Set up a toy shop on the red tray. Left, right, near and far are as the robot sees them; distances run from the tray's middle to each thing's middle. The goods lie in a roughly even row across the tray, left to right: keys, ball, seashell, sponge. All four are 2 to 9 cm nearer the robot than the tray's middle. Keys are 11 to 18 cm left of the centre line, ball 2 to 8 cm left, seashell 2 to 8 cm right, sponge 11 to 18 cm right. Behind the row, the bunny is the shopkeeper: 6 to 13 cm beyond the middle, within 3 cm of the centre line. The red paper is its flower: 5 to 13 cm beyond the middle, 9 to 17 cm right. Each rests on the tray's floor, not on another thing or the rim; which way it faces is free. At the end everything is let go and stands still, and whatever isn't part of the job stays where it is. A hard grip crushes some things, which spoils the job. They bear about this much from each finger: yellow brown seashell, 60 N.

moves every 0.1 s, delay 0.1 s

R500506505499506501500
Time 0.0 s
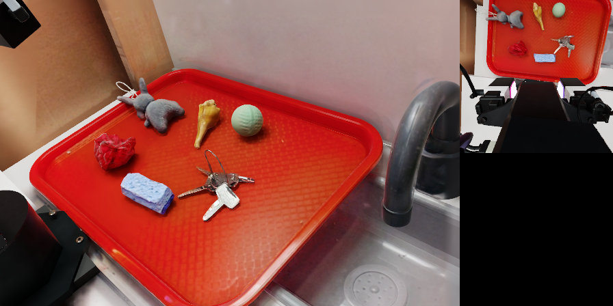C538 R444525338513598514423502563057

R500510509499513501500
R499523520497524503500
R499534527495534504500
R498544533495537507500
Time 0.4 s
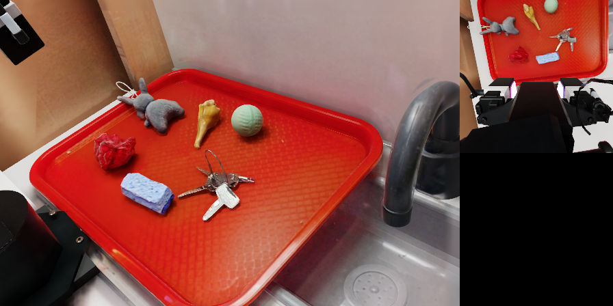C538 R443533346512599508450499587057

R498550535495540508500
R498553531496538508500
R498553528498533507500
R498546518498522505500
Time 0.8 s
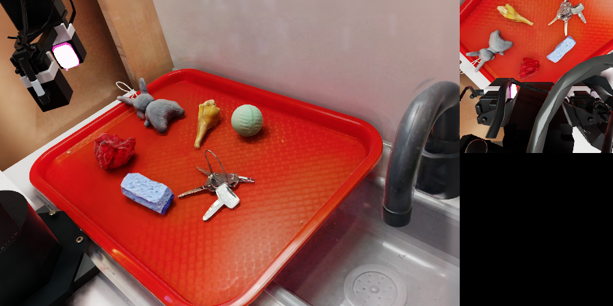C538 R443551358506600501499500600057

R498541509498512504500
R499528503499507502500
R499518499499503501500
R500508499
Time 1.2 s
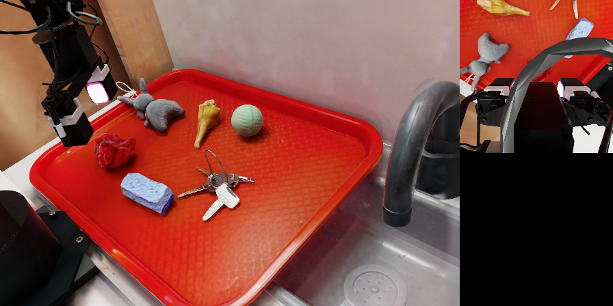C538 R443566362502600499514501599057

R500502500
hold
hold
R501504499
R501508498
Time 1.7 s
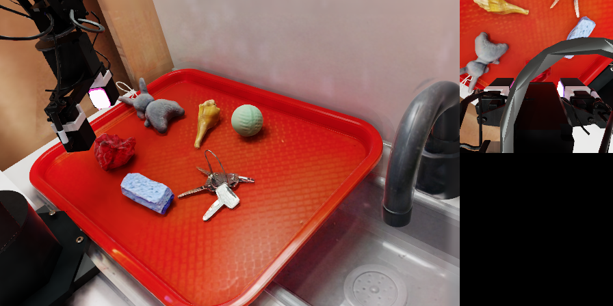C538 R443567362502600499514501599057

R502516496
R502521495
R501523495
R502523496
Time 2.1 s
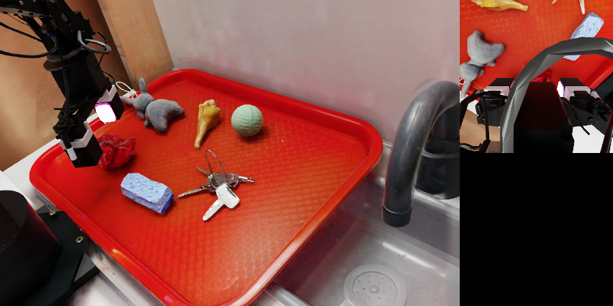C538 R442574361502600500514500599057

R502520496
R502517497
R502511498
R501507498
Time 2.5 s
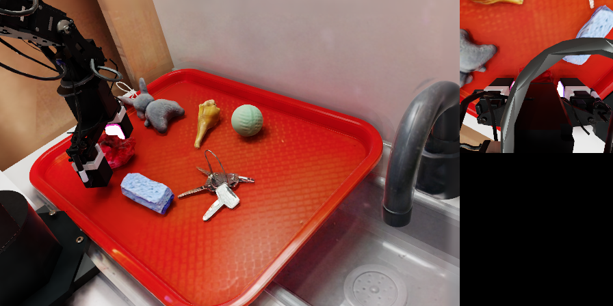C538 R443582361502600499514501599057

R501503498499501500467
R502501499500501500467
R502500499500501500481
R502500499500501500495
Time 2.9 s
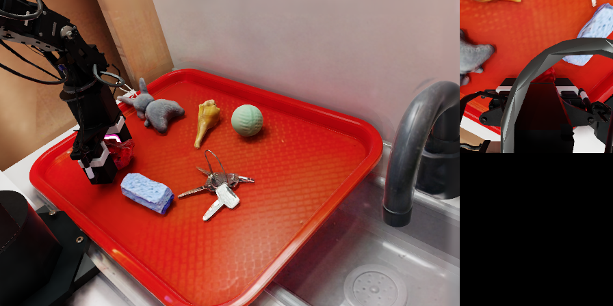C538 R443582361502600499514501599029

R502500499
R501500498
hold
R501493499499500500506
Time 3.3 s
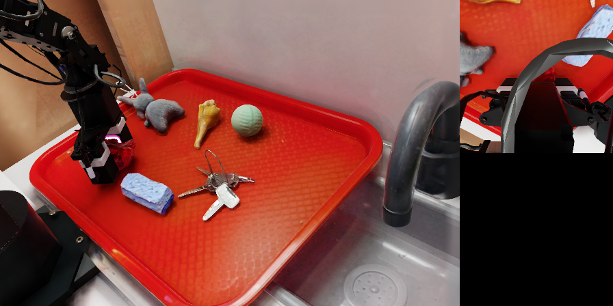C538 R443582360502600499515501599028

R502486500
R509478500
R516472500
R518478501503501498500
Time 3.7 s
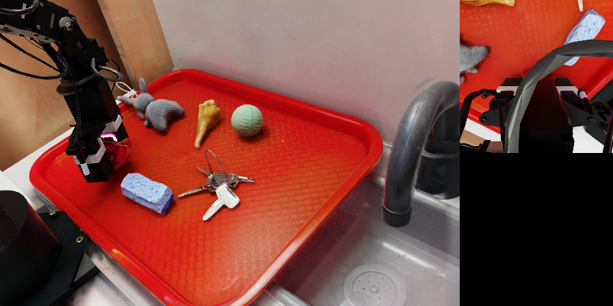C538 R445577358500600495514505599028

R516487502503501498500
R508493501
R504496501
R502497502
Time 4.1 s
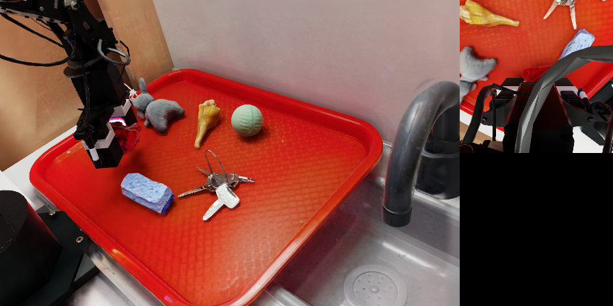C538 R448574358501600497515503599028

R502497502
R502497502
R502497502
R502497502
R501498501
hold
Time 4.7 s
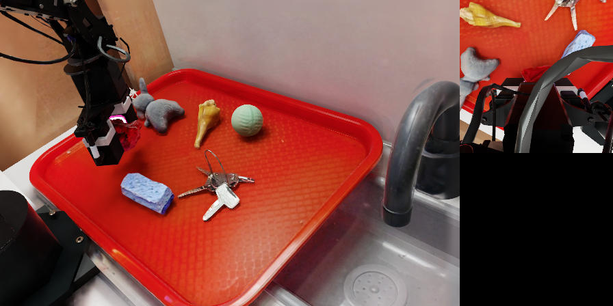C538 R448574358501600497515502599028

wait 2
R501493500
R503486500
R516486498
R527490496501499500500
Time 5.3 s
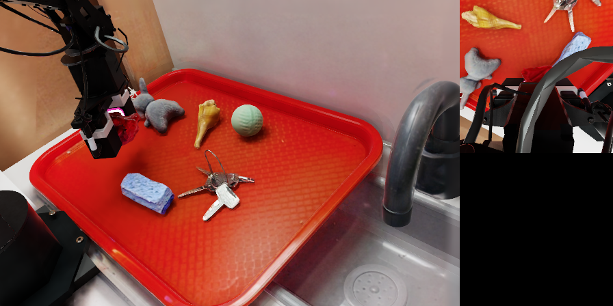C538 R451570358501600498513502599028

R541495492
R550499489500501500500
R558502486499501501500
R563502485
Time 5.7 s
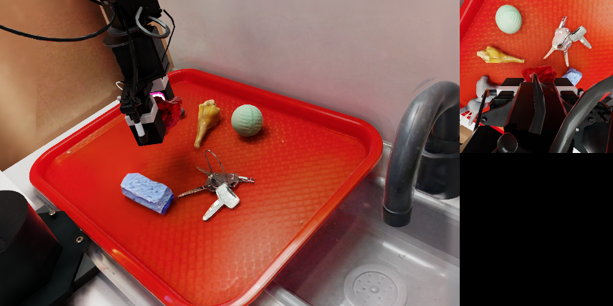C538 R470567355503600499509500600028

R563509485499502502500
R561517485
R554525486499501502500
R547530488
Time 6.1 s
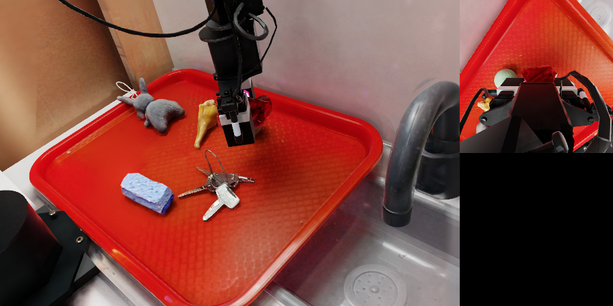C538 R494571350502600498509502600028

R532529492500500501500
R521527495
R509519498
R503512500
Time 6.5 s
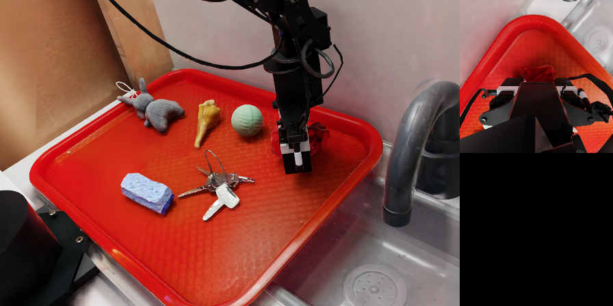C538 R504580347501600498509502600028

R500507500500500500528
R500505501500500500528
R500504500500500501517
R499504500
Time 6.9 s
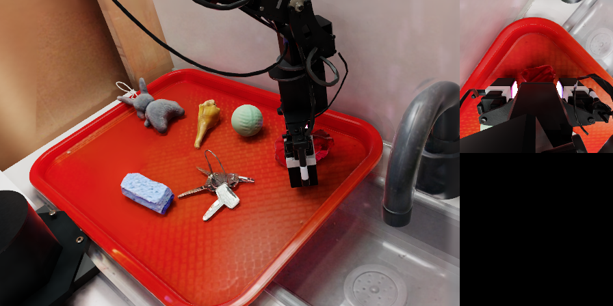C538 R504581348501600498509502600054

R499503500
R500503501
R500502500
hold
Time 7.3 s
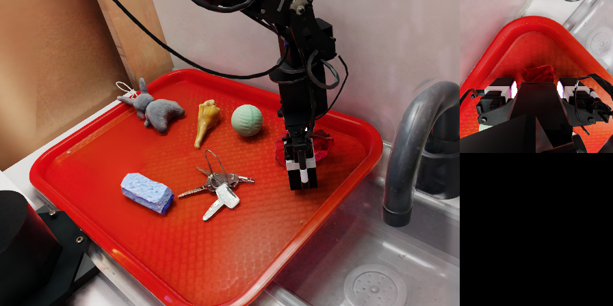C538 R504582348500600498509502600055

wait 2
R499492500
R500482500
R494470500500505499500
R487461499501510499500
R472469497501520498491
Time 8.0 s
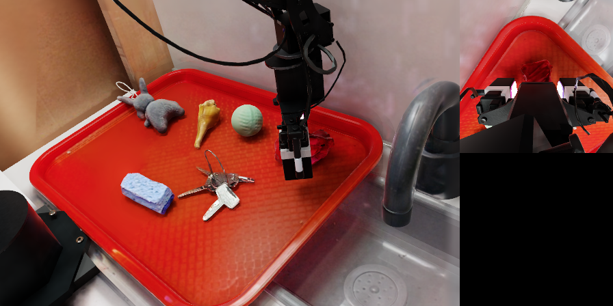C538 R503575347500600498513502599055

R459482496501528499491
R453492494500529500485
R453497494500530500489
R463499497501521500494
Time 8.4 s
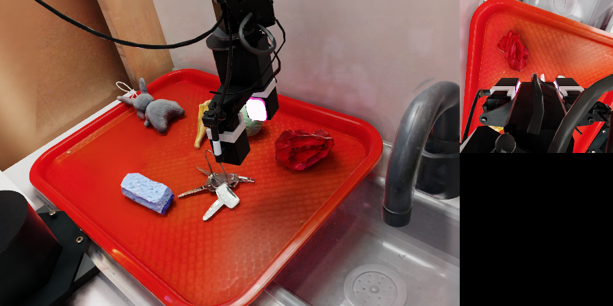C538 R486568344500600498559502581038

R474499498500513499500
R487499500500507499500
R493500501
R496500501
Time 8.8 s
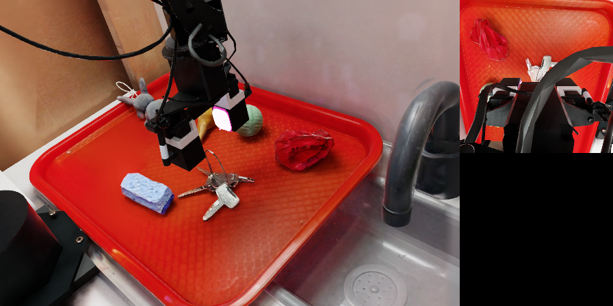C538 R480568343501600498568501573037

R497500501
R497501501
R498500501
R498500500
hold
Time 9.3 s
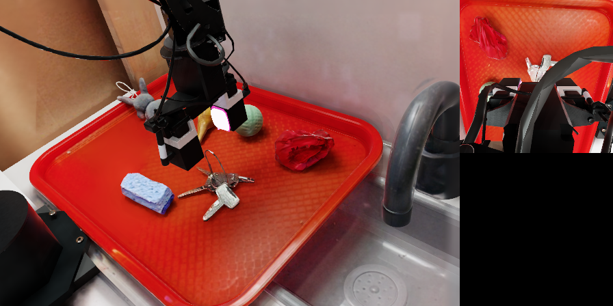C538 R480568343501600498568501573037

hold
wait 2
R499505500
R499510499
R499516499
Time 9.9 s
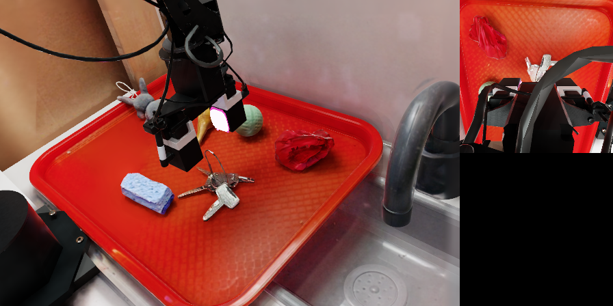C538 R479569343502600499568500574037

R500521499
R499522499
R498521499
R499515499
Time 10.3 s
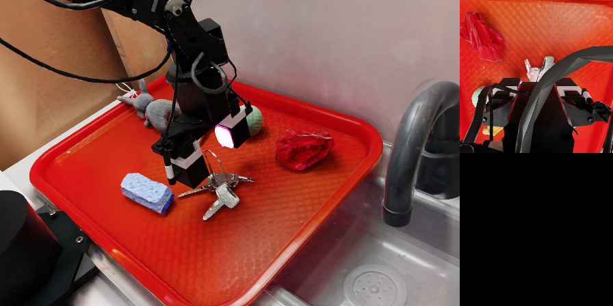C538 R480576343503600499568499574037

R499510499
R500505499500501501463
R500502499500501501463
R501501499500500500479
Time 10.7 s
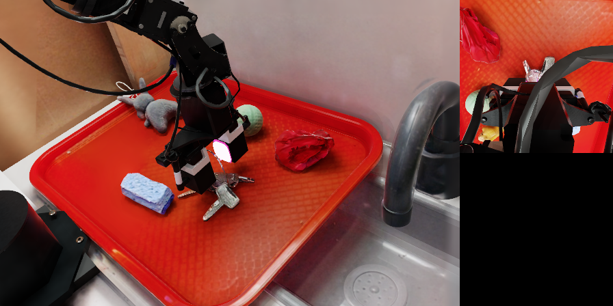C538 R479578343502600499568500573012

hold
R500502499
hold
R497493502499499500499
R495485503500498500499
R491471507500496500499
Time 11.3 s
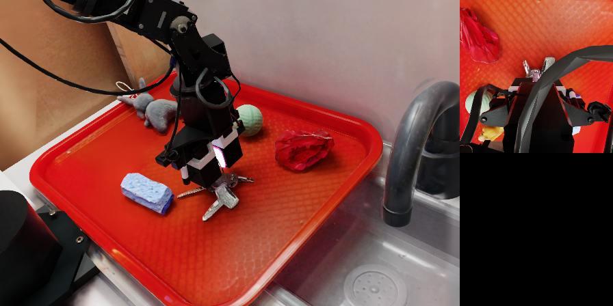C538 R478577343500600498568501573002

R490460510500494499499
R491464510501494498499
R496471509502496497499
R499483505501497498499
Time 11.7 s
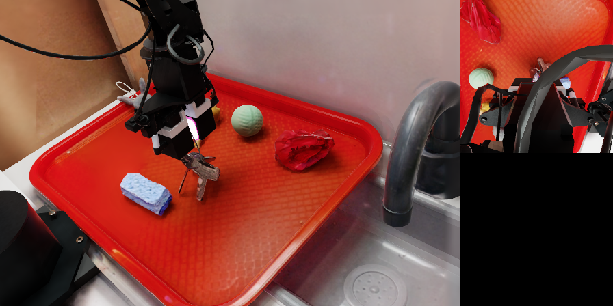C538 R473566345498600497563504578002

R502491503501499498499
R501495501
R501496502
R501496502
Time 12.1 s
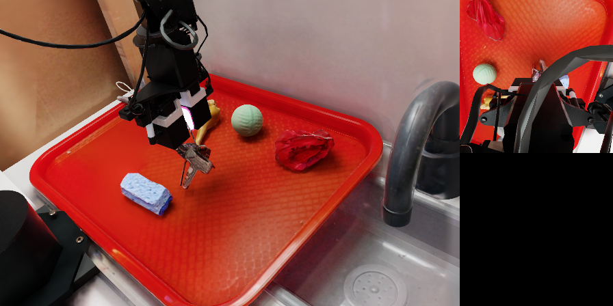C538 R473565346499600497562503578002

R501496501
R501496501
R501498501
hold
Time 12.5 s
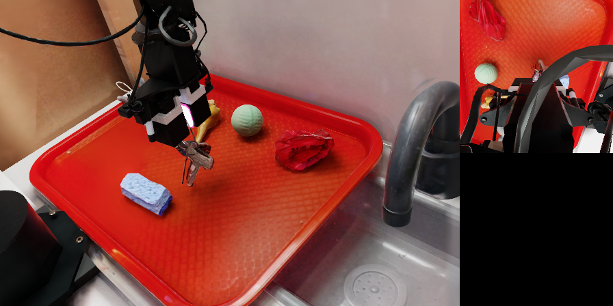C538 R473564346500600497562502578002

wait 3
R494500504500497500499
R488499508500494499499
R474501516500489500499
R464502523500484500499
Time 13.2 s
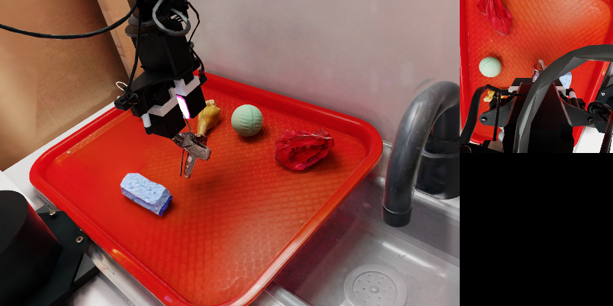C538 R470562350502600499556500583002

R452504528499479501499
R446503532499477501499
R446503533499476501499
R447505531498475501499
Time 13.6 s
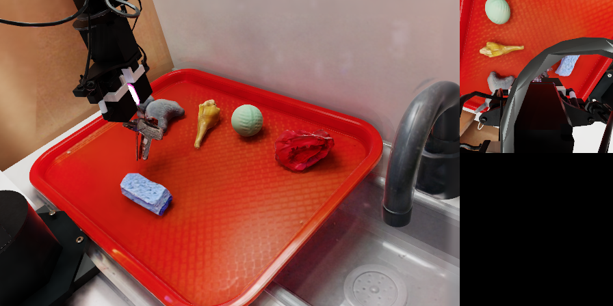C538 R451563364502600500530500595002

R455512525498480501499
R464519521499484500499
R479527511498490501499
R489532503498494501499
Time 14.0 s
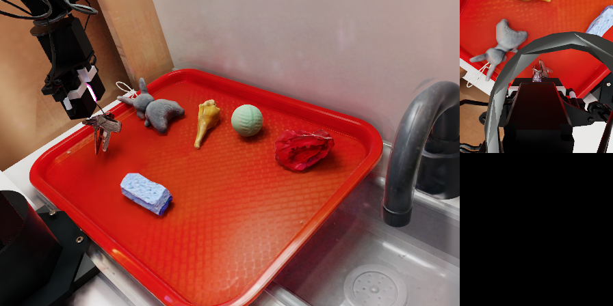C538 R437568373503600501508499600002

R496530498
R497528494497500501499
R499520495
R499514495
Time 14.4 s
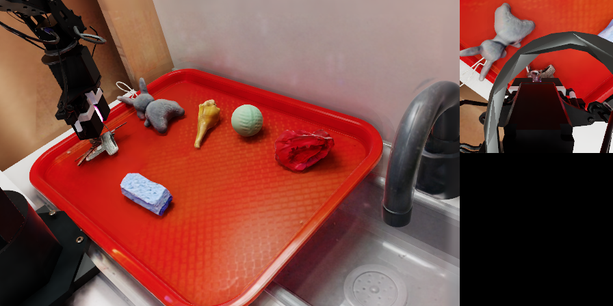C538 R436577373502600500507500600002

R500508496498500500528
R499506496498500500528
R499505496498500500519
R499504496
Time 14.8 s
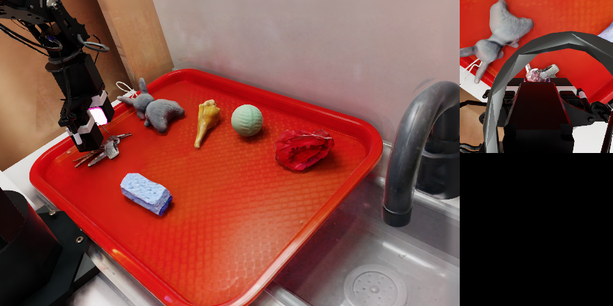C538 R436578373502600500507500600029

R499504496
R499504496
R500503497
R500502499
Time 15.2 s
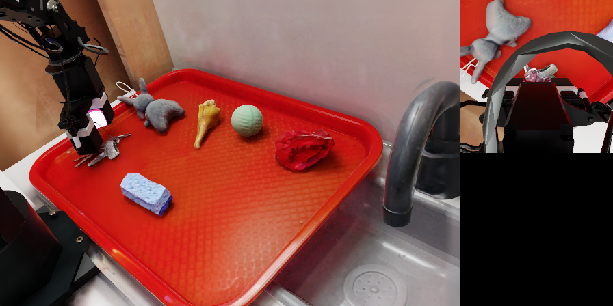C538 R436579373502600499507501600029

hold
hold
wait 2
R500491500
R500481500
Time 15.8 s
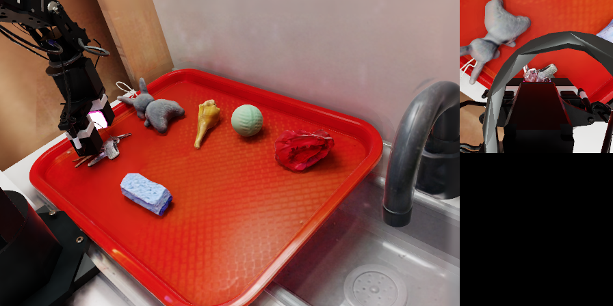C538 R436579372502600498507502600029

R504470495500503500500
R508461492501507500500
R518469482502515499500
R527481471502521499500
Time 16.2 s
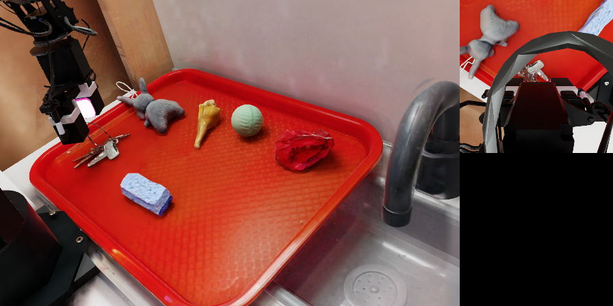C538 R437568367501600495515504599029

R533490460500526500516
R534495453498529501516
R532499455498527501514
R530502459498525500506
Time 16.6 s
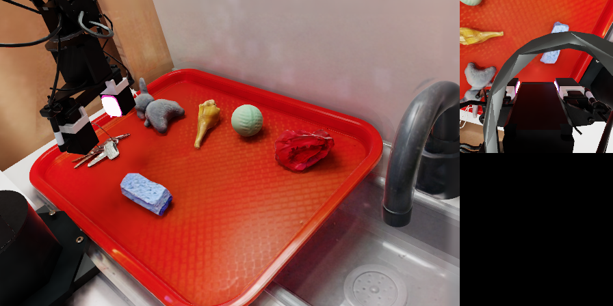C538 R450566352498600495549505587047

R522504469498519500500
R515505478499513500500
R507503488500506500500
R503501494
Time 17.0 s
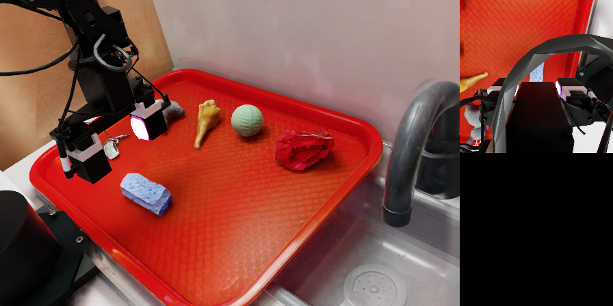C538 R456567343496600493565507575049

R502500498
hold
R501499499
R501499499
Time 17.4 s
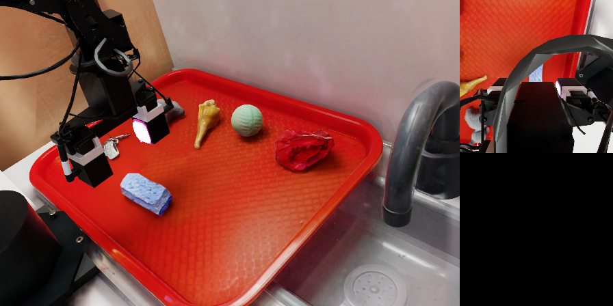C538 R456567342496600494565507575049

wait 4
R501506500
R501512500
R501520500
R500526499
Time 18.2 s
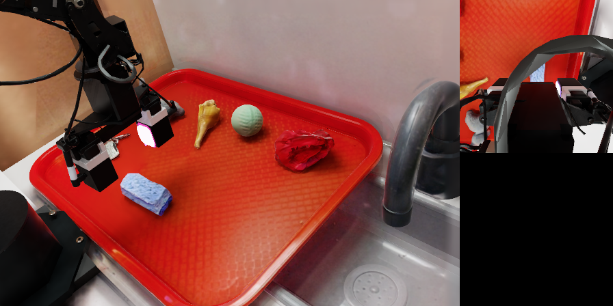C538 R457571343498600495565505575049

R499527498
R498524498
R498517498
R498511498
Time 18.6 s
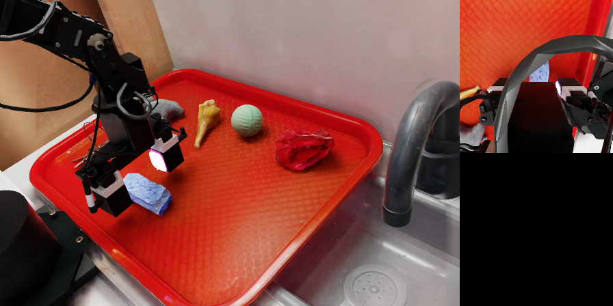C538 R457579342498600494565506576049

R499505499499500501460
R499502499499500501460
R499501500500500500475
R500501500500500500494
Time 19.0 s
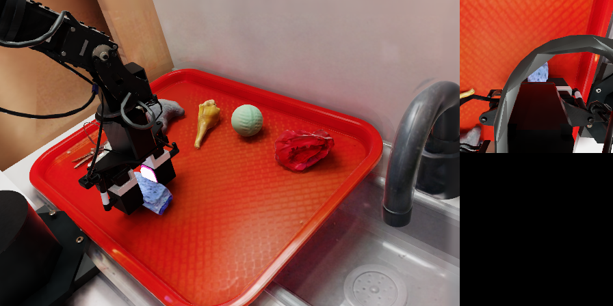C538 R457581342497600494565507576016

R500501500500500500494
R500501500500500500494
R503491497
R508480495500501500490
R511474494
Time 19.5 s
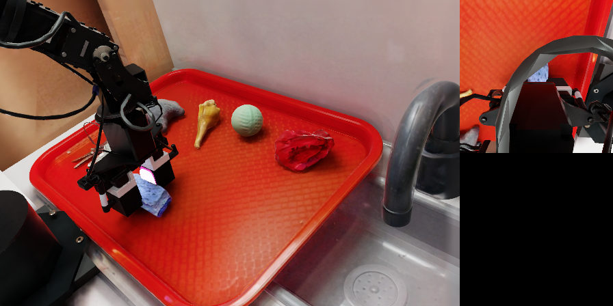C538 R456580340494599491565511575016

R514472496502502498504
R510482499
R505492501501501498490
R502496502
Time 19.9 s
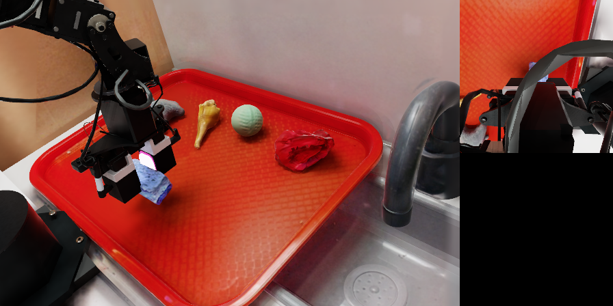C538 R459573338495600492566509575016

R502497502501500499504
R501497502
R502497502
R502498501501500499490
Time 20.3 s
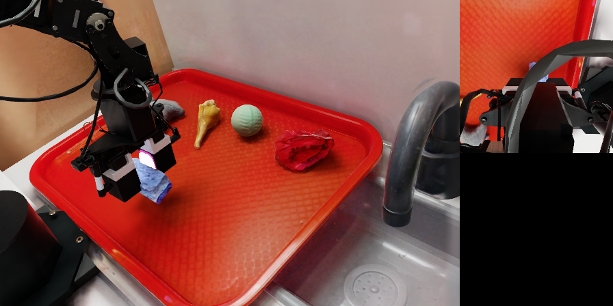C538 R460573338495600493566509575016

R501499501
R500499501500500500504
hold
hold
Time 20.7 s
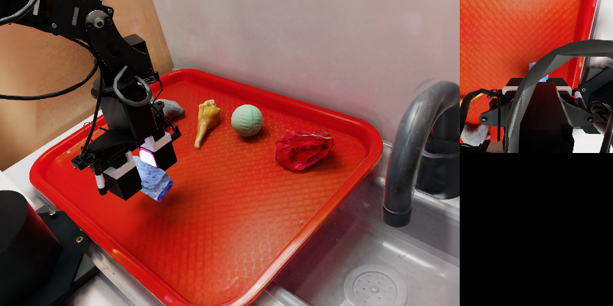C538 R460573339496600493566508575016

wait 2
R506501495
R513500491
R526501482500503500500
R536504474500505500500
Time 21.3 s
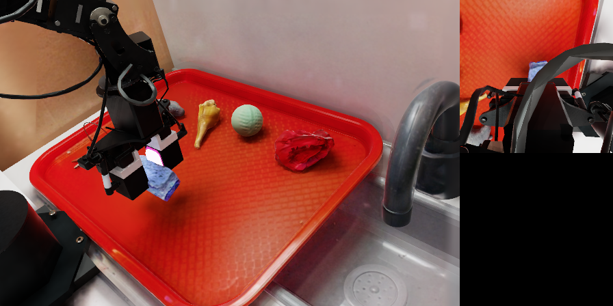C538 R465572336496600494565507575016

R540511469499506501500
R541517469499505500500
R529521475499504501500
R519521481499503501500
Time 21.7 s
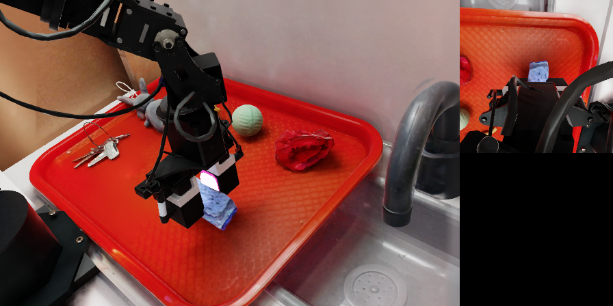C538 R480577326496600494570507571016

R509515489
R503510495
R501505498500500500528
R500504498500500500528
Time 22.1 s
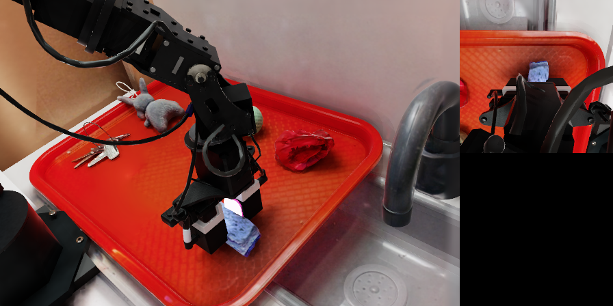C538 R482581324495600494571507570025

R500503498500500500517
R500502498
R499502498
R499502499
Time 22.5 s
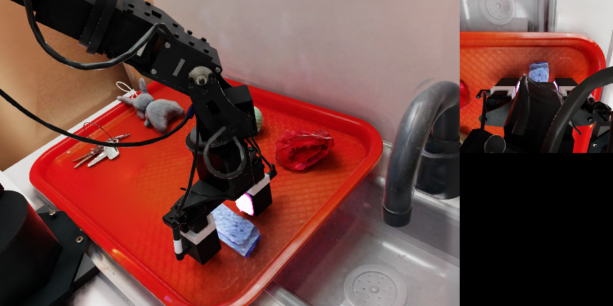C538 R482581323496600494571507570042

R499502499
hold
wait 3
R501491502
R500483504
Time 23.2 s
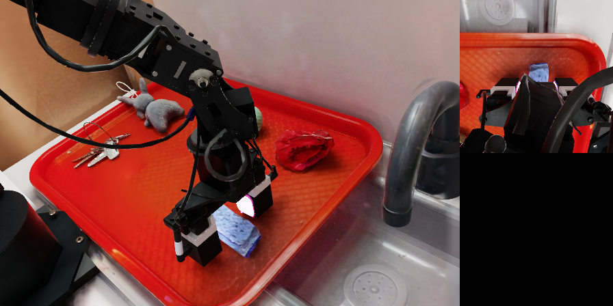C538 R482581323496600494571507570042

R499471515500503499500
R499462525501506498500
R497469540502508497500
R495480550502510496500
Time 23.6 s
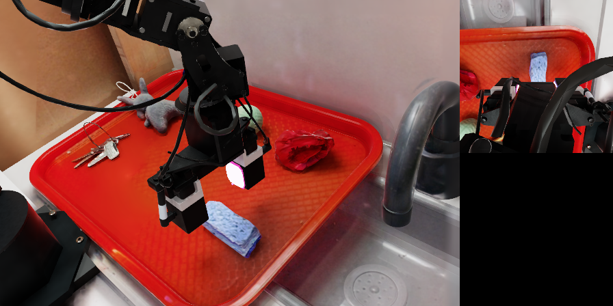C538 R481570329495600493578508562042

R491491559503510497506
R490496563503511497506
R489499563503510498510
R488499562503510499508
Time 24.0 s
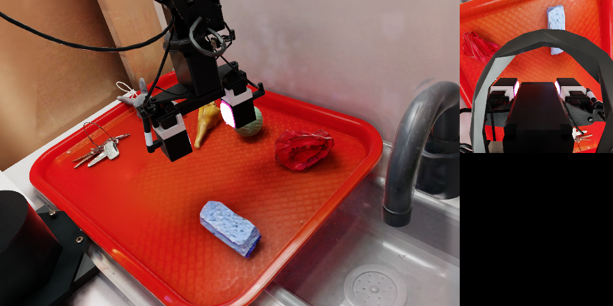C538 R479568349499600495588503547049

R488500554502509499506
R490500548501507499500
R492500534501505500500
R494500523501503500500
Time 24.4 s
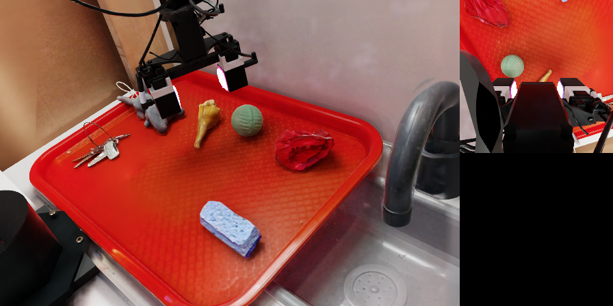C538 R476568368501600497594500534056

R496500511
R497498506
R497498504
R497498503
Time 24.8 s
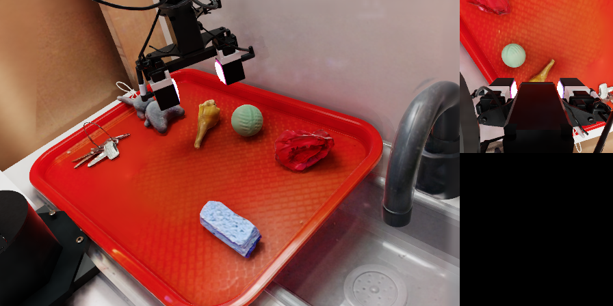C538 R476568372502600498595499532056

R498499504
R498499503
R498499503
R498499502
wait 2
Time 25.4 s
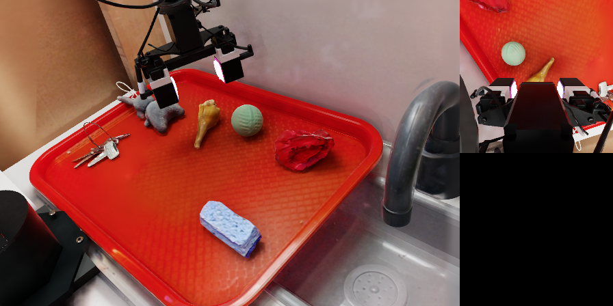C538 R475568372501600498595500532056

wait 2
R500506500
R500512500
R499522499
R500528499
R497531497
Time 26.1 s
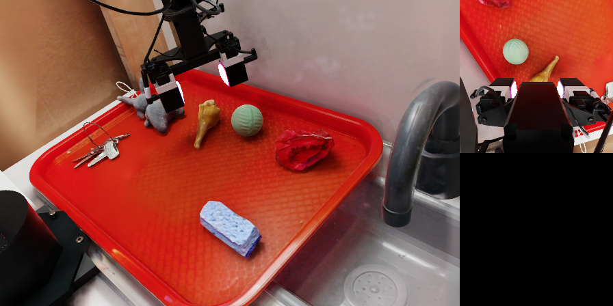C538 R476574374502600499595498532056

R498528497
R498520497
R498514496
R499507497499499500460
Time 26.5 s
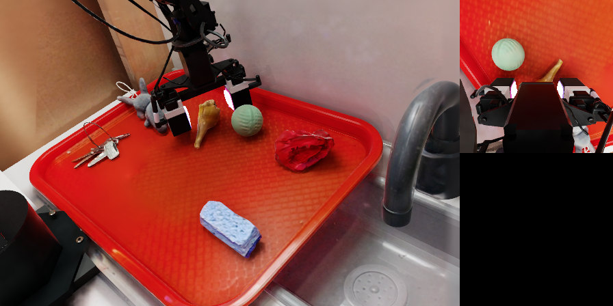C538 R476581373502600499595499532056

R499504497499500500460
R499502497499500500467
R499503497499499500480
R499503497499499500483
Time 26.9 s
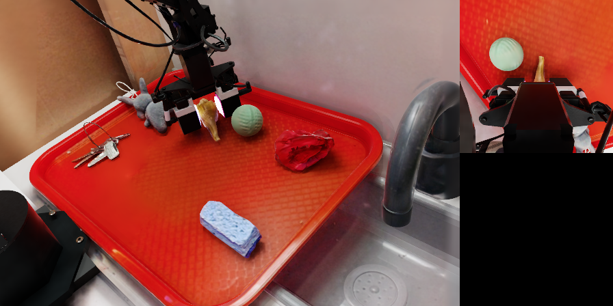C538 R476581374501600499595499532026

R499503497499499500483
R499502497500500500483
R499495498
R499486498
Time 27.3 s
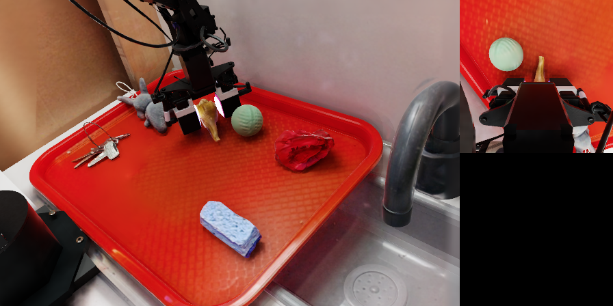C538 R476581374502600499595499532026

R500474499
R501465500
R501469495
R502475492502499498490
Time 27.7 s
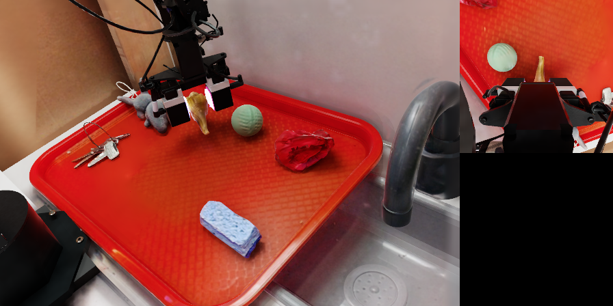C538 R473573371499600496595502532026

R501486490
R501493490
R502496493
R502497496
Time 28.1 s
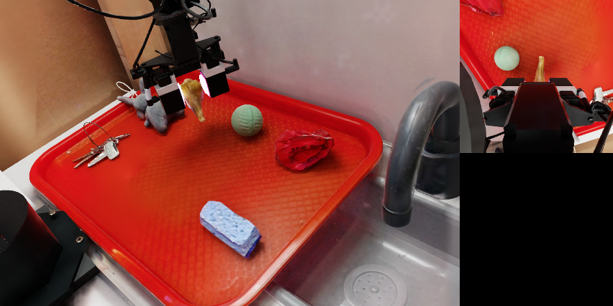C538 R473570369500600497594501533026

R502497499
R502497499
R502497499
R502497499
R502498499
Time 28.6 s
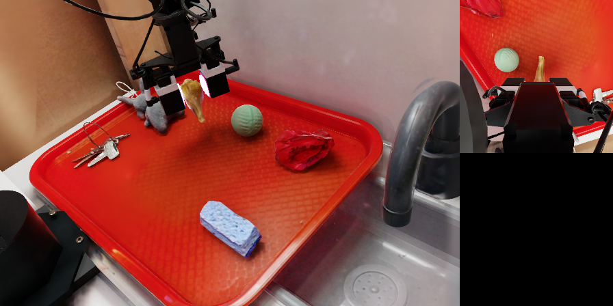C538 R474569369501600498594500533026

hold
hold
hold
R499499492
R498499483
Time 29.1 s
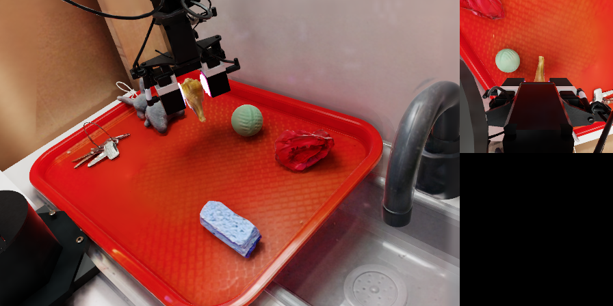C538 R474569368501600498594500534026

R494504466500499500490
R492508454
R492516448
R493522448500501499490
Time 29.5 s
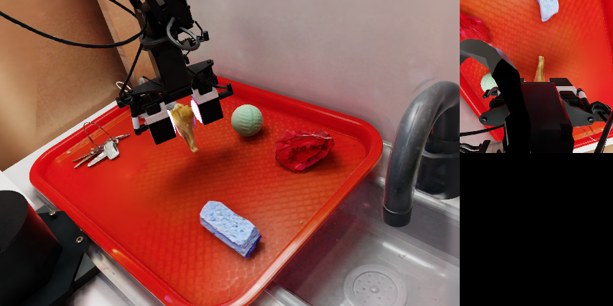C538 R471572351501600498593500536026

R493524458
R495522470500501501490
R498515485
R498511494
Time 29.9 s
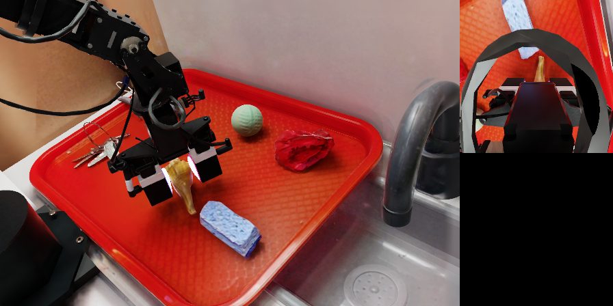C538 R469580339502600499593499536026

R499507499500500500531
R499505499500500501531
R499503500499500501523
R499502500499500501505
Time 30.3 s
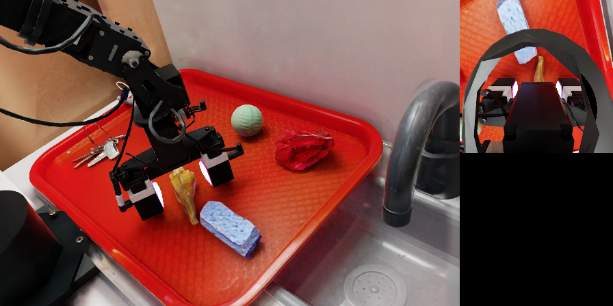C538 R469581338502600499593499536053

hold
R499502500
hold
hold
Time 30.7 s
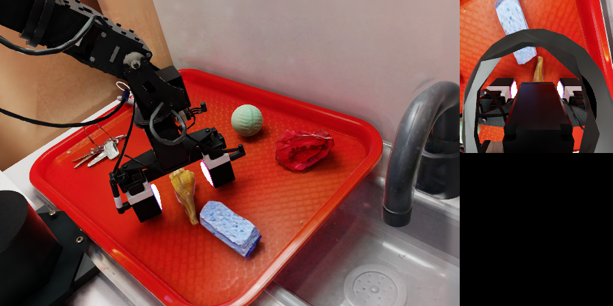C538 R469581338501600499593500536056

hold
hold
R502491502500496500500
R504483505500491500500
R507472511500481500500
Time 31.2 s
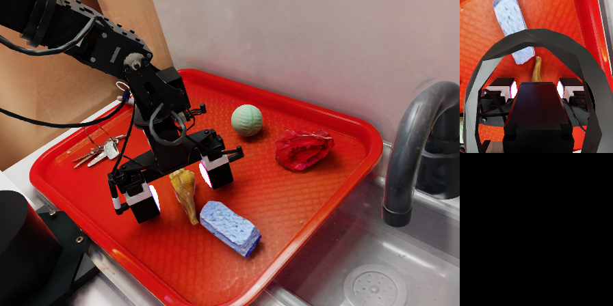C538 R468580338498600497591503540056

R515462519501473498500
R517469525501465498500
R518479526501460499500
R518489527501460499500
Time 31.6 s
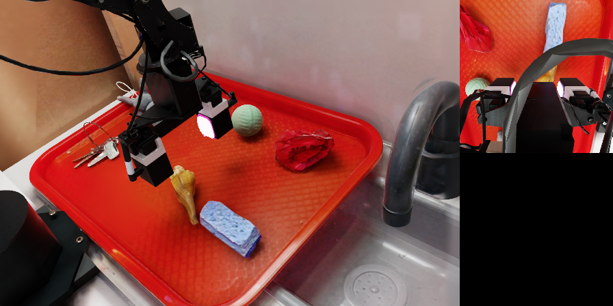C538 R475568346501600498561501579056

R518498526500460500500
R515500524499464501500
R513499522499469501500
R509499516500478501500
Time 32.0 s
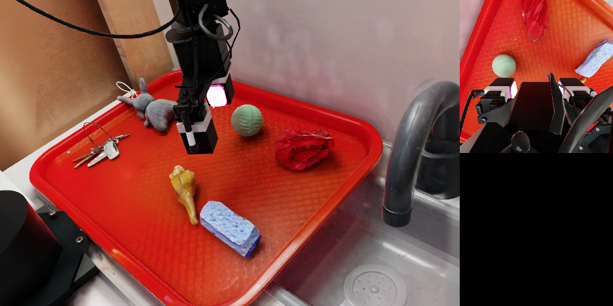C538 R482568354502600498513501599056

R506499511500487500500
R503499506500494500500
R500499504
R500498502
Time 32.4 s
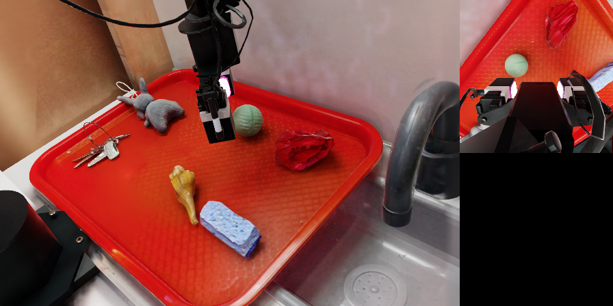C538 R483568357502600498502502600056

R500498502
R500498503
R501498502
hold
hold
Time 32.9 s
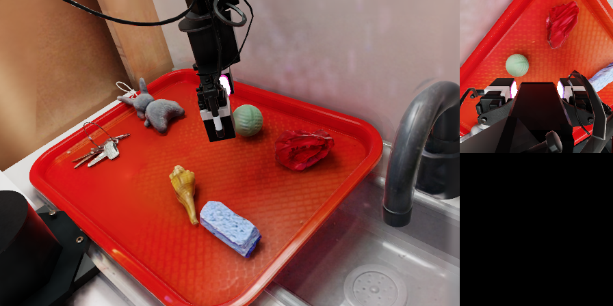C538 R484568357502600498501502600056

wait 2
R503501506
R508500512
R512508518
R515514521
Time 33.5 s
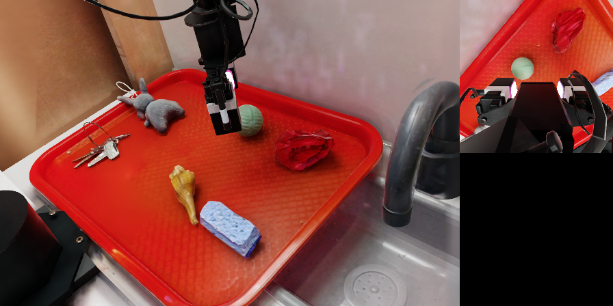C538 R486568360502600498500502600056

R510522515
R505526507
R502525502
R499522499
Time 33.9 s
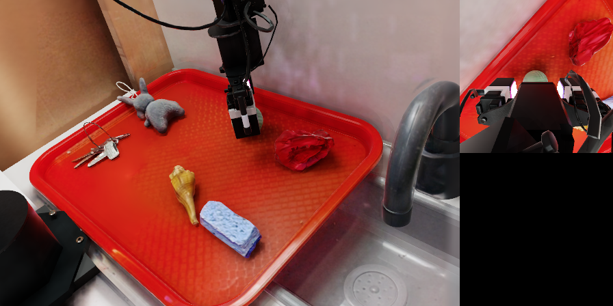C538 R490576366502600499499501600056

R499516498
R498511498
R499506498500501500465
R498504498500501500465
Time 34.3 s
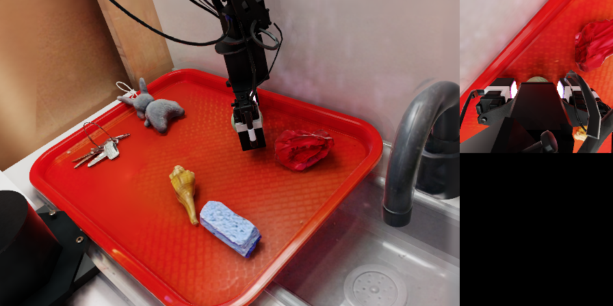C538 R490580366502600499499501600049

R498503498500501501479
R498502498499501501491
R498502498500501500491
R499502498500501500491
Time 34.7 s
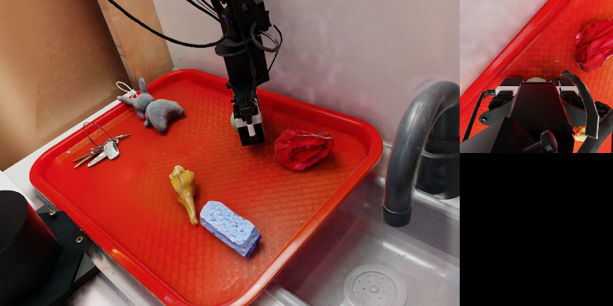C538 R490581366503600499500501600031

R498494498
R497487498
R492479497
R487472496
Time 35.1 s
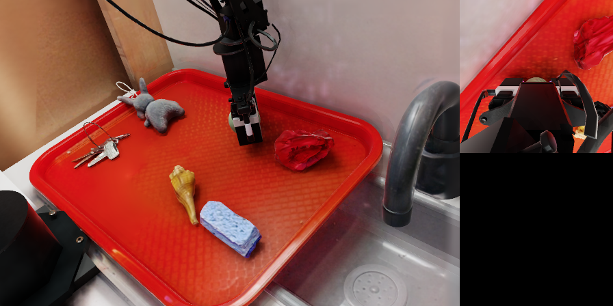C538 R489579365502600498500502600031

R487479497
R489488498
R492495498
R497497499
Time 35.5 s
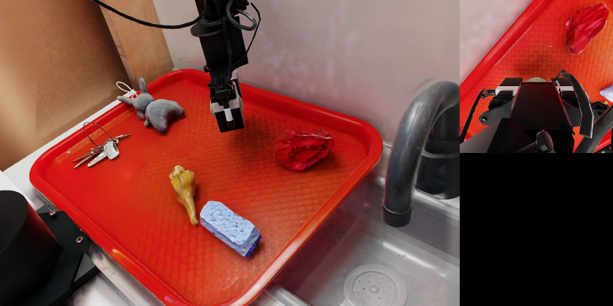C538 R485572364502600499500501600031

hold
hold
hold
hold
hold
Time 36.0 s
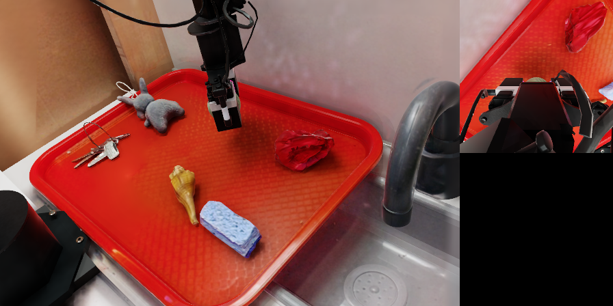C538 R484572364503600499500501600031

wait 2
R498500500
R496500499
R483500495
R471500491
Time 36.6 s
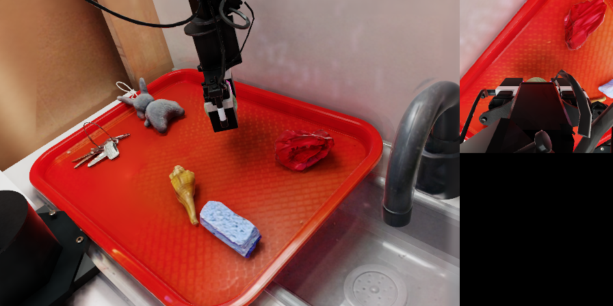C538 R481572362501600498501502600031

R459501487
R452502485
R452509484
R454516486
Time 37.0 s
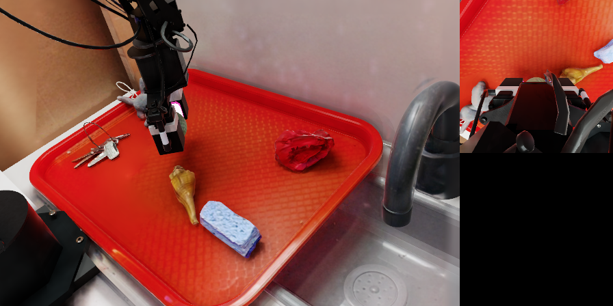C538 R462574357501600498501502600031

R466518490
R478517493
R491512497
R498508499
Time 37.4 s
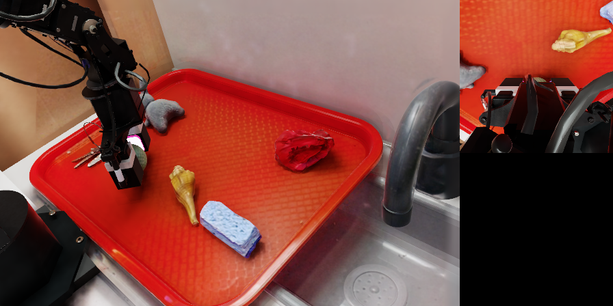C538 R452580353501600498501502600031

R501505500500499500525
R501503500500499500525
R502502500500500500516
R501502499
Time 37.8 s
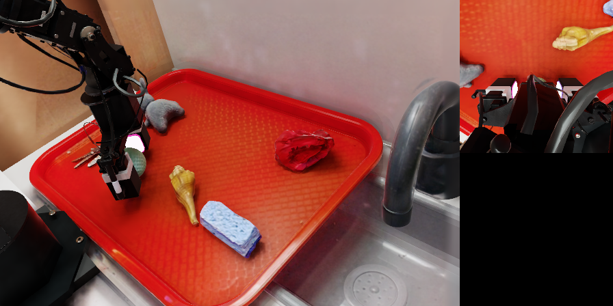C538 R452581353502600499501501600054

R501501500
R502501500
hold
hold
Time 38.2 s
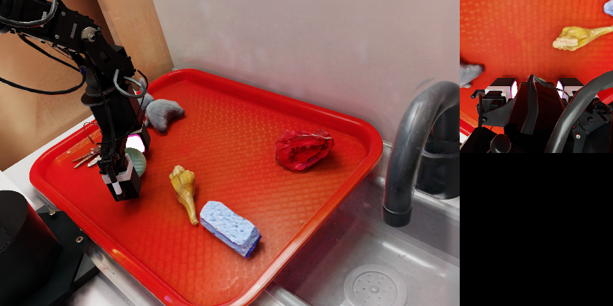C538 R452581353502600499501501600054

hold
hold
R500491500
R500483500
R500472502
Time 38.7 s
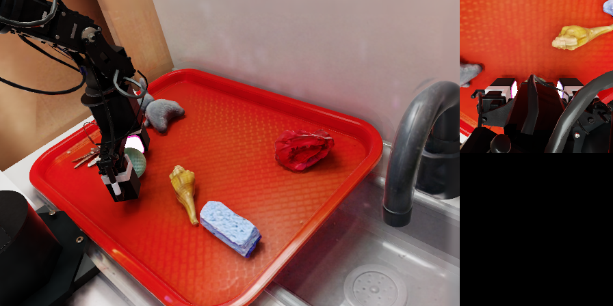C538 R451580352500600496500504600054

R502463506501501498500
R505470519501510498500
R506482529501517498500
R506491540499522499500
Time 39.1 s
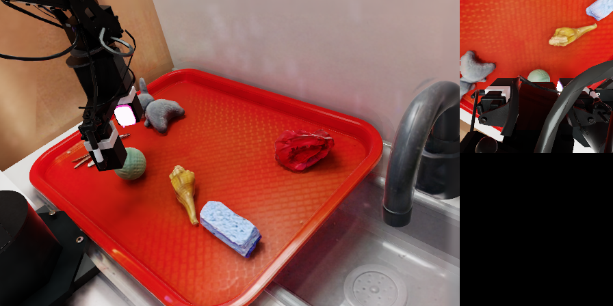C538 R453569358501600498515502599054

R507497547497528500500
R506500549497527501500
R506501546497526501500
R504501534498518501500
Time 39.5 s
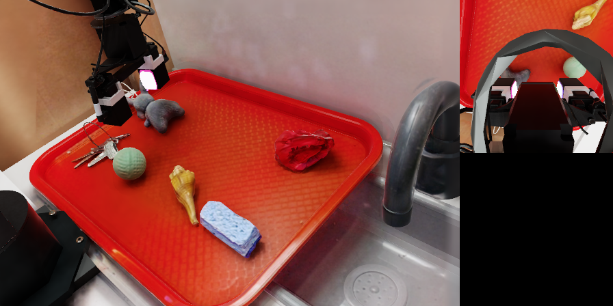C538 R455568376499600493555506583054

R502500524499511501500
R500499511499506501500
R499499505
R499498502
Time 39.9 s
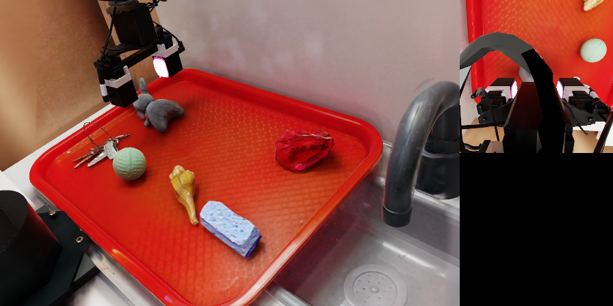C538 R456569381498600492562507578054

R499498502
R499498502
R498498502
R499499502
hold
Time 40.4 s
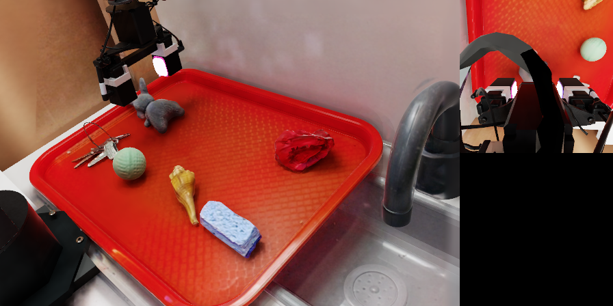C538 R456568382498600492562507578054

hold
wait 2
R501506500
R500512500
R500520499
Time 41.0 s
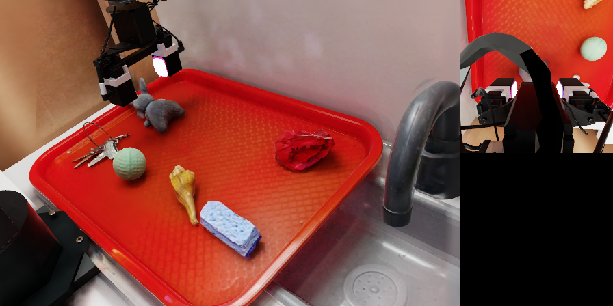C538 R456570382498600492562507578054

R501527500
R499528497
R499526495
R499518496
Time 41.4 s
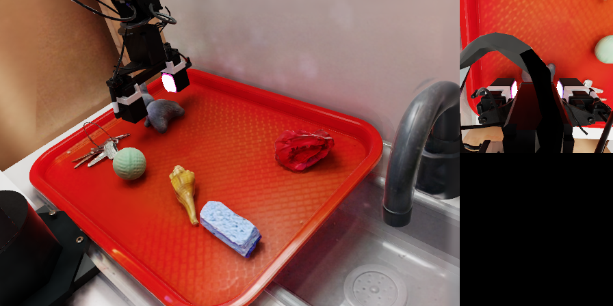C538 R457579383498600493562506578054

R499513495
R500506497500501500467
R499504497500501500467
R500502497500500500480
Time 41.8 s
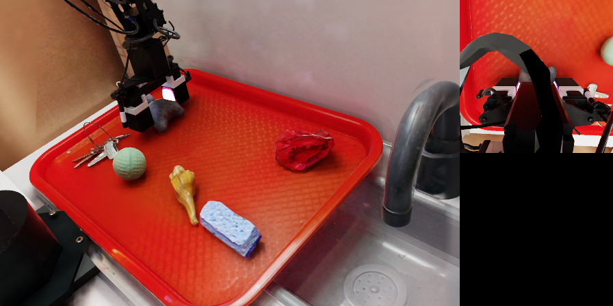C538 R456582383498600493563507578035

R500502497499500500487
R500502497499500501487
R500502497500500501487
R501495498
R501488498
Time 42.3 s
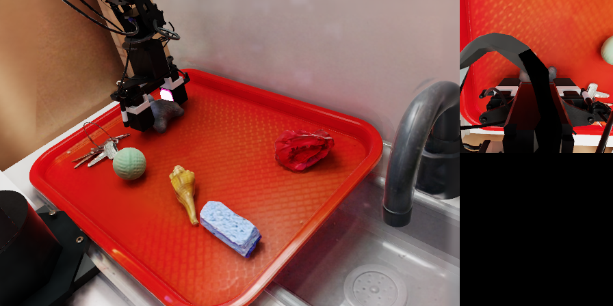C538 R456582383498600493563507578035

R506479496500503500490
R511472493500505499490
R513478493501505499490
R513485496502505498490
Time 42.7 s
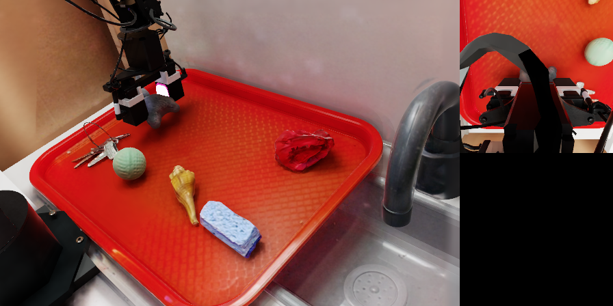C538 R457575379496599491566510575035

R509492497501503499490
R506495500
R504496501
R503497501
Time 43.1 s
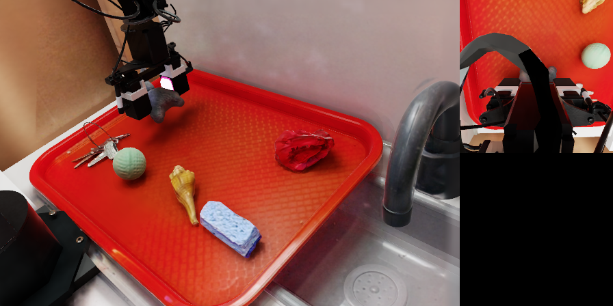C538 R459574379496599491567510573035

R503497501
R503497501
R503497501
R502498500
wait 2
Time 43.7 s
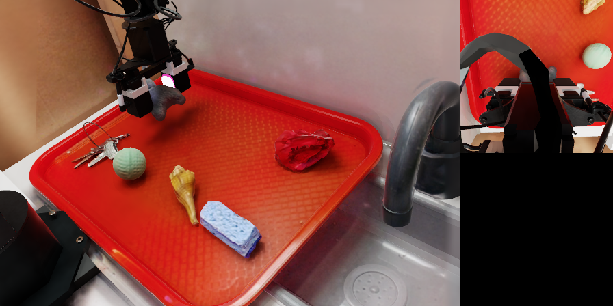C538 R459574379496600492568509573035

hold
R507499496501503500490
R513499491501506500490
R527500480500513500490
R537500473500517500490
R543502469500520500490
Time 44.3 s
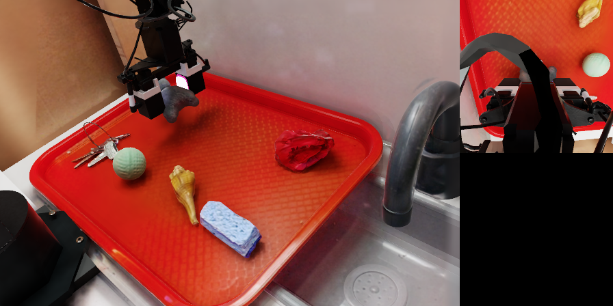C538 R467573374495600493576508564035

R545503468500521500490
R537510473500517500490
R529518477500513501490
R514522487499507501490
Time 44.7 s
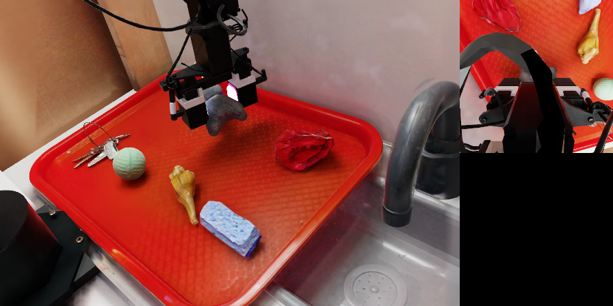C538 R483575362494600495591507541035

R505522494
R499517499
R498512499
R497509499499500501523
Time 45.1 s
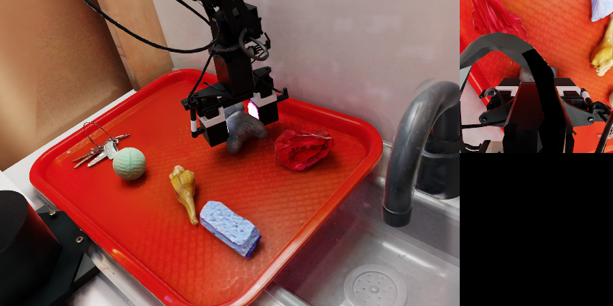C538 R487579362496600496592505539035

R496507499499500502523
R496505499499499501515
R496505500
R496505499
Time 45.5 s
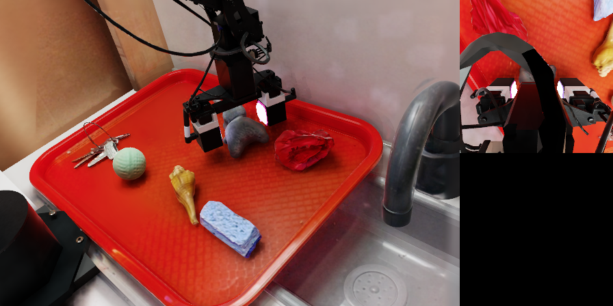C538 R487580362496600496592505539055

R496504499
R497503500
R499502500
hold
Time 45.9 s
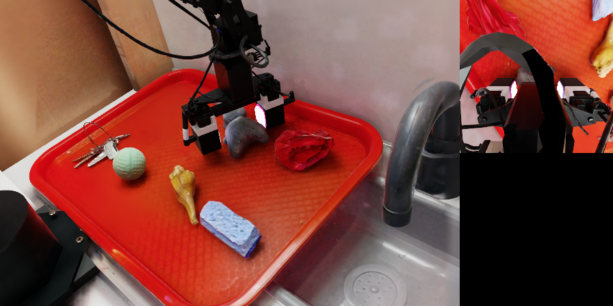C538 R486581361495600496592506539055

hold
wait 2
R500491500
R502481501
R496464495501500499500
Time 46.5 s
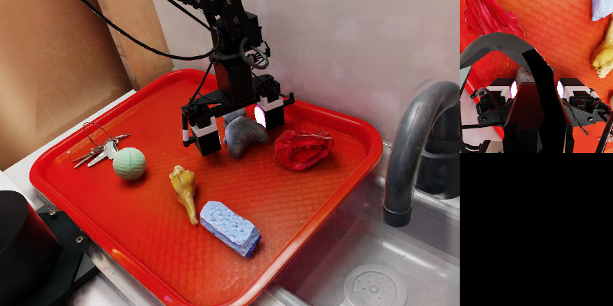C538 R485580360493600494592509538055

R490449490502500497500
R483445483503500494500
R475450475503500494500
R477468476502500496500
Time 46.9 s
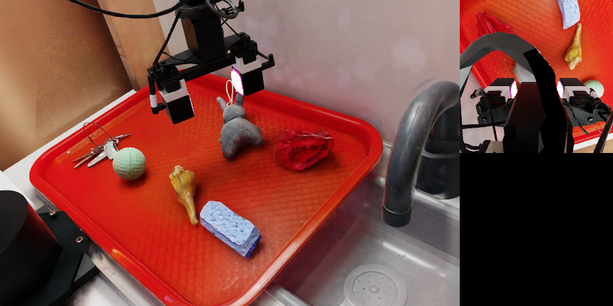C538 R478561355498600497592503539055

R484483481502500496500
R491493489
R497498495
R500498498
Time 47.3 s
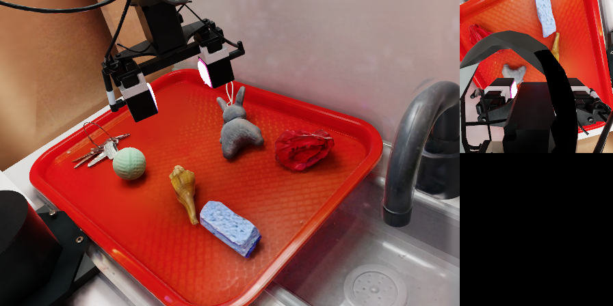C538 R474557351501600499592499539055

R500498498
R500498498
R500498498
R500499498
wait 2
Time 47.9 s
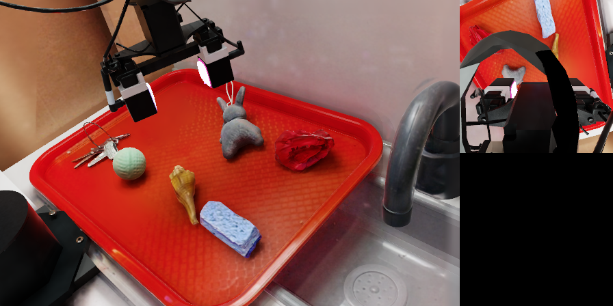C538 R474557350501600499592500539055

hold
hold
hold
hold
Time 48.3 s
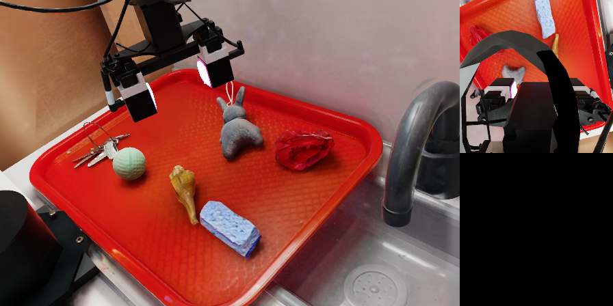C538 R474556350501600499592500539055

hold
hold
hold
hold
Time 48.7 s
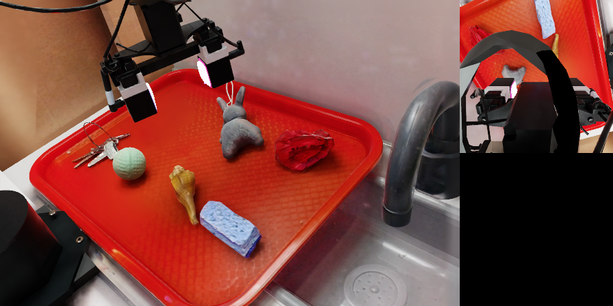C538 R474556350501600499592500539055

hold
hold
hold
hold
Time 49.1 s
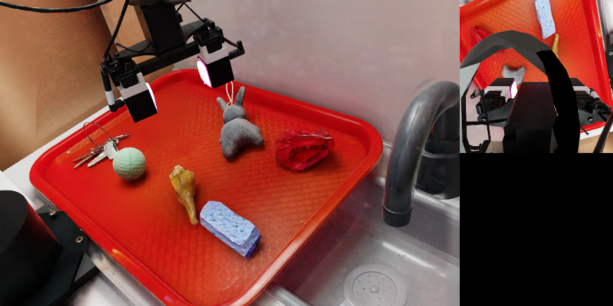C538 R474556350501600499592500539055

done
